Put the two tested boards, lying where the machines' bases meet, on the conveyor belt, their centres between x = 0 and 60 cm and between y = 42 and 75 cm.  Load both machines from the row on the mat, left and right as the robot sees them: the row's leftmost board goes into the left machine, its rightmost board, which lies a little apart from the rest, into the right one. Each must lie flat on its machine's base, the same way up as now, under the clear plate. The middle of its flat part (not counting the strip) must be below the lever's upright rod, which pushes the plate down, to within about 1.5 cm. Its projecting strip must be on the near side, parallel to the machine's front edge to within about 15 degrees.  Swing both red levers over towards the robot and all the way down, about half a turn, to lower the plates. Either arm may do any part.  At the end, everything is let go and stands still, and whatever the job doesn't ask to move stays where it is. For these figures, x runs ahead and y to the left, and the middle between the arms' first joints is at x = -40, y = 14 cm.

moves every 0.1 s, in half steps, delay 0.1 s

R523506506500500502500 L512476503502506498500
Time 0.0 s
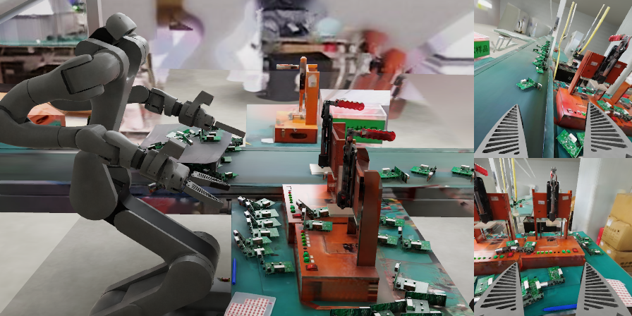C520 R494661612591539488487499401116e338619652 L509656740592536488500467406119e346617746

R543512511500502504500 L523454504502514496500
R581514519501502506490 L542416499501524490500e555578562
R605516525503502510490 L554390500502532486500e598614586
R621512525503502508484 L564376497506536483500
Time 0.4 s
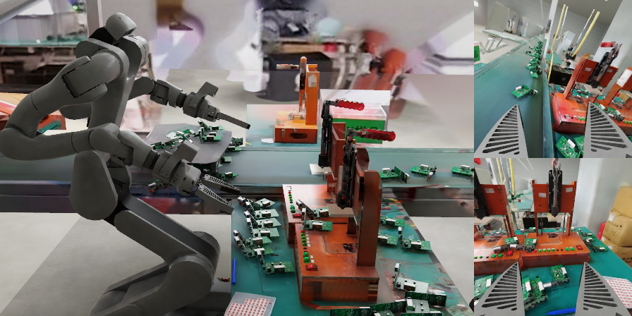C520 R501666614589544487486499401113e345629650 L512648742592535480492467406119e350623751

R625512525501502508490 L568368497504536481500
R627516525501504508485 L570362500504536481500e700572643
R627514525501504508489 L571362506506536481500e675502664
R619512525503504508486 L566376519508532483500
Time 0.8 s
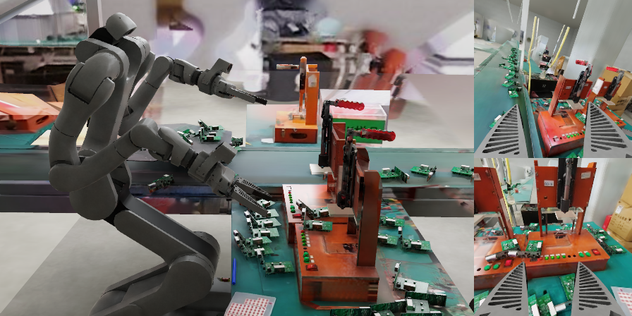C520 R524672620585552487485500401093e377652648 L523625741587526458466470411119e382646772

R613512524503502508491 L560382518508530485500
R595508522501502508490 L547402509507528487500e566406610
R578506518501502506494 L539418506505522489500e534400591
R556502512502502504494 L527450505504514496500
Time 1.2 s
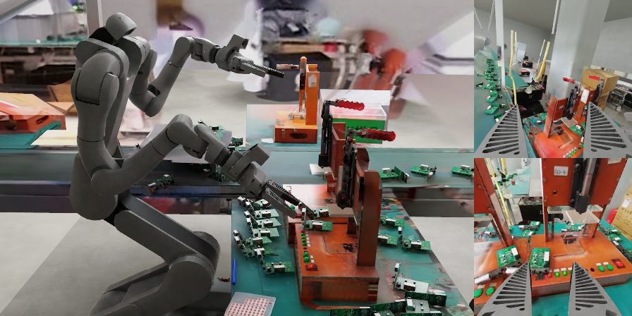C520 R547677626580558486483500402076e406656652 L536600744577519440443479420119e405633799

R537500506 L516468502504512498500
R518498500 L506482499502506498500e500462522
R508498497 L504492502e491478513
R504496496
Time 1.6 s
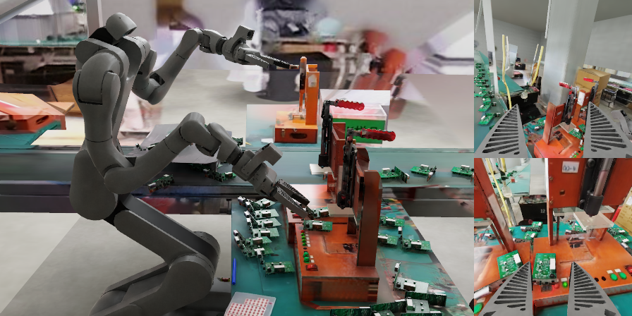C520 R553678628579560486482501402073e414655653 L539594745574518435437482424119e408623807

R504496496
R503496494
R503494494
R502496496
hold
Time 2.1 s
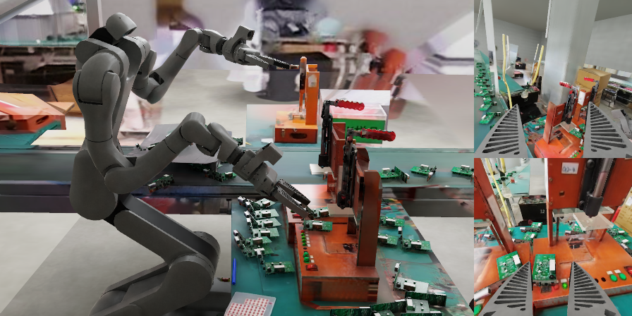C520 R553678628579559486482501402073e415655653 L539594745574518435438482424119e407622807

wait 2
R512512497500500500494
R525526493498500502494
R531534493498500502488
R533532492500500500488
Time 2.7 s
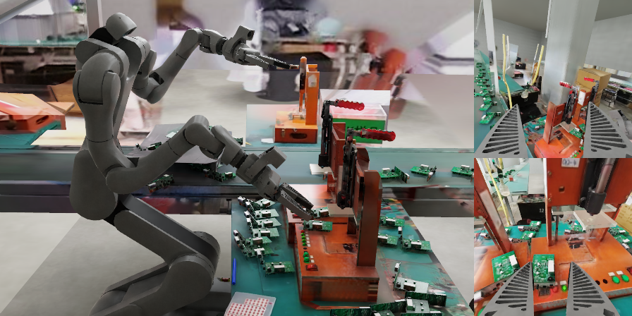C520 R555680627579560485482500402068e416655653 L539594745574518435438482424119e407622807

R526528495502500500488
R518524502502498500488
R515520504502498500488
R512520503500498500488
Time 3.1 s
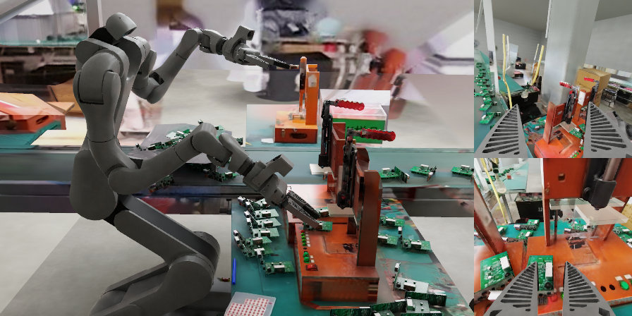C520 R561687625578560485481499402047e418655652 L539594745574518435438482424119e407622807

R507512505502498500488e499504486
R503504508502498500488e497504488
R502500500500500500488
R500500502500500500488
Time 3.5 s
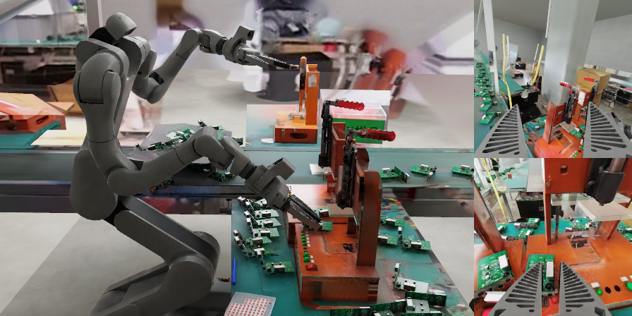C520 R562689625579560485482500402029e418655650 L539594745574518435438482424119e407622807

R500500504500500500488
R500500504502500500488
R500502504502500500491
R500502504500500500493
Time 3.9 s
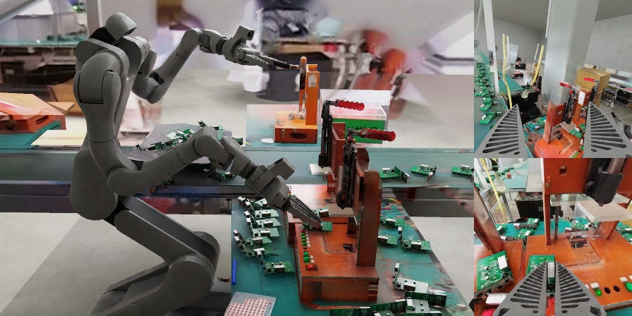C520 R562689625579560485482500402013e418655650 L539594745574518435438482424119e407622807

R500500502500500500495
R500500500500500500495
R498484502500500500504
R498468502
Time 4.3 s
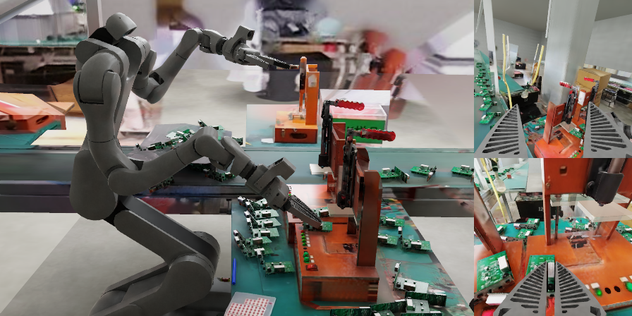C520 R562689625579560485481500402012e418655650 L539594745574518435438482424119e407622807

R498446502
R498432502
R500442502
R502456500
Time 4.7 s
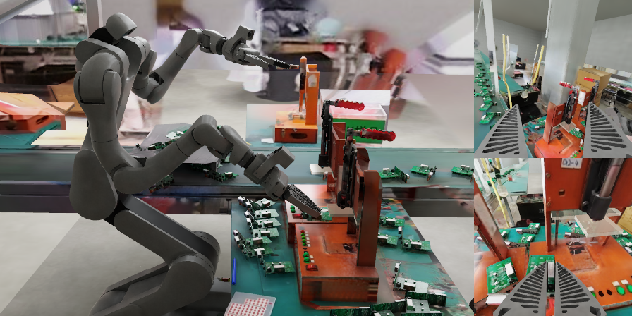C520 R561680625578560485482500402012e422654651 L539594745574518435438482424119e407622807

R500478498
R500490502e499504488
R498498504e500506484
R497498492
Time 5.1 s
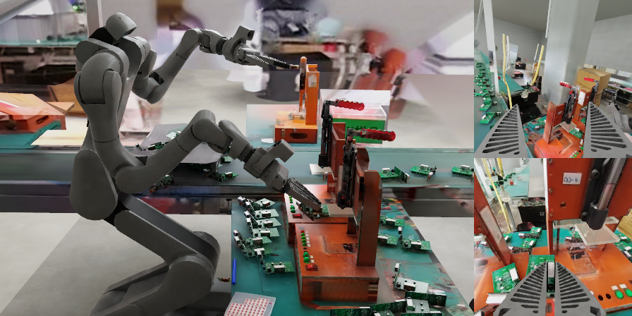C520 R561675626579559486482501402012e423654651 L539594745574518435438482424119e407622807

R499498494
R499498492
R500498496e499498508
R497500494e496496519
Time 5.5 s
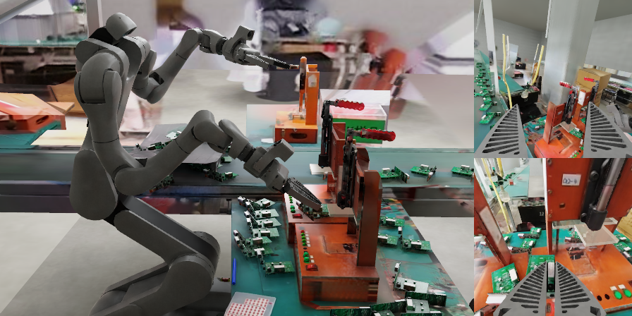C520 R561675626579559485482500402012e423655648 L539594745574518435438482424119e407622807

Re496494523
Re496494523
Re496494523
Re495494525
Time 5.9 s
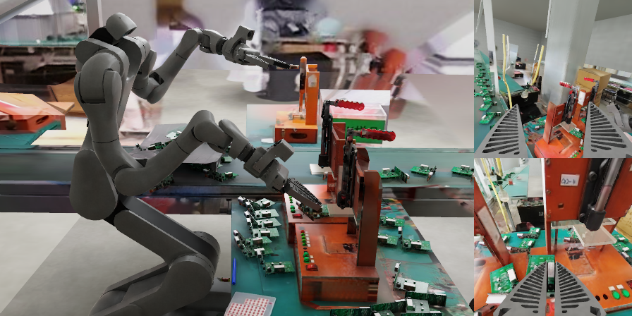C520 R561675625579559485481500402012e424655647 L539594745574518435438482424119e407622807

Re495494527
Re495494527
Re495494529
R491500525500488498500
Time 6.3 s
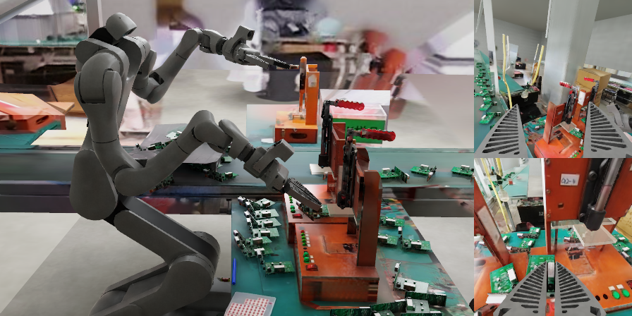C520 R561675625579559485481500402012e424655647 L539594745574518435438482424119e407622807

R479500549502476496500
R461502585501460494500
R451502610501448494500
R444504617499444492500
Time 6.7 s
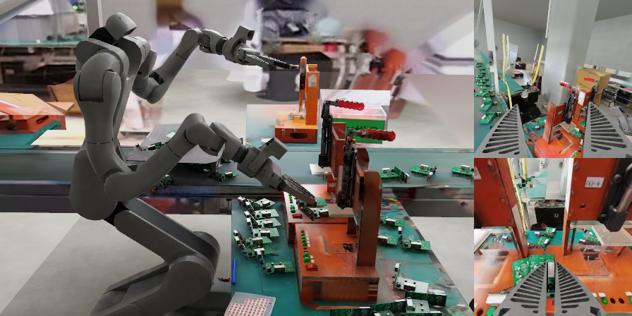C520 R557674637583556503502502400012e417658636 L539594745574518435438482424119e407622807

R442504617499444492500
R445508621501442492500
R449508620501442492500e476478386
R455512622499448494500e499478414
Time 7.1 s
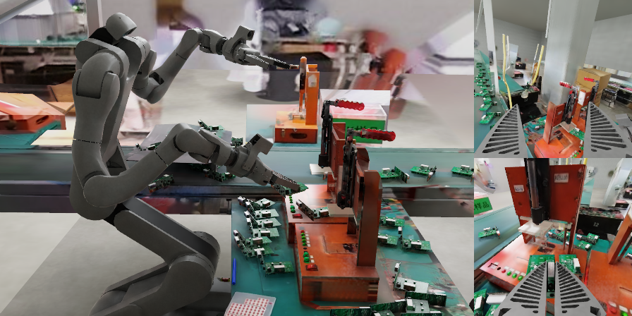C520 R546673662578550537542502409012e407658617 L539594745574518435438482424119e407622807

R465512620497454494500
R479504625498472496500
R487502622496486500500
R492500632498490502500
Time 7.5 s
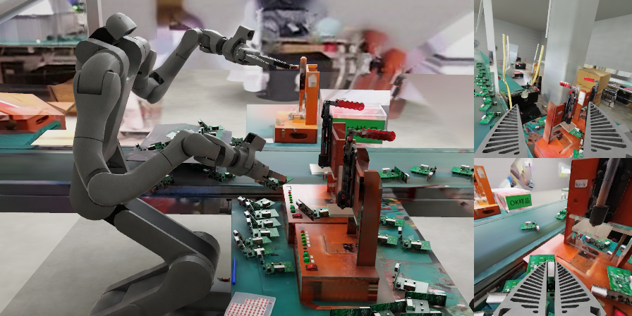C520 R538677688566550556564500424012e411656609 L539594745574518435438482424119e407622807

R502498631498492500500
R504502632496492500500
R504502634496492502500
R504500634498492502500
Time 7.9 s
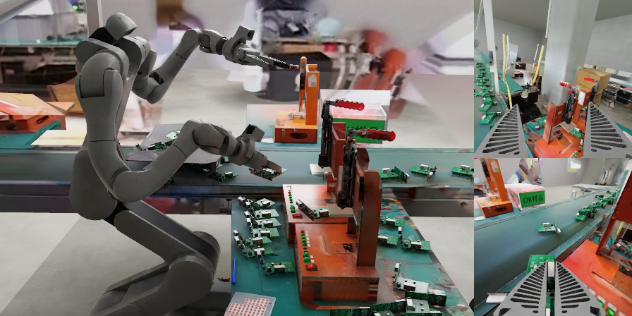C520 R536679714561553559569500428012e420657623 L539594745574518435438482424119e407622807

R505500636498492502500
R503502637496492502500
R501502637496492502500
R501502637498492500500
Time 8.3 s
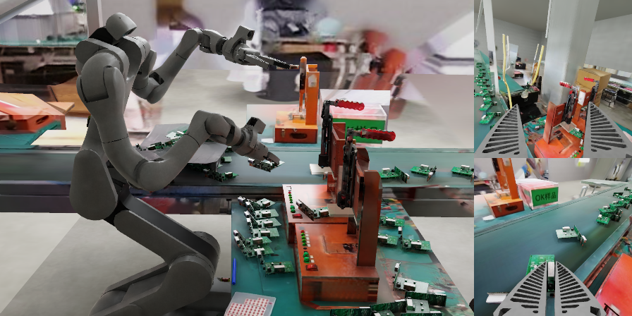C520 R536682741556557560573500432012e429654640 L539594745574518435438482424119e407622807

R501500639498490500500
R501500637498490502500
R502502633498492502500
R506518608498494500500
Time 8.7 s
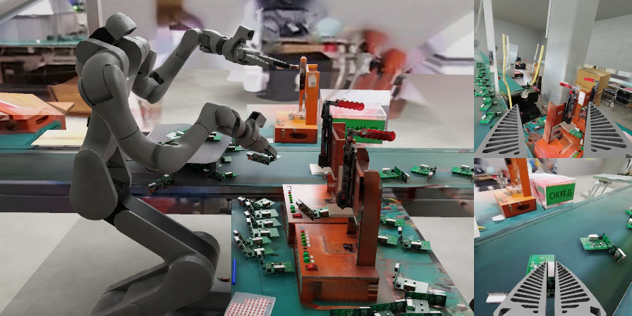C520 R536685763551559562577501436012e436648655 L539594745574518435438482424119e407622807

R509532584
R509538547e518480516
R505536526e516492500
R511528507
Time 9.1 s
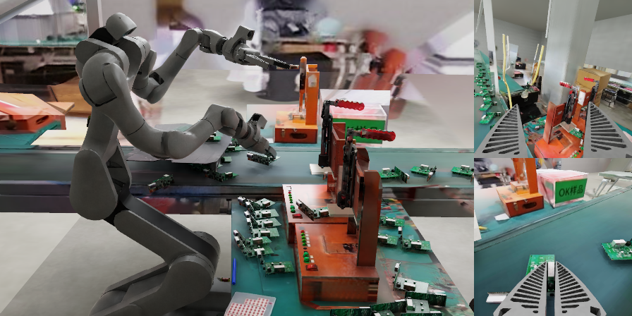C520 R537692780549560563578501438012e440641666 L539594745574518435438482424119e407622807

R502524504
R497512506
R495506507
R492504505
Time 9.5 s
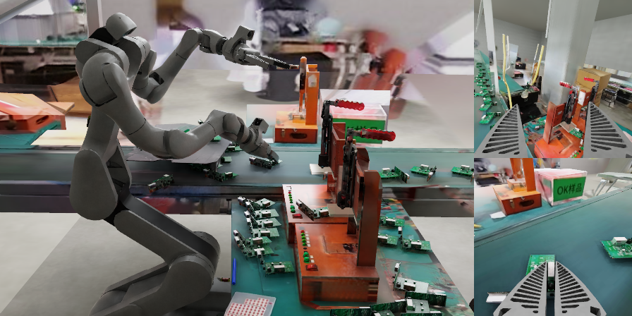C520 R539695781550560562578500437012e441641665 L539594745574518435438482424119e407622807

R492504505
R492504505
R492506503
R492506503
R492504505
R492504503500498500523
R492504503500498500523
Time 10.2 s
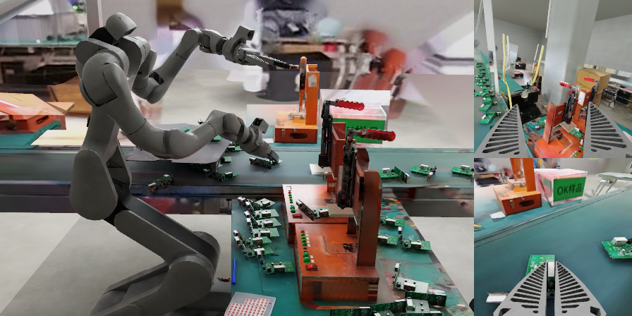C520 R539696781550560563578500437015e441641665 L539594745574518435438482424119e407622807

R494502503500498500517
R496500504500498500506
hold
hold
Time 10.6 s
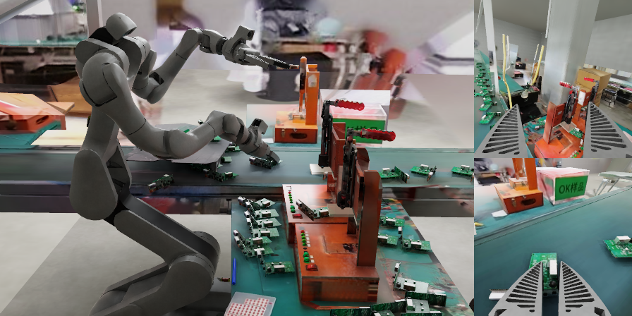C520 R538697781549560563578500438030e441641665 L539594745574518435438482424119e407622807

hold
R493476491
R486456481
R473440455
R467430433
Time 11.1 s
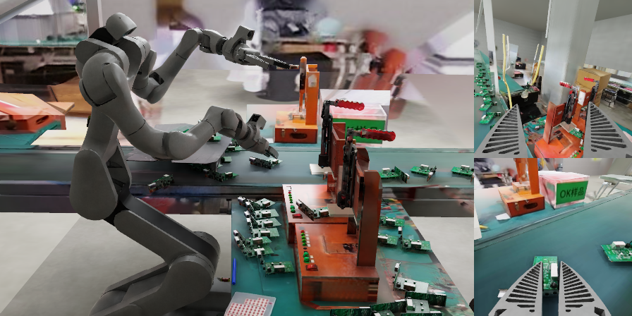C520 R536689779550559563579499439030e440643662 L539594745574518435438482424119e407622807

R479452400502506500510
R492478374504508498510
R499500359502510500512e471544399
R499506359502510500510
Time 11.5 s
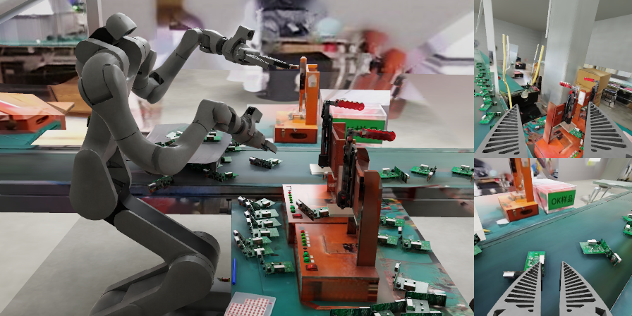C520 R533679759553557563577500436036e436650649 L539594745574518435438482424119e407622807

R506506354502510498512
R503508357502508498510
R501506361502508498512
R501504363502508498509
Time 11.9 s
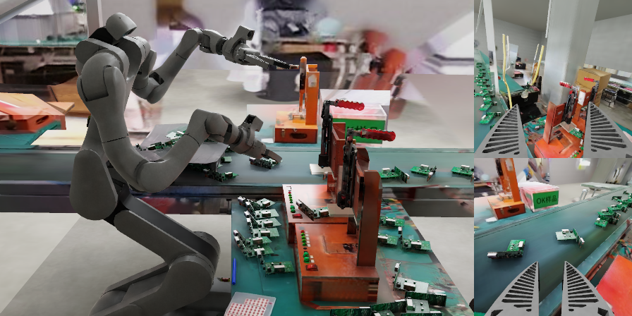C520 R535677731558554561573499431046e429655629 L539594745574518435438482424119e407622807

R499504363504508498512
R497504363504508498510
R498504365502508498512
R498504367502508500509
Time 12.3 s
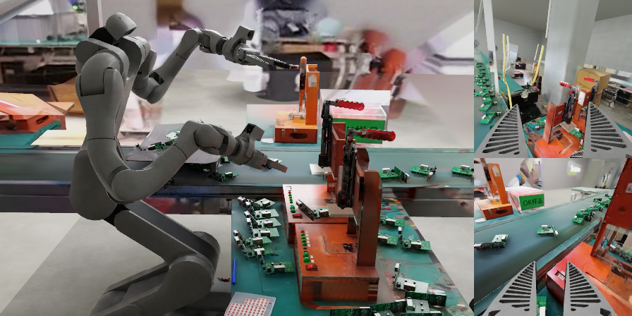C520 R537676704563551559568499427056e419655610 L539594745574518435438482424119e407622807

R504506369504508500512
R512510370504508498510
R528514372498518504508
R541518375495526511506
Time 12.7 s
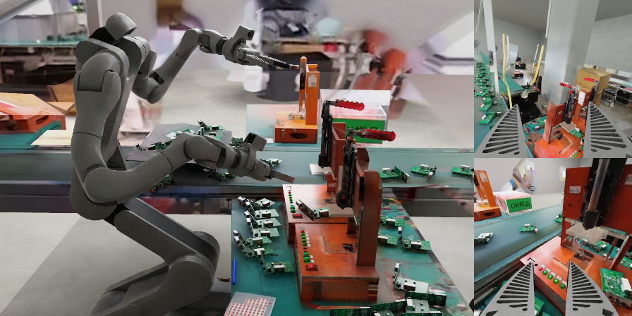C520 R540674677568548555563500422064e411651598 L539594745574518435438482424119e407622807

R556516385493530513505
R567514394493532513505e554512534
R565502415495528511505e558508534
R557498430495522509500
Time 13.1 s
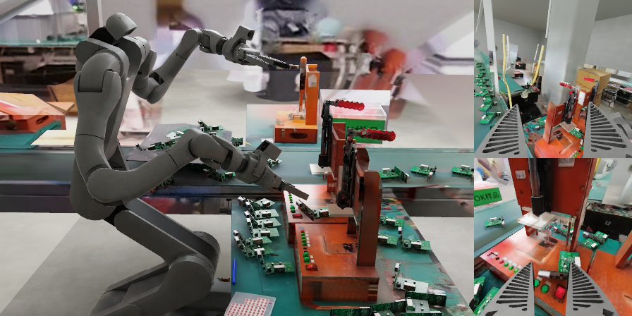C520 R551678655573556539546501411066e415651600 L539594745574518435438482424119e407622807

R543496449496516504500
R532496462498512502500
R516498478500506502500
R507496487
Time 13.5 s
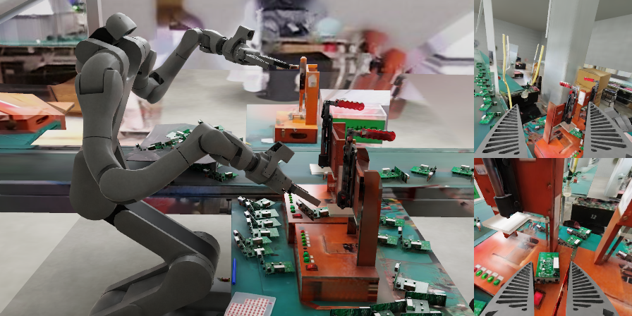C520 R559679647575560530537500407066e423652603 L539594745574518435438482424119e407622807

R501498494
R502498496
R502498496
R502498496
R500500496
hold
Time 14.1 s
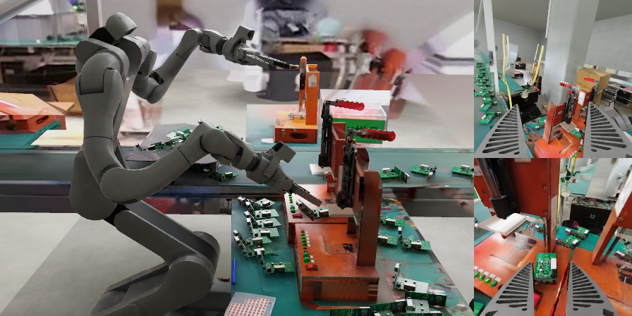C520 R559678646575560530537500407066e424652603 L539594745574518435438482424119e407622807

hold
hold
R514512500500500500494
R527524505500502500494
R535528510500500500494
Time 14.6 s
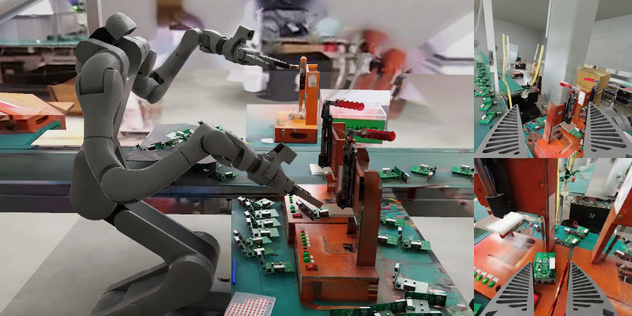C520 R560679645575560529536501407066e424651603 L539594745574518435438482424119e407622807

R539528510500500498488
R533522507500500498494
R523520508500500498488
R517516506500500498488
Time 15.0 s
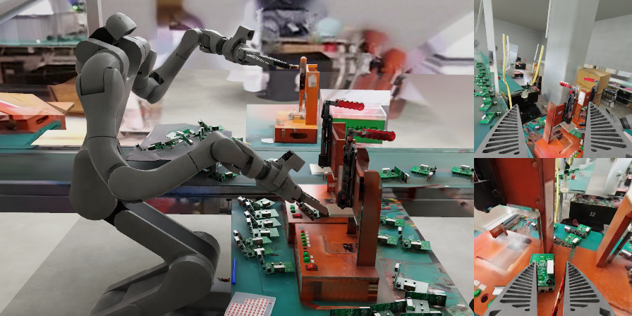C520 R567686647575560529535501407051e427651605 L539594745574518435438482424119e407622807

R513518509500500498488e504496496
R509510507500500498488e503496494
R504500502498500500488
R502496502500498500488
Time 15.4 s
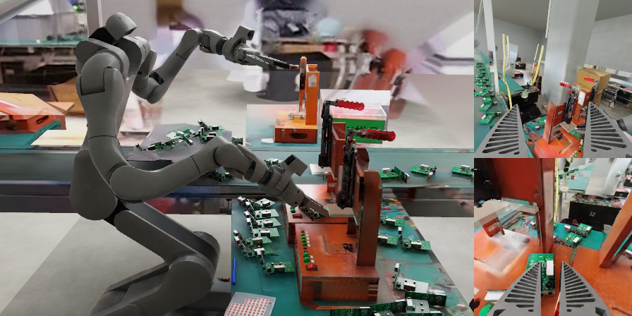C520 R569689647575560528535500406033e428651605 L539594745574518435438482424119e407622807

R500500504500498500488
R499500506500498500488
R501500506500498500489
R500500504500500500491
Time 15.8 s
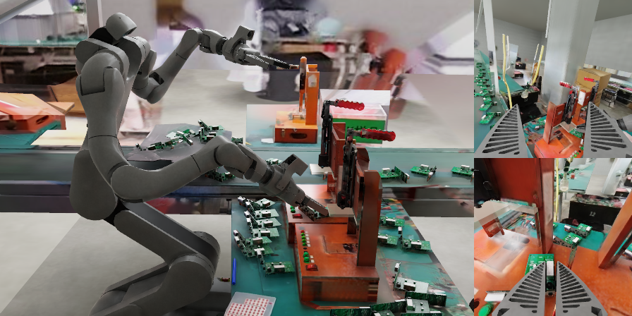C520 R569689647575560528535500406017e428651604 L539594745574518435438482424119e407622807

R500500502500500500493
R498500502500500500495
R498500500500500500495
R498484500500500500504
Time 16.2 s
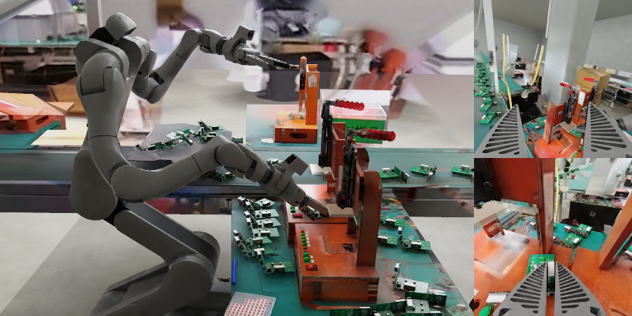C520 R569689648575560529535500406012e428651604 L539594745574518435438482424119e407622807

R498468500
R500446496
R502430496
R502440498
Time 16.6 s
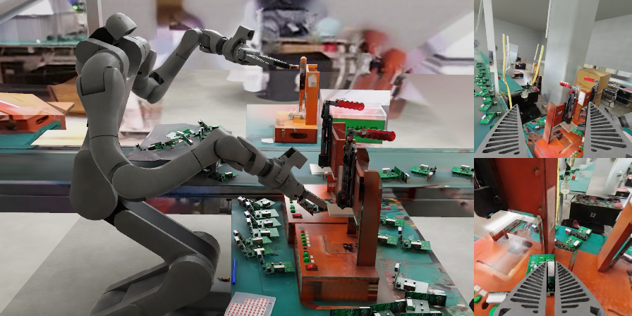C520 R568684648574560529536501407012e430650604 L539594745574518435438482424119e407622807

R502456498
R502476498
R504488496e503494490
R503494494e501494488
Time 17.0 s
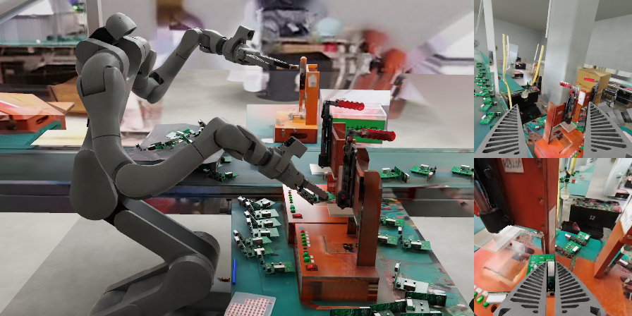C520 R568676649574560529536501407012e433649605 L539594745574518435438482424119e407622807

R503496494
R502498498
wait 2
R482498518502494496500
R462496538503488494500
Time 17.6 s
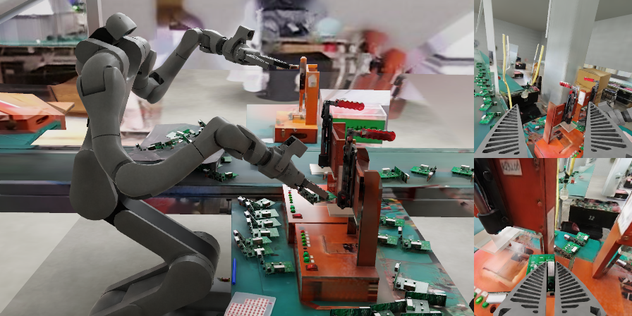C520 R568674648575559529536500407012e432649603 L539594745574518435438482424119e407622807

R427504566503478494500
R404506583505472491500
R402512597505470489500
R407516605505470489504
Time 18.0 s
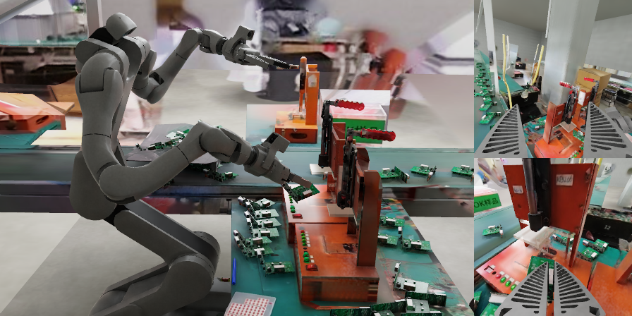C520 R554672663573553543550500414007e422650598 L539594745574518435438482424119e407622807

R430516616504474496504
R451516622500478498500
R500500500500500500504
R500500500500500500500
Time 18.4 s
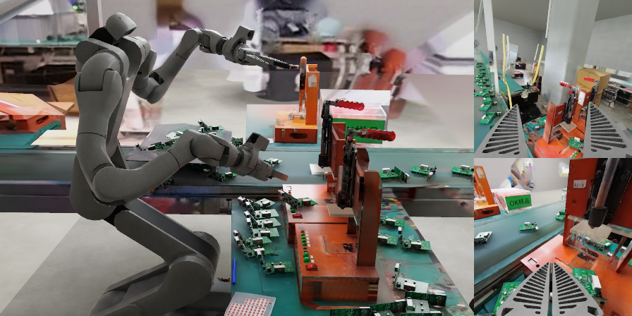C520 R542675683567549555564500423001e415651598 L539594745574518435438482424119e407622807

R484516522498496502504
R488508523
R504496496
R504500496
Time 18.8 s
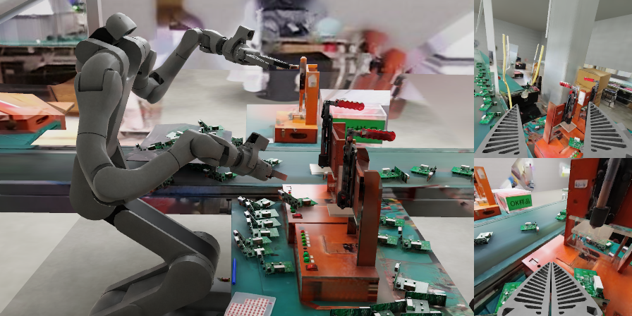C520 R541676685566550556564501423000e415651598 L539594745574518435438482424119e407622807

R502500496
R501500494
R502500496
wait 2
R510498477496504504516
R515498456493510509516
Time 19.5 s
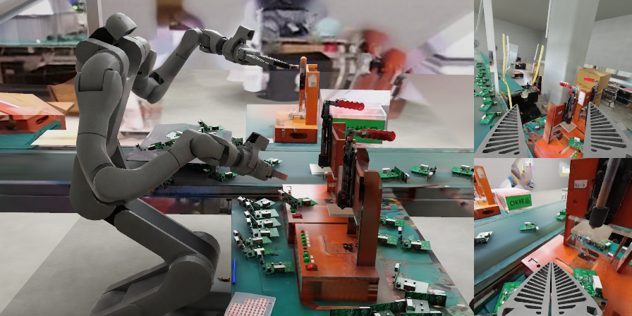C520 R541676683566551555564500423001e416651598 L539594745574518435438482424119e407622807

R521492435489514513540
R524490423486518516533
R527488429485516514538
R520488446489512513526
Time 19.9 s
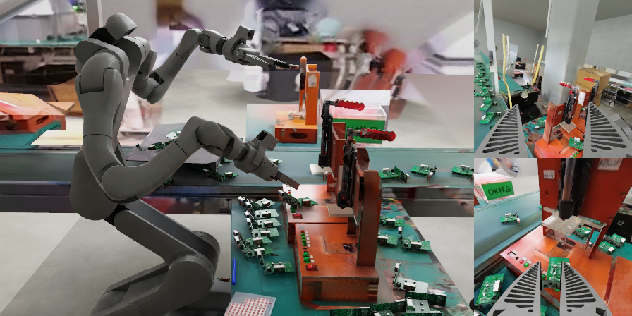C520 R546676669567561542554498416042e424650600 L539594745574518435438482424119e407622807

R516492460493510511522e546484501
R511494475497506506513e533482486
R508498483496502502509
R500502498500500502505
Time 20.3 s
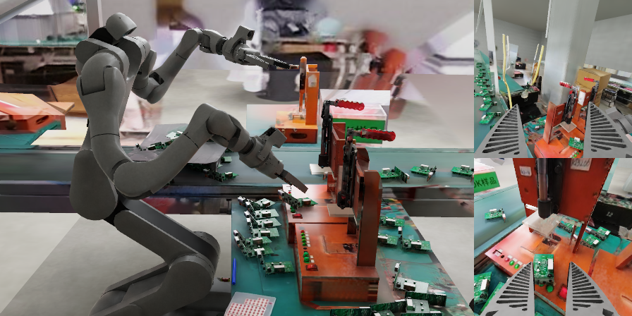C520 R549674660566567535549497413065e432648602 L539594745574518435438482424119e407622807

R497502506502500502505
R497502506
R496502504
R496504504
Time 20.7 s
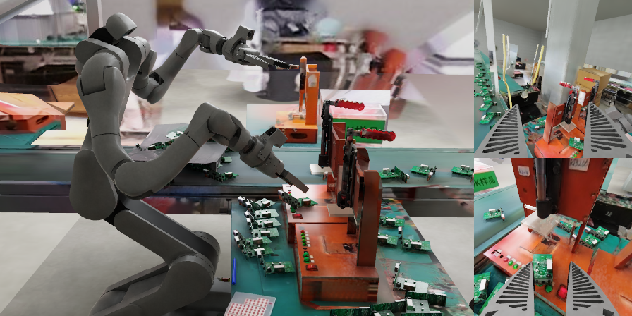C520 R550674660565567535549497413066e433648602 L539594745574518435438482424119e407622807

R496502502
hold
hold
hold
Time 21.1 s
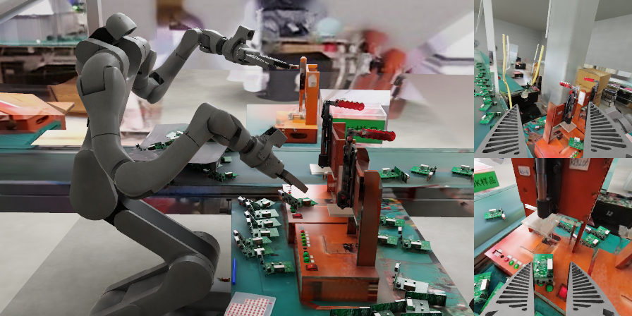C520 R549674661565567535549498413066e433648602 L539594745574518435438482424119e407622807

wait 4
R511514507500500502494
R522530516500500502494
R532534521500500502494
R536532518500502502488e527482487
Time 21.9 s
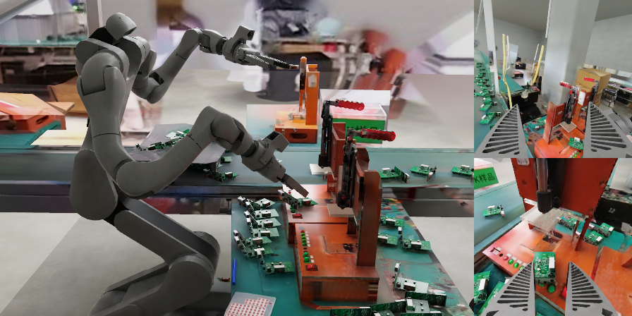C520 R550678662564569535549499413062e433648602 L539594745574518435438482424119e407622807

R530524513500502502494e522480478
R528516499500502498488
R520516500500500498488
R510518501500500498488
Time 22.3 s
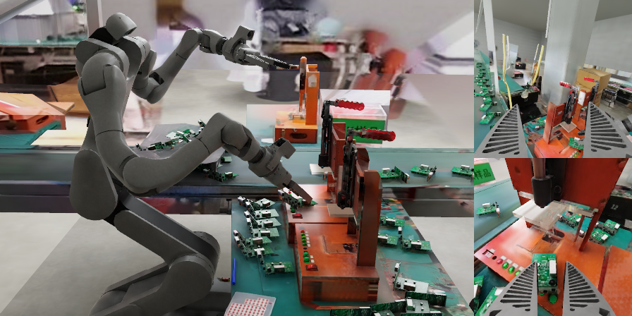C520 R555686665562570535548501412047e436646600 L539594745574518435438482424119e407622807

R508508499498500498488e502490486
R504504502498500500488e504490485
R508494497500500498488
R508494499500500498488
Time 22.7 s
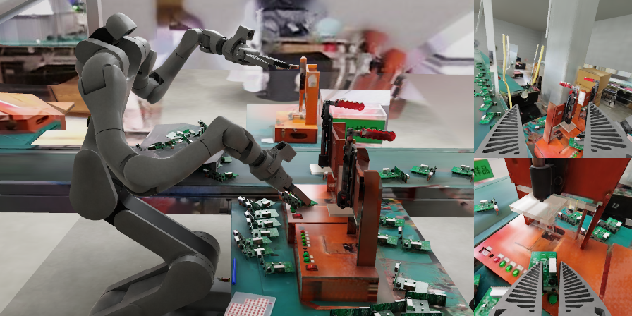C520 R556688665563570534548500412029e437645598 L539594745574518435438482424119e407622807

R502498504500498498488
R500498504500498498489
R504496500500500498491
R502498502500500500493
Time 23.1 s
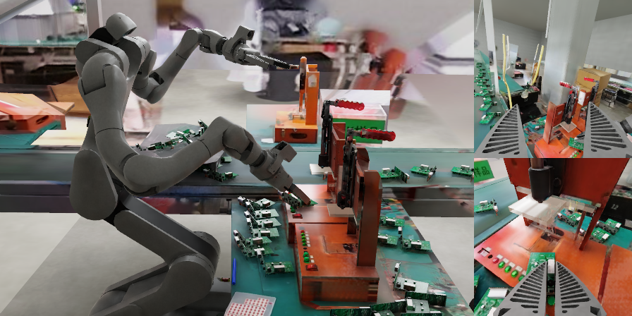C520 R556688665563570535548500412013e437644597 L539594745574518435438482424119e407622807

R502498502500500500495
R502500500500500500495
R494488499500500500504
R490472499
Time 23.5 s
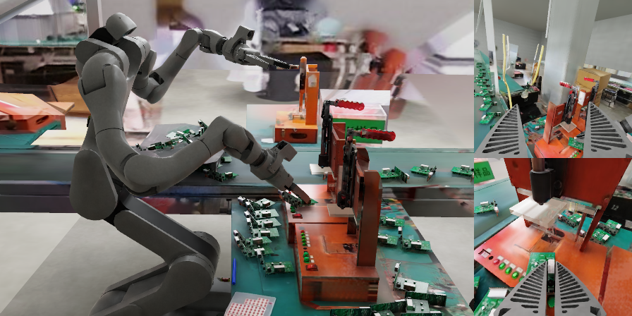C520 R556687666563570535548500413012e437644598 L539594745574518435438482424119e407622807

R484452502
R476446505
R478456504e514482482
R483470506e511476471
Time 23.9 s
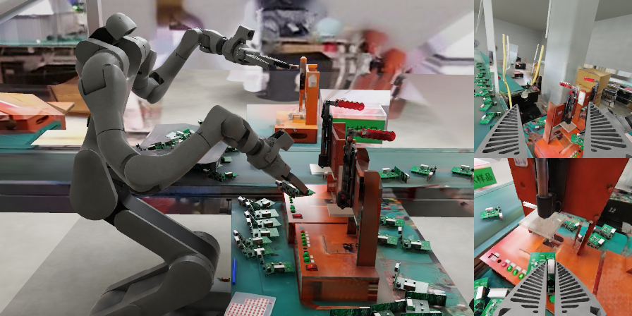C520 R554678665563569534548499412012e438644599 L539594745574518435438482424119e407622807

R501478494
R504488498
hold
hold
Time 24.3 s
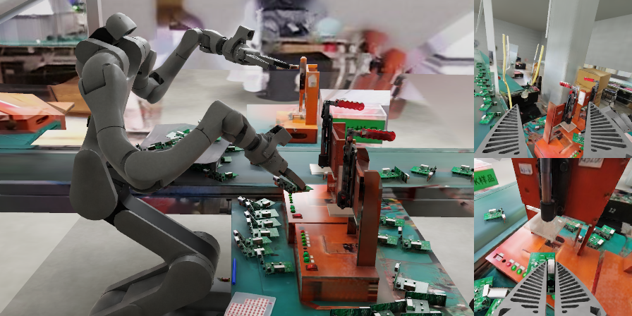C520 R552675665563570534548500412012e440641595 L539594745574518435438482424119e407622807

hold
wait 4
R483498514505494493500
R467498526510488485500
R445510550518480476500
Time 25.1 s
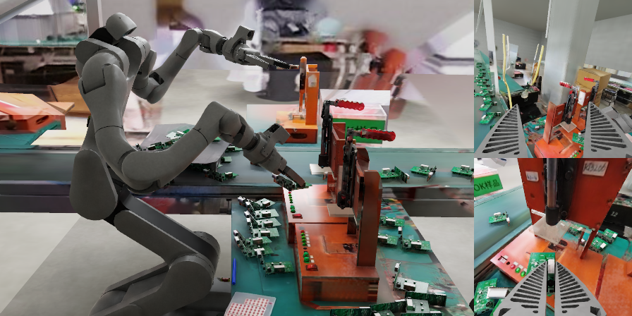C520 R551673668565566539551500414012e436641592 L539594745574518435438482424119e407622807

R432514574523474469500e367496442
R445524603514476482500
R468528616504482498500
R504508626498486500500
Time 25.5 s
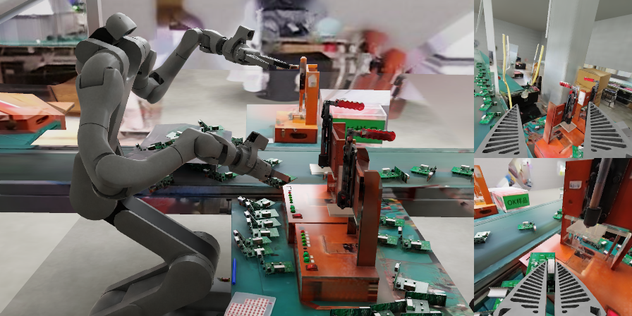C520 R540675682567551554563500422012e419642585 L539594745574518435438482424119e407622807

R523504622496490500500
R530500626496492500500e576530605
R530502626496492502500e572520611
R524504630496490504500
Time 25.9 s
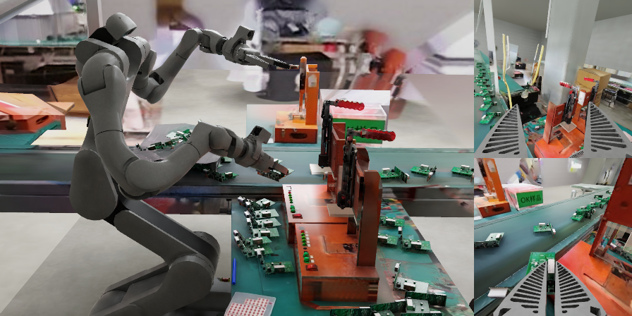C520 R541679707561553559569500428012e431649602 L539594745574518435438482424119e407622807

R526504628496490502500
R528504626496490500500
R528506626494490503500
R525506624496490502500e550472609
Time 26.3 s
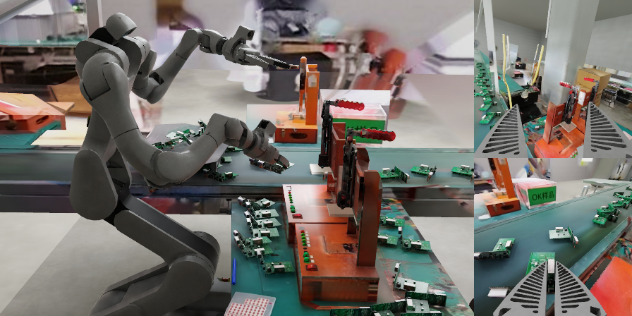C520 R545683736554557562575501434012e445648624 L539594745574518435438482424119e407622807

R523508620496490502500e542466606
R516528595498492502500
R519538568
R518542534
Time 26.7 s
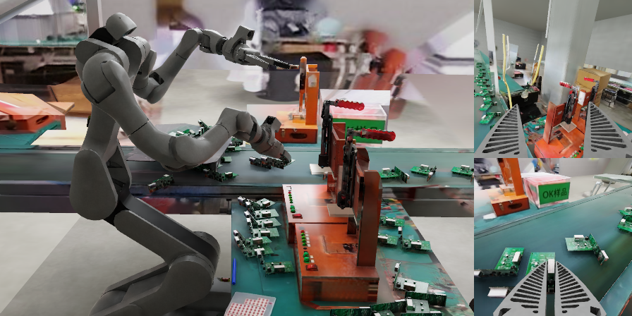C520 R548687756549559563579501438012e453643641 L539594745574518435438482424119e407622807

R510538519
R507530505
R502526502
R502516500
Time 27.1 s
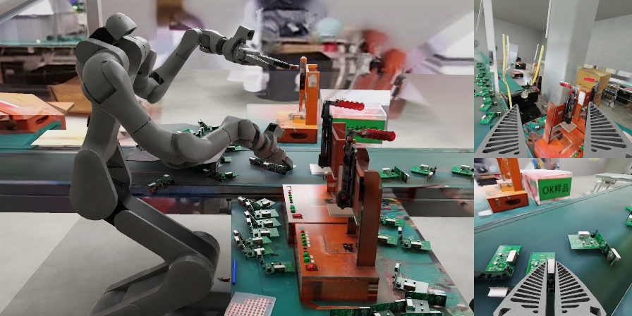C520 R551695760550559564579500438012e452642645 L539594745574518435438482424119e407622807

R498510500
R498504500
R498504500
R498504500
R498504500
R498504500
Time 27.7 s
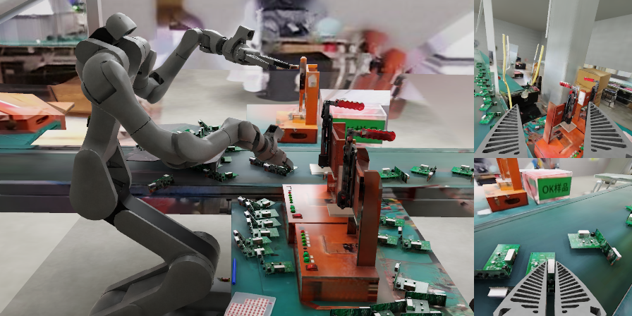C520 R551696760550559564579500438012e452642645 L539594745574518435438482424119e407622807

R498504500
hold
hold
R498502500498500502523
R498502500498500502523
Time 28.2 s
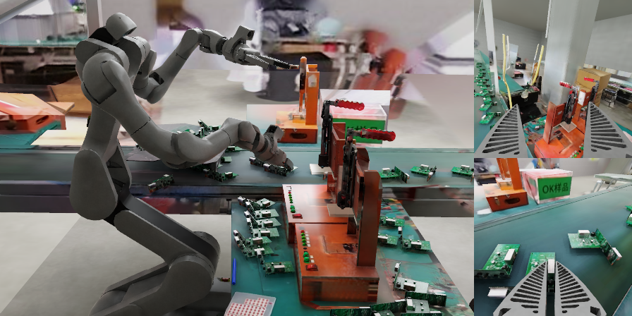C520 R551696760550559564579500438012e452642645 L539594745574518435438482424119e407622807

R500500498500500500516
R504498498500500500506
R502496500500500500505
R500496502500500500505
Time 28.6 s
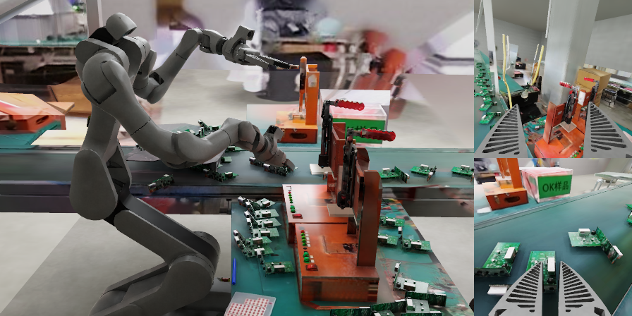C520 R551697760549560563579500438030e452642645 L539594745574518435438482424119e407622807

hold
R493478491
R486458481
R475436454
R459430436
R448458407500504500514
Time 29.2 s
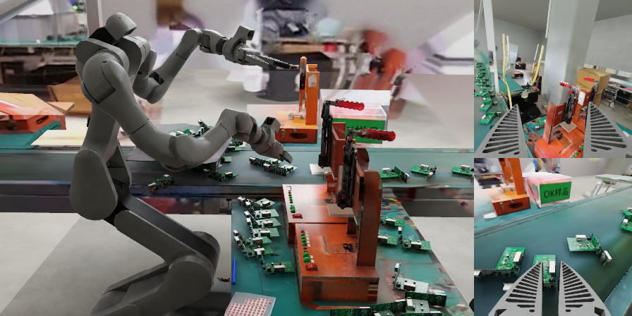C520 R547685755549559564579500439030e451644639 L539594745574518435438482424119e407622807

R439492386502508498514
R434518374502510500519
R434524372502510500514
R434524372502508500519
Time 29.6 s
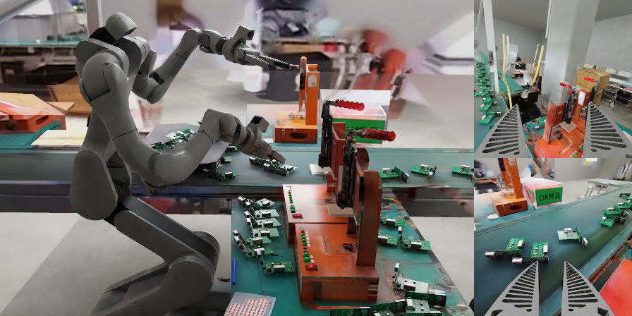C520 R537680734554557562576500435046e439650622 L539594745574518435438482424119e407622807

R434522374502508500515
R437532382500508500517e388502411
R438546390500508502512e387490422
R453564419497504506508
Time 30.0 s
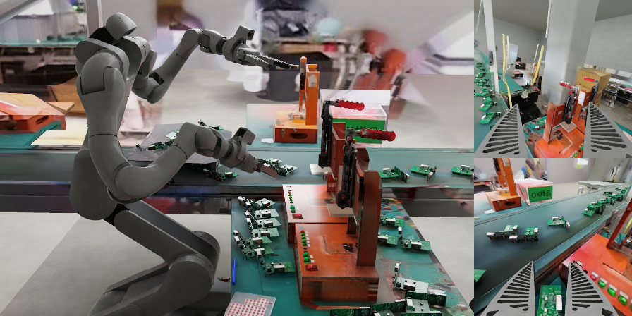C520 R526683710558555560572500430063e421652604 L539594745574518435438482424119e407622807

R470574441493502509505
R490554461492502505505
R495538472494500503505
R497520488
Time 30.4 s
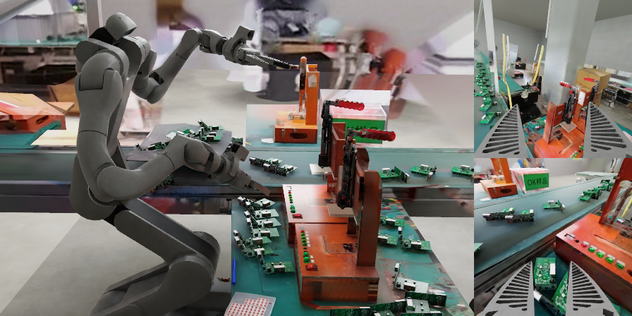C520 R521694699557559557571500430066e412650596 L539594745574518435438482424119e407622807

R497512494
R498504500
R498504500
R498504500
R498504500
R498504500
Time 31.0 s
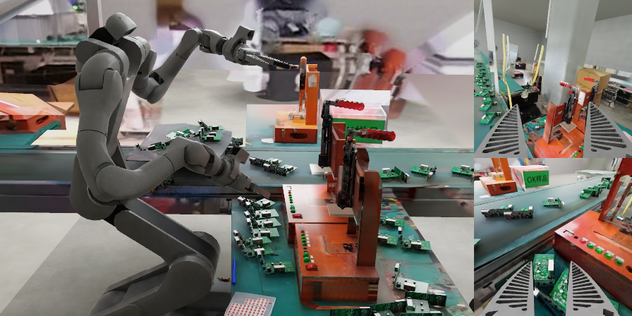C520 R521696698556560557571500430066e412649595 L539594745574518435438482424119e407622807

hold
hold
hold
hold
R509512507500502500494
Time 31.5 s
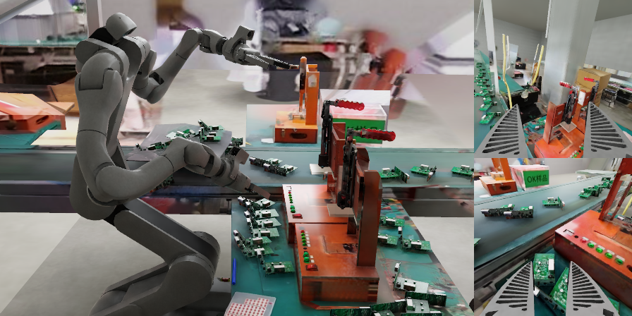C520 R520696698556560557571500430066e412650595 L539594745574518435438482424119e407622807

R518526516500502500494
R526528521502502500494
R533524523502502498488
R526520519502500498494
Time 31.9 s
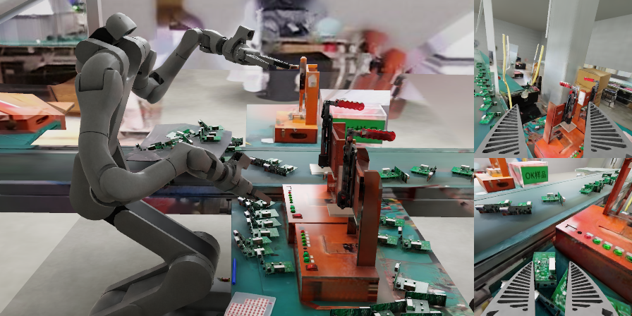C520 R523703701556561556570501429059e413651598 L539594745574518435438482424119e407622807

R520514514502500498488
R517512508500500498488
R513512509500500500488
R511502505500500500488
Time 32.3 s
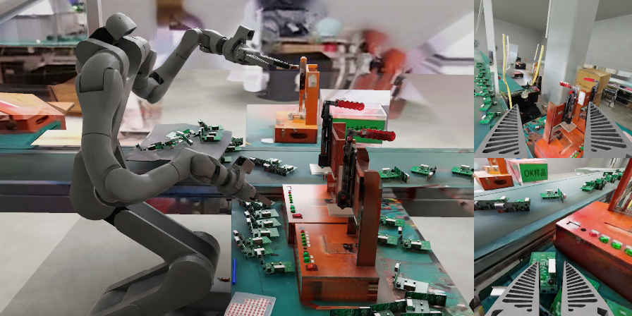C520 R525707704556560556570501429042e414652601 L539594745574518435438482424119e407622807

R508496503500500498488
R506494501500500498488
R504494502500500500488
R506494499502500500488
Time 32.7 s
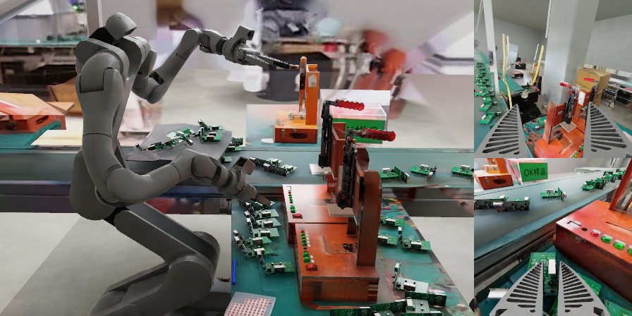C520 R526708704556560556570501429027e415653602 L539594745574518435438482424119e407622807

R506496499500500498489
R504496500500500500491
R504496500500500500493
R502500500500500500495
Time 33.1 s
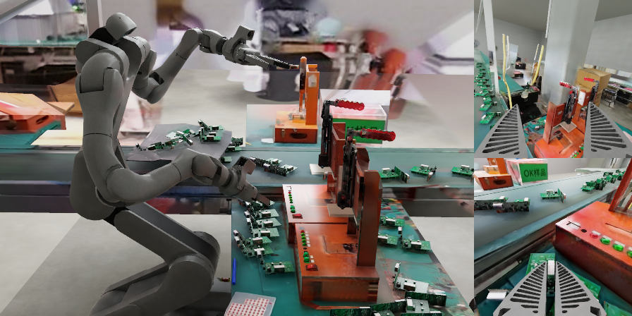C520 R526708704557560557570501429013e415653602 L539594745574518435438482424119e407622807

R500500500500500500495
R500482500500500500504
R498466500
R500446498
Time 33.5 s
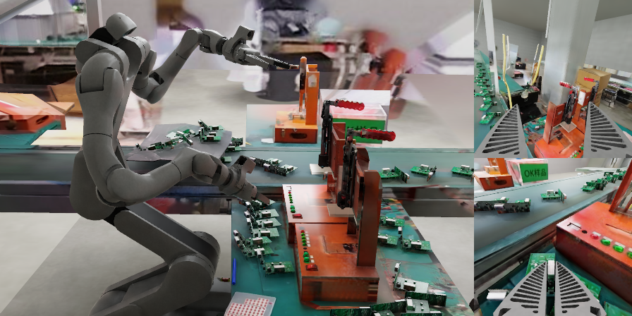C520 R526707705556560557571501429013e415653602 L539594745574518435438482424119e407622807

R498438498
R500446498
R500462500e501504510
R500480500e497504510
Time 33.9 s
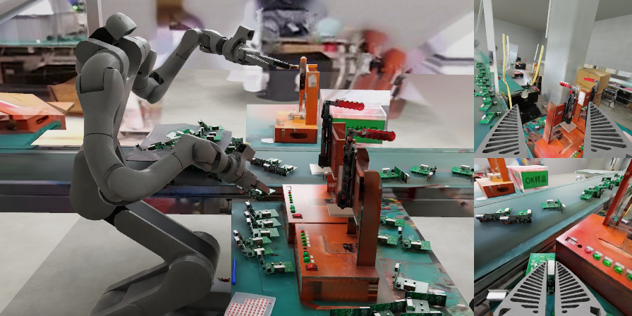C520 R526696704556560557570501429013e417652602 L539594745574518435438482424119e407622807

R496496502
R496504500
R496504498
R498504498
R498504498
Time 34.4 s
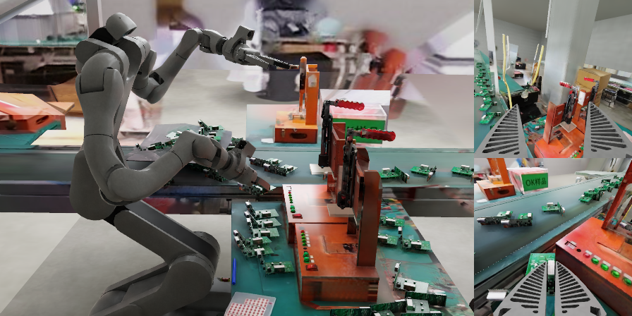C520 R526693705557560557570501429013e418653603 L539594745574518435438482424119e407622807

hold
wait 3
R498474498500512500500
R496448498500522500500
R508444485504536500500
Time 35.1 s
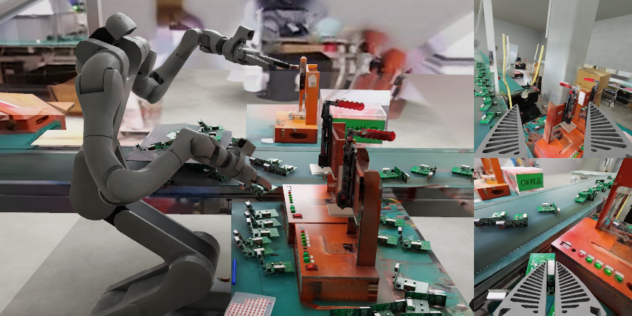C520 R527690703561560552566499425013e416654607 L539594745574518435438482424119e407622807

R532452460504548500500
R554476438504552504500
R568494426504552504500e499508589
R579504415502552502500e510500577
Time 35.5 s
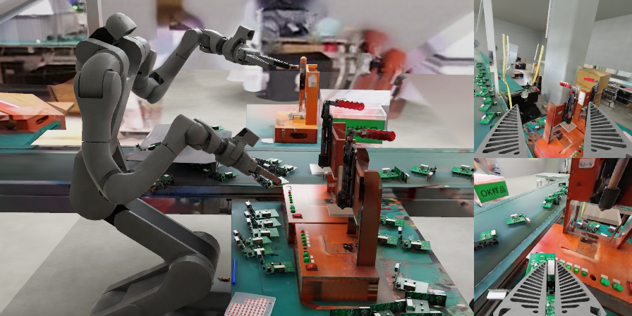C520 R537682691575559529536499407013e412659627 L539594745574518435438482424119e407622807

R583502415502552500500
R585500432502542500500
R588500456504530498500
R586496479502516498500
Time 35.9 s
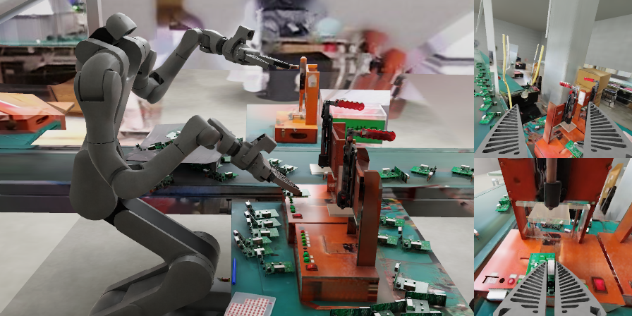C520 R551685676579561505507499400013e415658640 L539594745574518435438482424119e407622807

R580498493e557482528
R562500499e538486520
R541506506
R525510503
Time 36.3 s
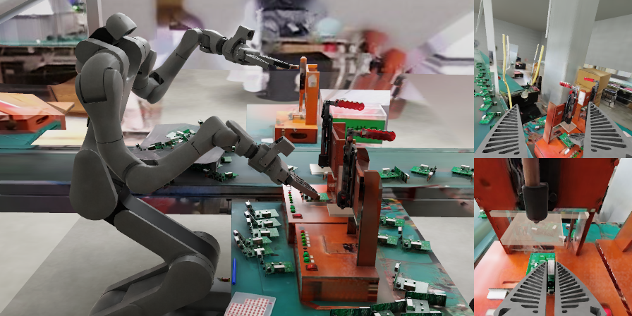C520 R566687673580560500500500400013e425655645 L539594745574518435438482424119e407622807

R516512500
R510506503
R507498505
R500500500
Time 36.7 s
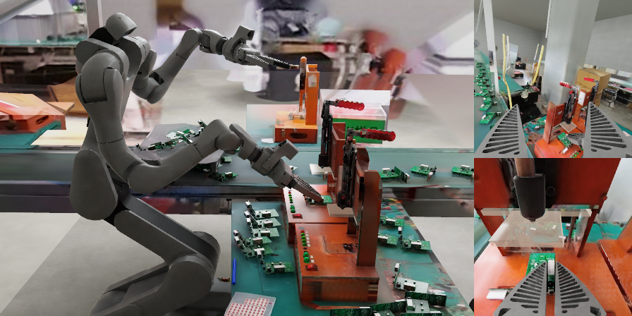C520 R568689672580560500499500400013e426655645 L539594745574518435438482424119e407622807

R500500500
hold
hold
hold
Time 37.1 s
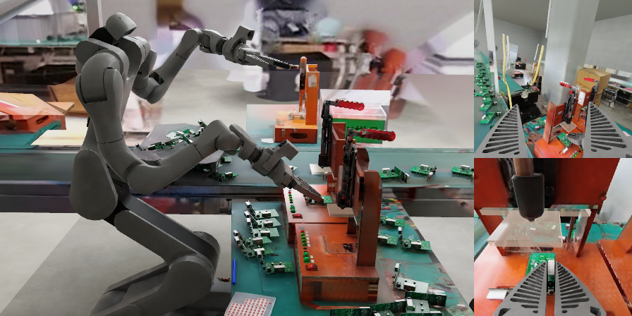C520 R569689672580560500500500400013e426655644 L539594745574518435438482424119e407622807

R500500504500500500522
R498500504500500500522
R498500504500500500517
R500500502500500500506
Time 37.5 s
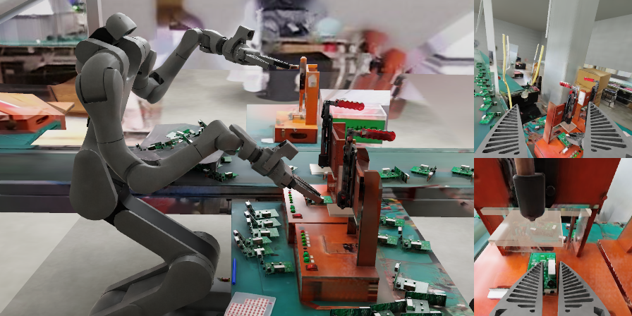C520 R568689672580560500500500400028e426655644 L539594745574518435438482424119e407622807

R500500500500500500505
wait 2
R486480501
R472460501
R432454503
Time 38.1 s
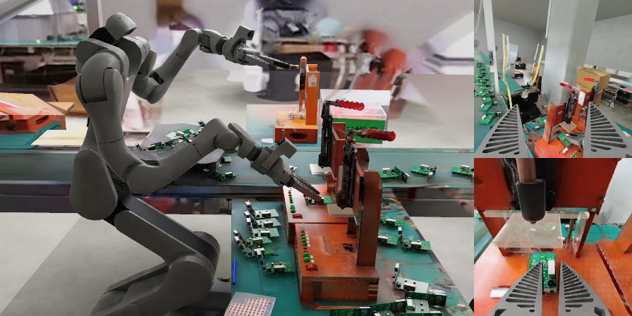C520 R567686672580559499500500400030e424655645 L539594745574518435438482424119e407622807

R401456499
R387472476502496500507
R384484454502494500507
R412504409500494500513e407514438
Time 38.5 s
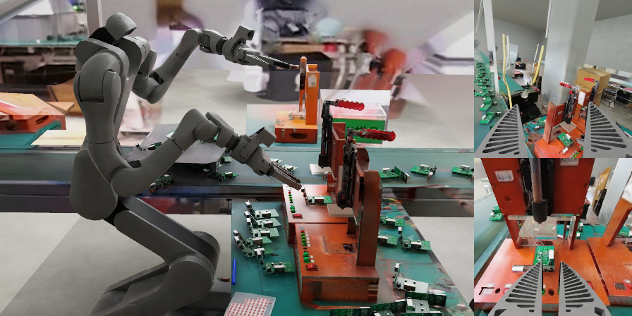C520 R549677670581558501501501400032e412657644 L539594745574518435438482424119e407622807

R437516386500492498512e420508410
R450520369496494498515
R454520372498494498512
R456518376500494498515
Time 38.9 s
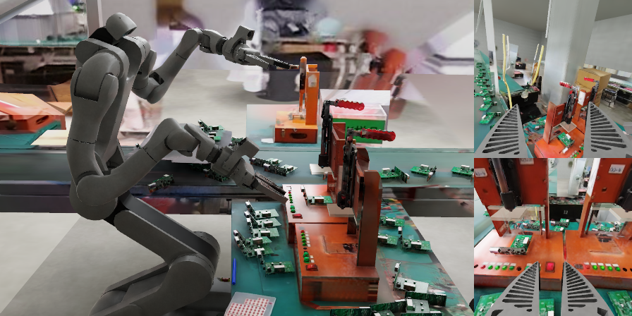C520 R538678649582557504504501400043e398659630 L539594745574518435438482424119e407622807

R454520376498494498512
R453522378498494500515e413448399
R453524380500494500512e416442414
R457536384498494502513
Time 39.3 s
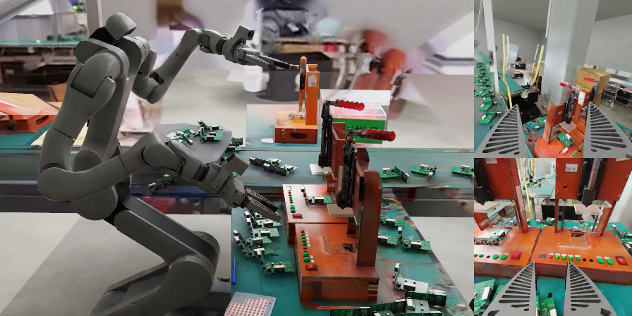C520 R530680620584554507508501400058e380651607 L539594745574518435438482424119e407622807

R460550390498494504510
R472560412499498508507
R483568437499500510505
R494550462499500508505
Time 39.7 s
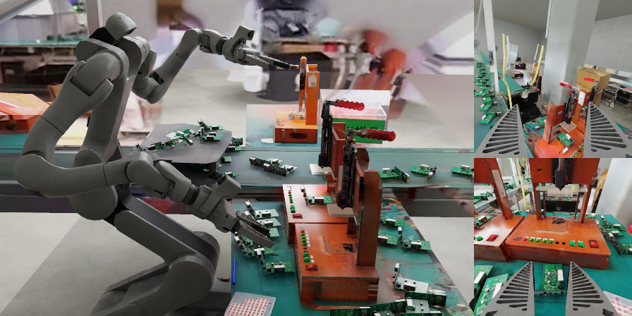C520 R524690601582557509511501401065e372643598 L539594745574518435438482424119e407622807

R497534474499500506505
R503512490498500502505
R506500495
R504496500
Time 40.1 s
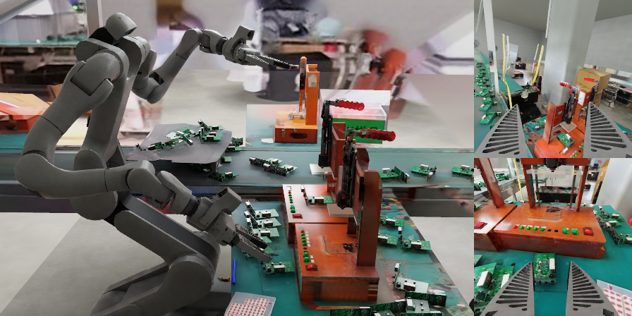C520 R522697596579560509511501401066e372642596 L539594745574518435438482424119e407622807

R504494500
R504494500
R504496500
R504496500
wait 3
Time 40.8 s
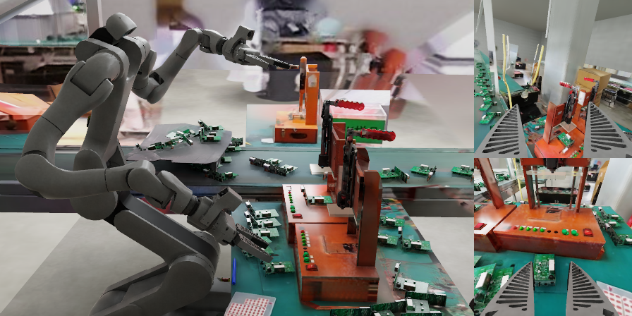C520 R523696596579560509510500401066e373643596 L539594745574518435438482424119e407622807

hold
R512514501500498500494
R524526501500498500494
R534530500502498498494
R536528500502498498488
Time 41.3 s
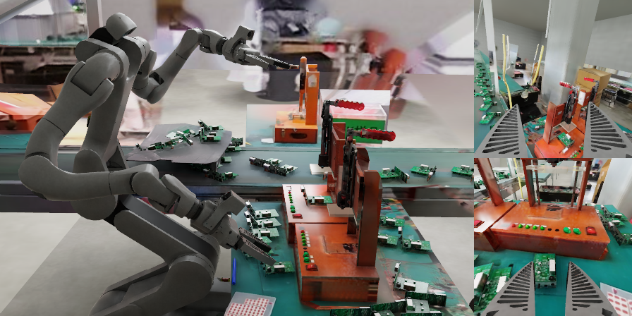C520 R526700597579560509512500401062e375644596 L539594745574518435438482424119e407622807

R528526497500498498494
R522520498500498498488
R516518500500500500488
R514518500500500500488
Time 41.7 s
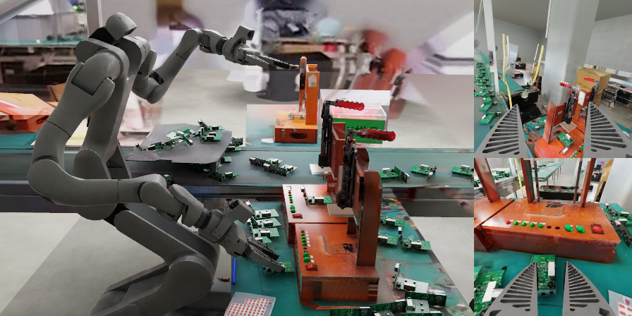C520 R531706597580560510513500401047e380646596 L539594745574518435438482424119e407622807

R508510497500500500488
R502502498500500500488
R500500500502500500488
R500500500502500500488
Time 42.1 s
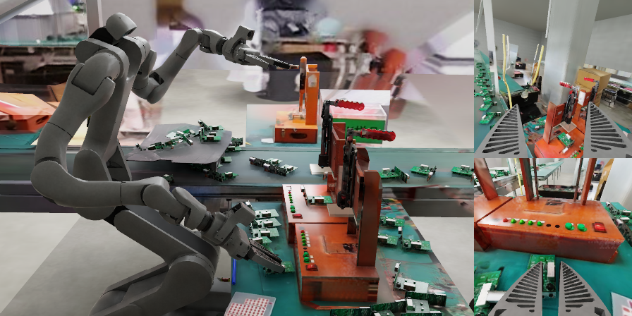C520 R532707597580560510513500401030e381646597 L539594745574518435438482424119e407622807

R500500500500500500488
R500498500500500500489
R500498500500500500491
R500500500500500500493
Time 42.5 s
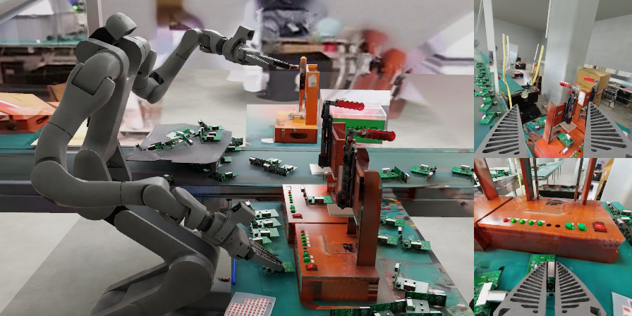C520 R532707597579560510513500401013e381646597 L539594745574518435438482424119e407622807

R500500498500500500495
R500500498500500500495
R500482500500500500504
R498466500
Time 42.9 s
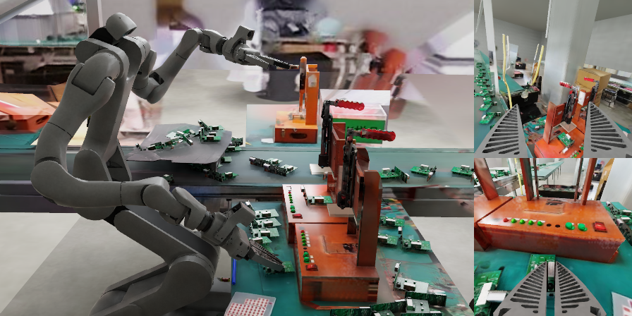C520 R532707597580560510513500401012e381646596 L539594745574518435438482424119e407622807

R496450500
R492446501
R492456501
R492470501
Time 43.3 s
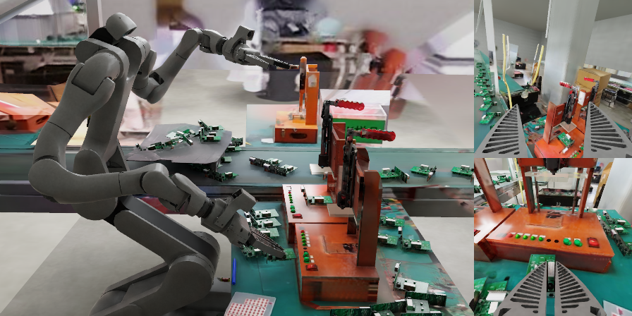C520 R532696597580559510513500401012e382645595 L539594745574518435438482424119e407622807

R492488501
R494500499
R494506499
R496506498
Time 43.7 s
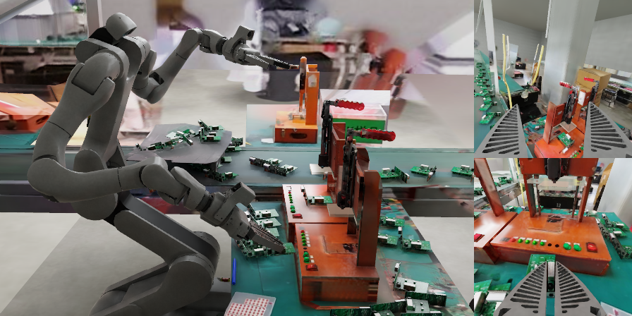C520 R532693597580559511513500401012e382645594 L539594745574518435438482424119e407622807

R496506498
R496506498
R496504498
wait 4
R496476500500504500500
R492450501500506500500
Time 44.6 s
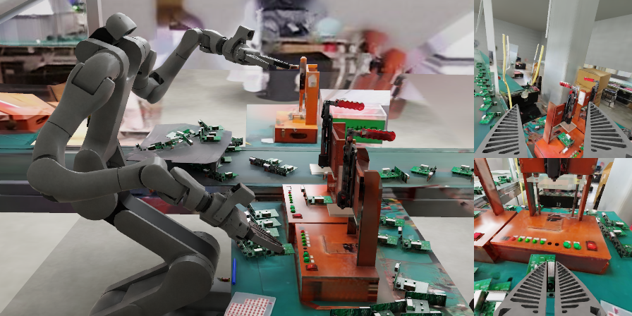C520 R531692597580560510512500401012e382645594 L539594745574518435438482424119e407622807

R533444505502512498500
R577450502500518498500
R617460507500516498500
R635474504502514496500
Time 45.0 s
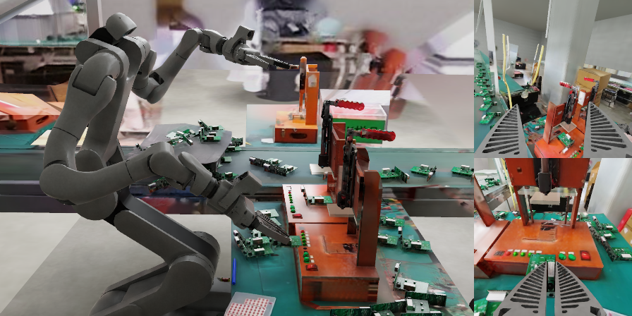C520 R539686596579561502502500400012e393649597 L539594745574518435438482424119e407622807

R629482498502512496500
R616486494500508496500
R598490493
R586490493
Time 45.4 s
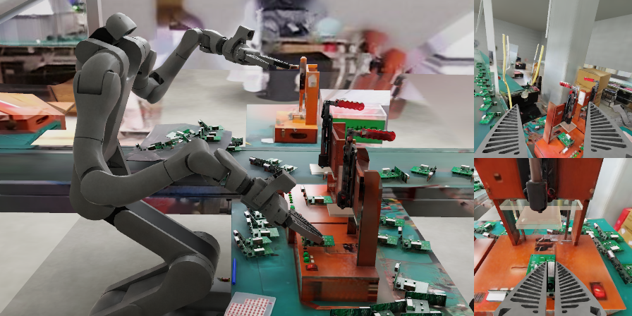C520 R561686596579561497495501400012e416652602 L539594745574518435438482424119e407622807

R562496497
R544500499
R526504501
R518502502
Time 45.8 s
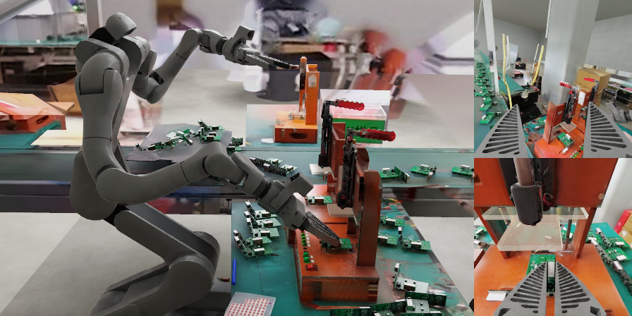C520 R570687595579561496495501400012e424651602 L539594745574518435438482424119e407622807

R512504503
R508504503
R507500505
R505498506
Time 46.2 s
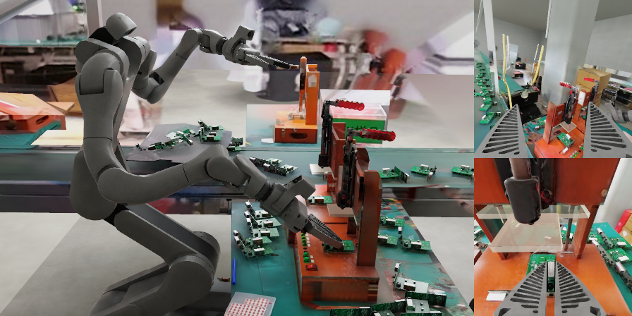C520 R572689595580560496494501400012e425651602 L539594745574518435438482424119e407622807

R505498506
R504498504
R504498504
R502498504
R502498504
R502498504
R502498504500500498523
R502498502500500498523
R500500502500500500516
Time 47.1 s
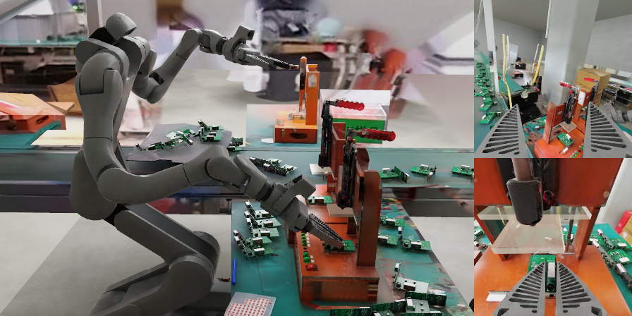C520 R573688595580559496495500400023e425651603 L539594745574518435438482424119e407622807

R498504500500500500506
R498502500500500500505
R498502500500500500505
hold
R484482502
R470460501
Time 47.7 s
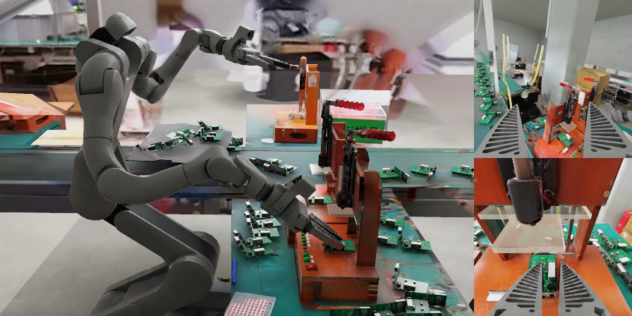C520 R572688596580559496495500400030e424651603 L539594745574518435438482424119e408621808

R432452501512500501500 L512506483491500507500e501478512
R398456507522500502500 L525510467484500516500e514472517
R400446503540500502508 L545522449475498527487
R415432497558500500508e478496484 L559522433467496532487
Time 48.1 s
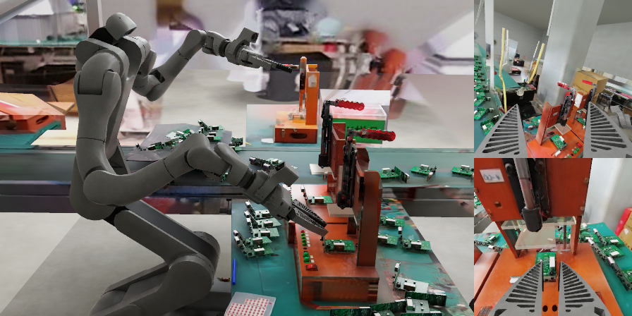C520 R559676595581559503494513401031e418652601 L542597739572519433440469427115e410618809

R468404483560500500513e543476469 L569518430463496532485
R512394466555500502511 L571516430463496534491e566466511
R544366459554502496514 L573514430461494534486e569466507
R549360450552504496512e570424422 L573514432463494534491
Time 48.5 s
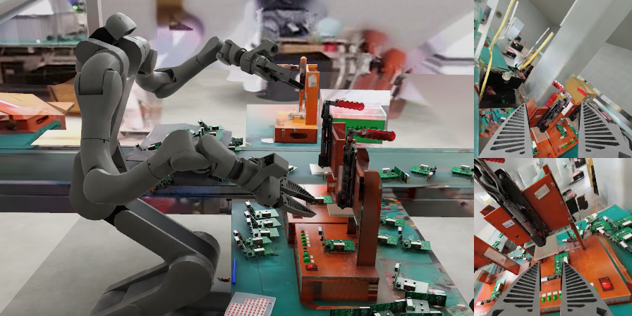C520 R553657593580552528495553415041e425646595 L555604722568518429453436439092e424615811

R547362447552502496515e552414418 L573512432463494534487
R546364441550504497512 L575506434461494532491
R553364450556504498516 L570500438461494532486
R560364461564504497513e547416455 L566496441459494533491
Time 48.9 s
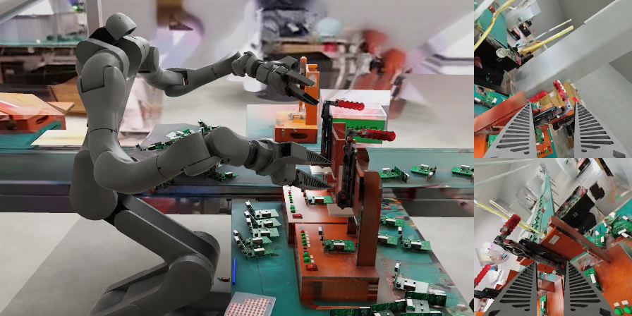C520 R560634587581539544495578438053e435633583 L566610708565517426473414457075e438613809

R579390487560506496509e550438481 L567496434463494530500
R595418504550508497505 L571500428467496528500
R590446533538502496505 L562490439476498517500
R579460542528500495505 L553486450483498510500
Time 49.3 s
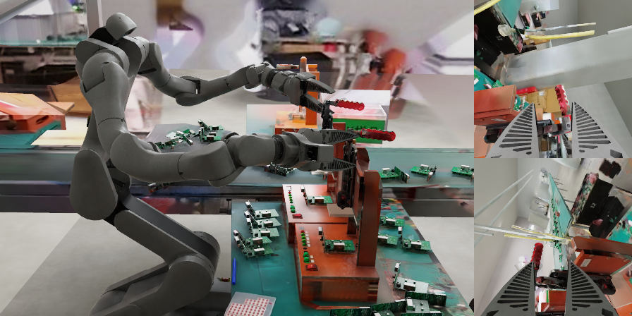C520 R577615586582517555494597478062e447622580 L580615693563513424498402481065e453620799

R558474532514500497500e532488517 L536488464490498505500
R541482524506500497500e515490504 L527490473
R520480500 L515494486
R508484495 L506494495
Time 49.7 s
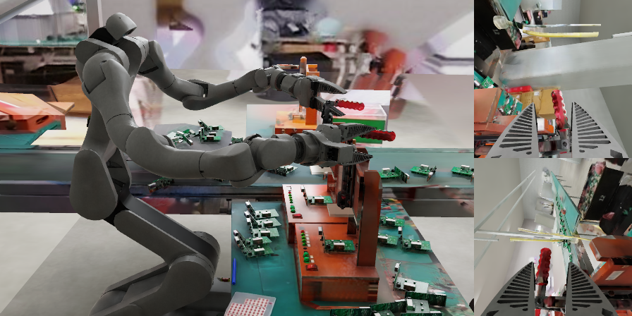C520 R587613593582512556495599487062e455619584 L587614686563511423502401487065e460622793

R502490496 L502498500
R502492498
R502494498
R502494498
R502494498
R502494498
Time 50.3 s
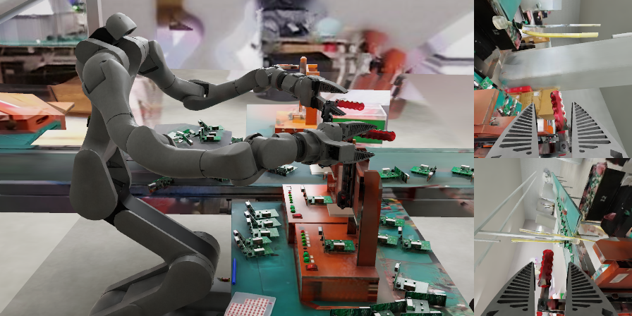C520 R588611592582511556496599487062e455618584 L587613686564511424502401487065e461622792

R500498500
hold
hold
hold
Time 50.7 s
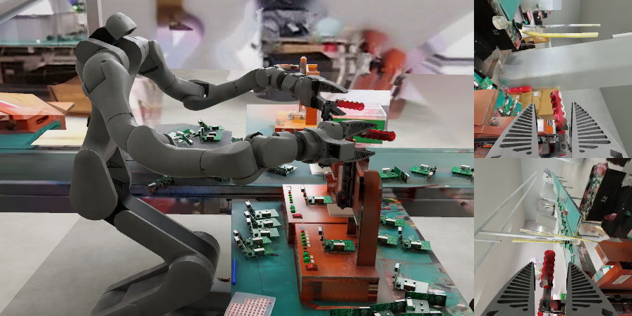C520 R588611592582510556496599487062e455618583 L587613686564511424502401487065e461622792

hold
R520502514 L518502480
R541502528 L536502462
R554496534 L543494453
R556488534 L545488453
R550486531500500496494e530478519 L539488456500500498487
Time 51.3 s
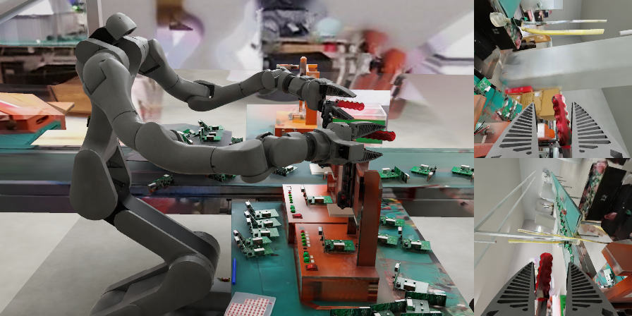C520 R596613597582511556495599487062e460616587 L594615678563512424502401486065e468622786

R543484530500500496494e526480515 L534486460500500498487
R526480513489498491494 L513474474507502489491
R509474509480496484493 L497464486514506480500
R494468505476494482494 L481460492521510472500
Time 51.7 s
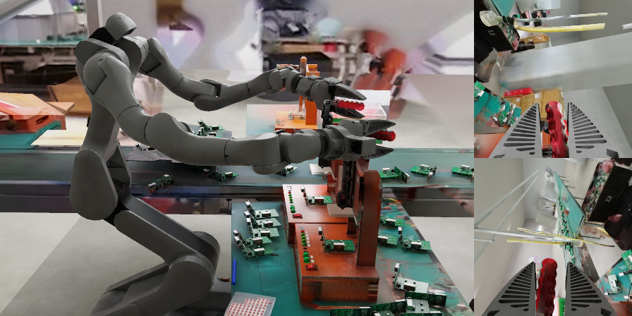C520 R602612602582511556498599484058e465612589 L599613672564512424500401484051e474620781

R488472503474492481495 L475462497525512467500
R484470502469490477500 L463456496532516456500
R480464502467490475500 L455458495537518450500
R472454503460486468500 L445462494538520446500
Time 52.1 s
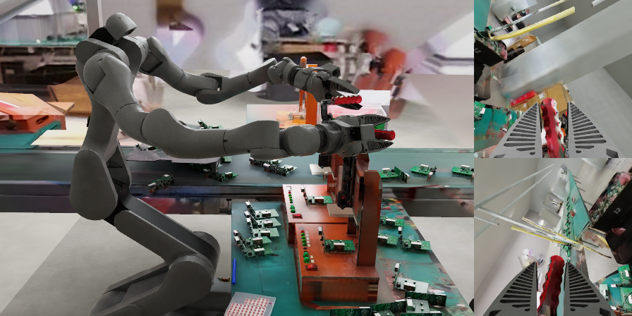C520 R599608603580511559514592463052e462610585 L594605671560512421470412464049e474614786

R464454504454482463500 L437468495538520446500
R452454505451480459500 L429478496536518446500
R446452506451482455500 L425488496536518446500
R436470505451484455500 L425502496536514446500
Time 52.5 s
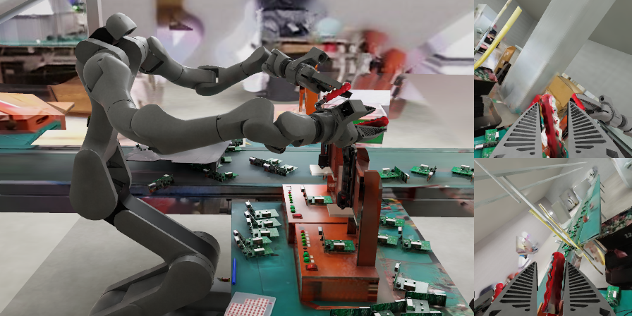C520 R591601605575511565542568440052e455608578 L582598670555511417435444449049e471608793

R428488506451484457500 L427508498536510446500e457498535
R422506506451488457500 L427518496536510446500e455500533
R422514504451492457500 L429528496535510448500
R424532506451492457500 L431536495535510448500
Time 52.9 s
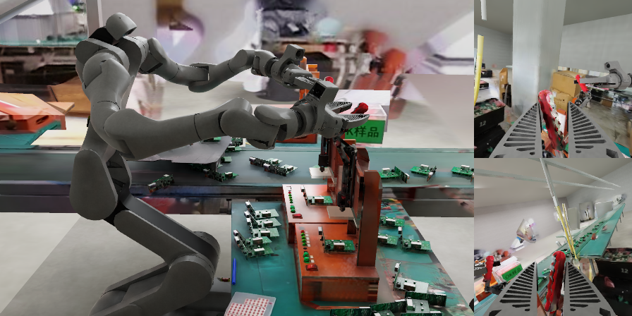C520 R578598606573510568563527427052e439611569 L569598669555511417418491444049e463606800

R426542506449492457500 L435542497536510446500
R432554507449492459500e423524494 L441552496536510446500
R439562509449492459500e438538507 L449554497537508448500
R447576512454492461500 L458558499539504448500
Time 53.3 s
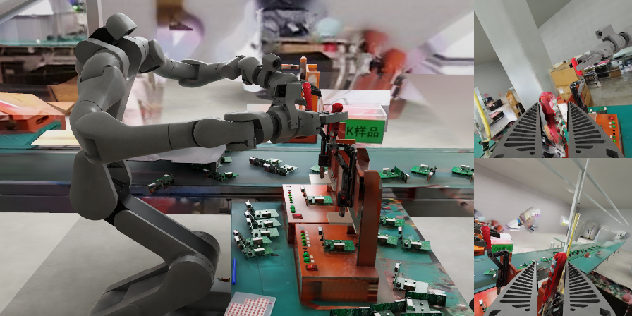C520 R566601605574510567568482428052e423612565 L559604669555509417420534451049e456603805

R455574511454492461500 L466558502538502446500
R466560506453496457500 L476558503537500448500e480510504
R476552499453500457500e478546522 L482558504539498448500e486520501
R482548500453500457500e489548525 L490558501539498450500
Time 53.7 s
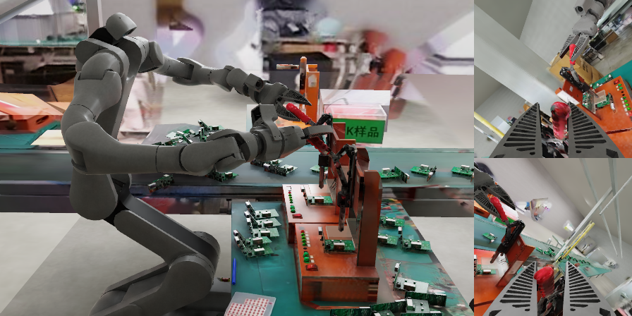C520 R557615607574512566559440445052e414618566 L552614669558510419442575468050e452601807

R490548499453498457500 L494558501539498452500
R494542499451498459500 L504552504534496458500
R500536500453498459500 L511548505528496465500
R504530500460498464500 L511538505520496476500
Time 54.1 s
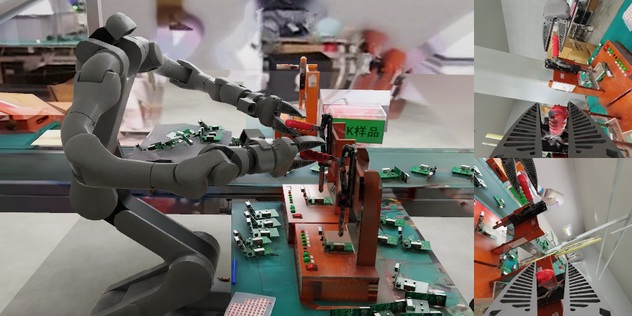C520 R555628606577513562532408478052e413627571 L550627668563510423477597494050e452605806

R508528499467500469500 L511530505511496487500e495528492
R510518497480502480500 L509528505504498496500e493528493
R506516499491500489500 L502538502
R506514495495500494500 L500526500
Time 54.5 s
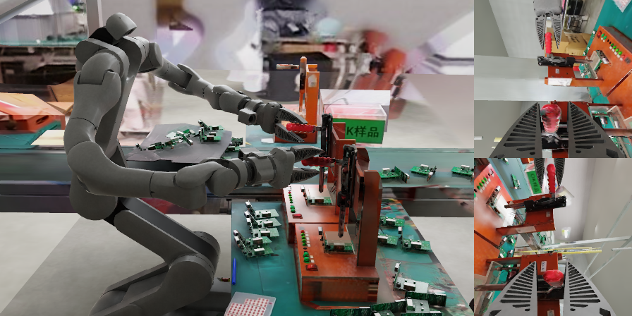C520 R557635605579512560516401498052e414632575 L552633669565509424487599500050e452609805

R504518498 L500512502
R502512500 L498508502
R502506500 L500508502
R502506500 L500508502
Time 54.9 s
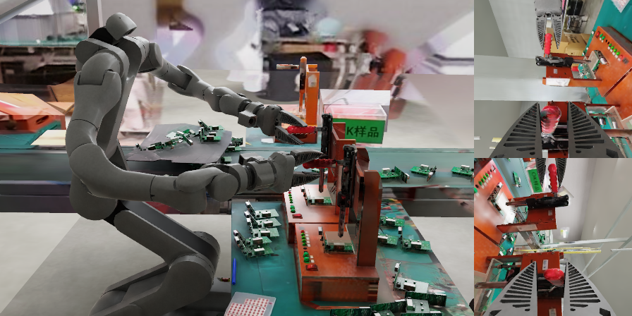C520 R557636605580510560513401499052e415633576 L552634668565508424487599500050e452610804

R502506500 L500508502
R502506500 L500506502
R502506500 L500506502
R502506500 L500506502
R500506500 L500506502
R491496493500500500515 L493496511502500502516
R482486486500500500515 L486488520502500502516
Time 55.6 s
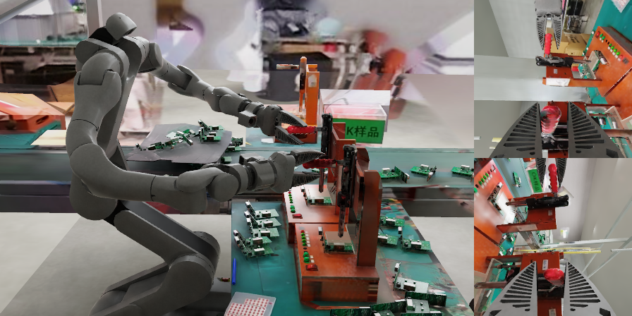C520 R557636605580510560513401499053e415633576 L552634669565509424487599500053e451609805

R456486466500500500511 L466488542500500500510
R437490455500500500505 L450494562
R433500453500500502505 L442510563e451402531
R435504455500500502505 L444514558e450406517
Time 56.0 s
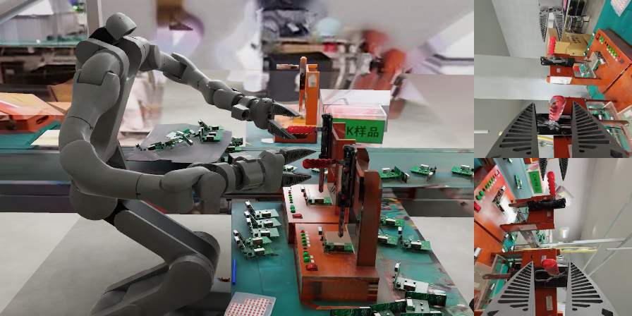C520 R550633599580510560513401500061e410630574 L547630676565507424487599499065e447599810

R452504467 L450530542505500506500
R465502478 L453546527503502510500
R483496488 L465548516501500512500e470504505
R493496495 L479548506501500512500e484514504
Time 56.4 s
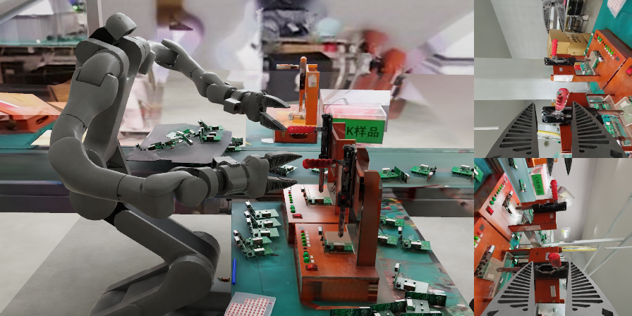C520 R540634592580511560514401500062e404628572 L540625685565506424491600500065e438585813

R500494496 L494512501
R500492496
R500492498
R500492500
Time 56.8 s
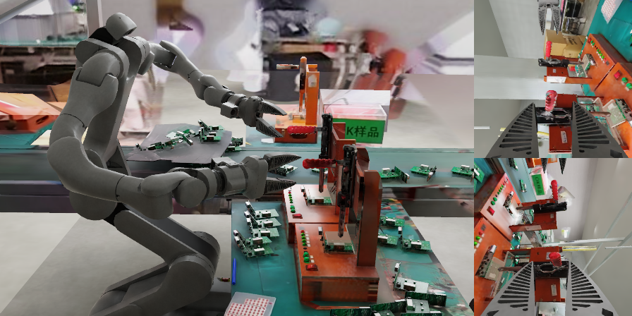C520 R539635591580511560514401500062e404628572 L537632686565510424486599501065e436587813

R500494498
R500496498
hold
hold
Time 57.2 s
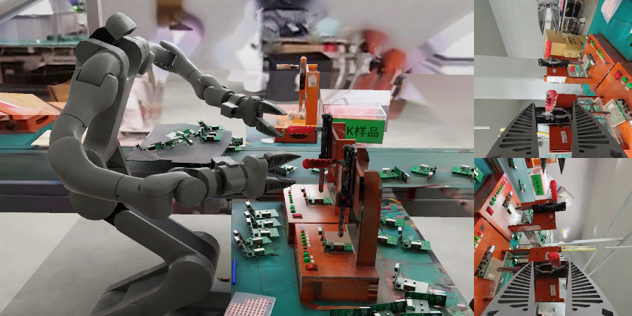C520 R539634591580511560514401500062e404628572 L537631686565510424486599501065e436587813

hold
hold
hold
hold
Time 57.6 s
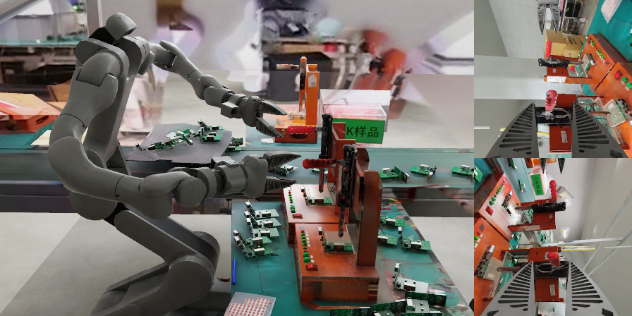C520 R539634591580511560514401500062e404628572 L537631686565510424486599501065e436587813

hold
hold
hold
hold
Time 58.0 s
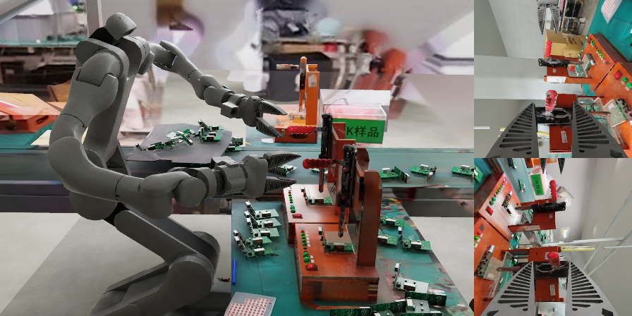C520 R539634591580511560514401500062e404628572 L537631686565510424486599501065e436587813

hold
hold
hold
hold
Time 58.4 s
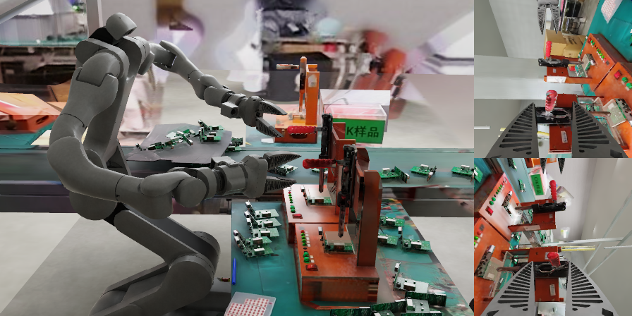C520 R539634591580511560514401500062e404628572 L537631686565510424486599501065e436587813

done
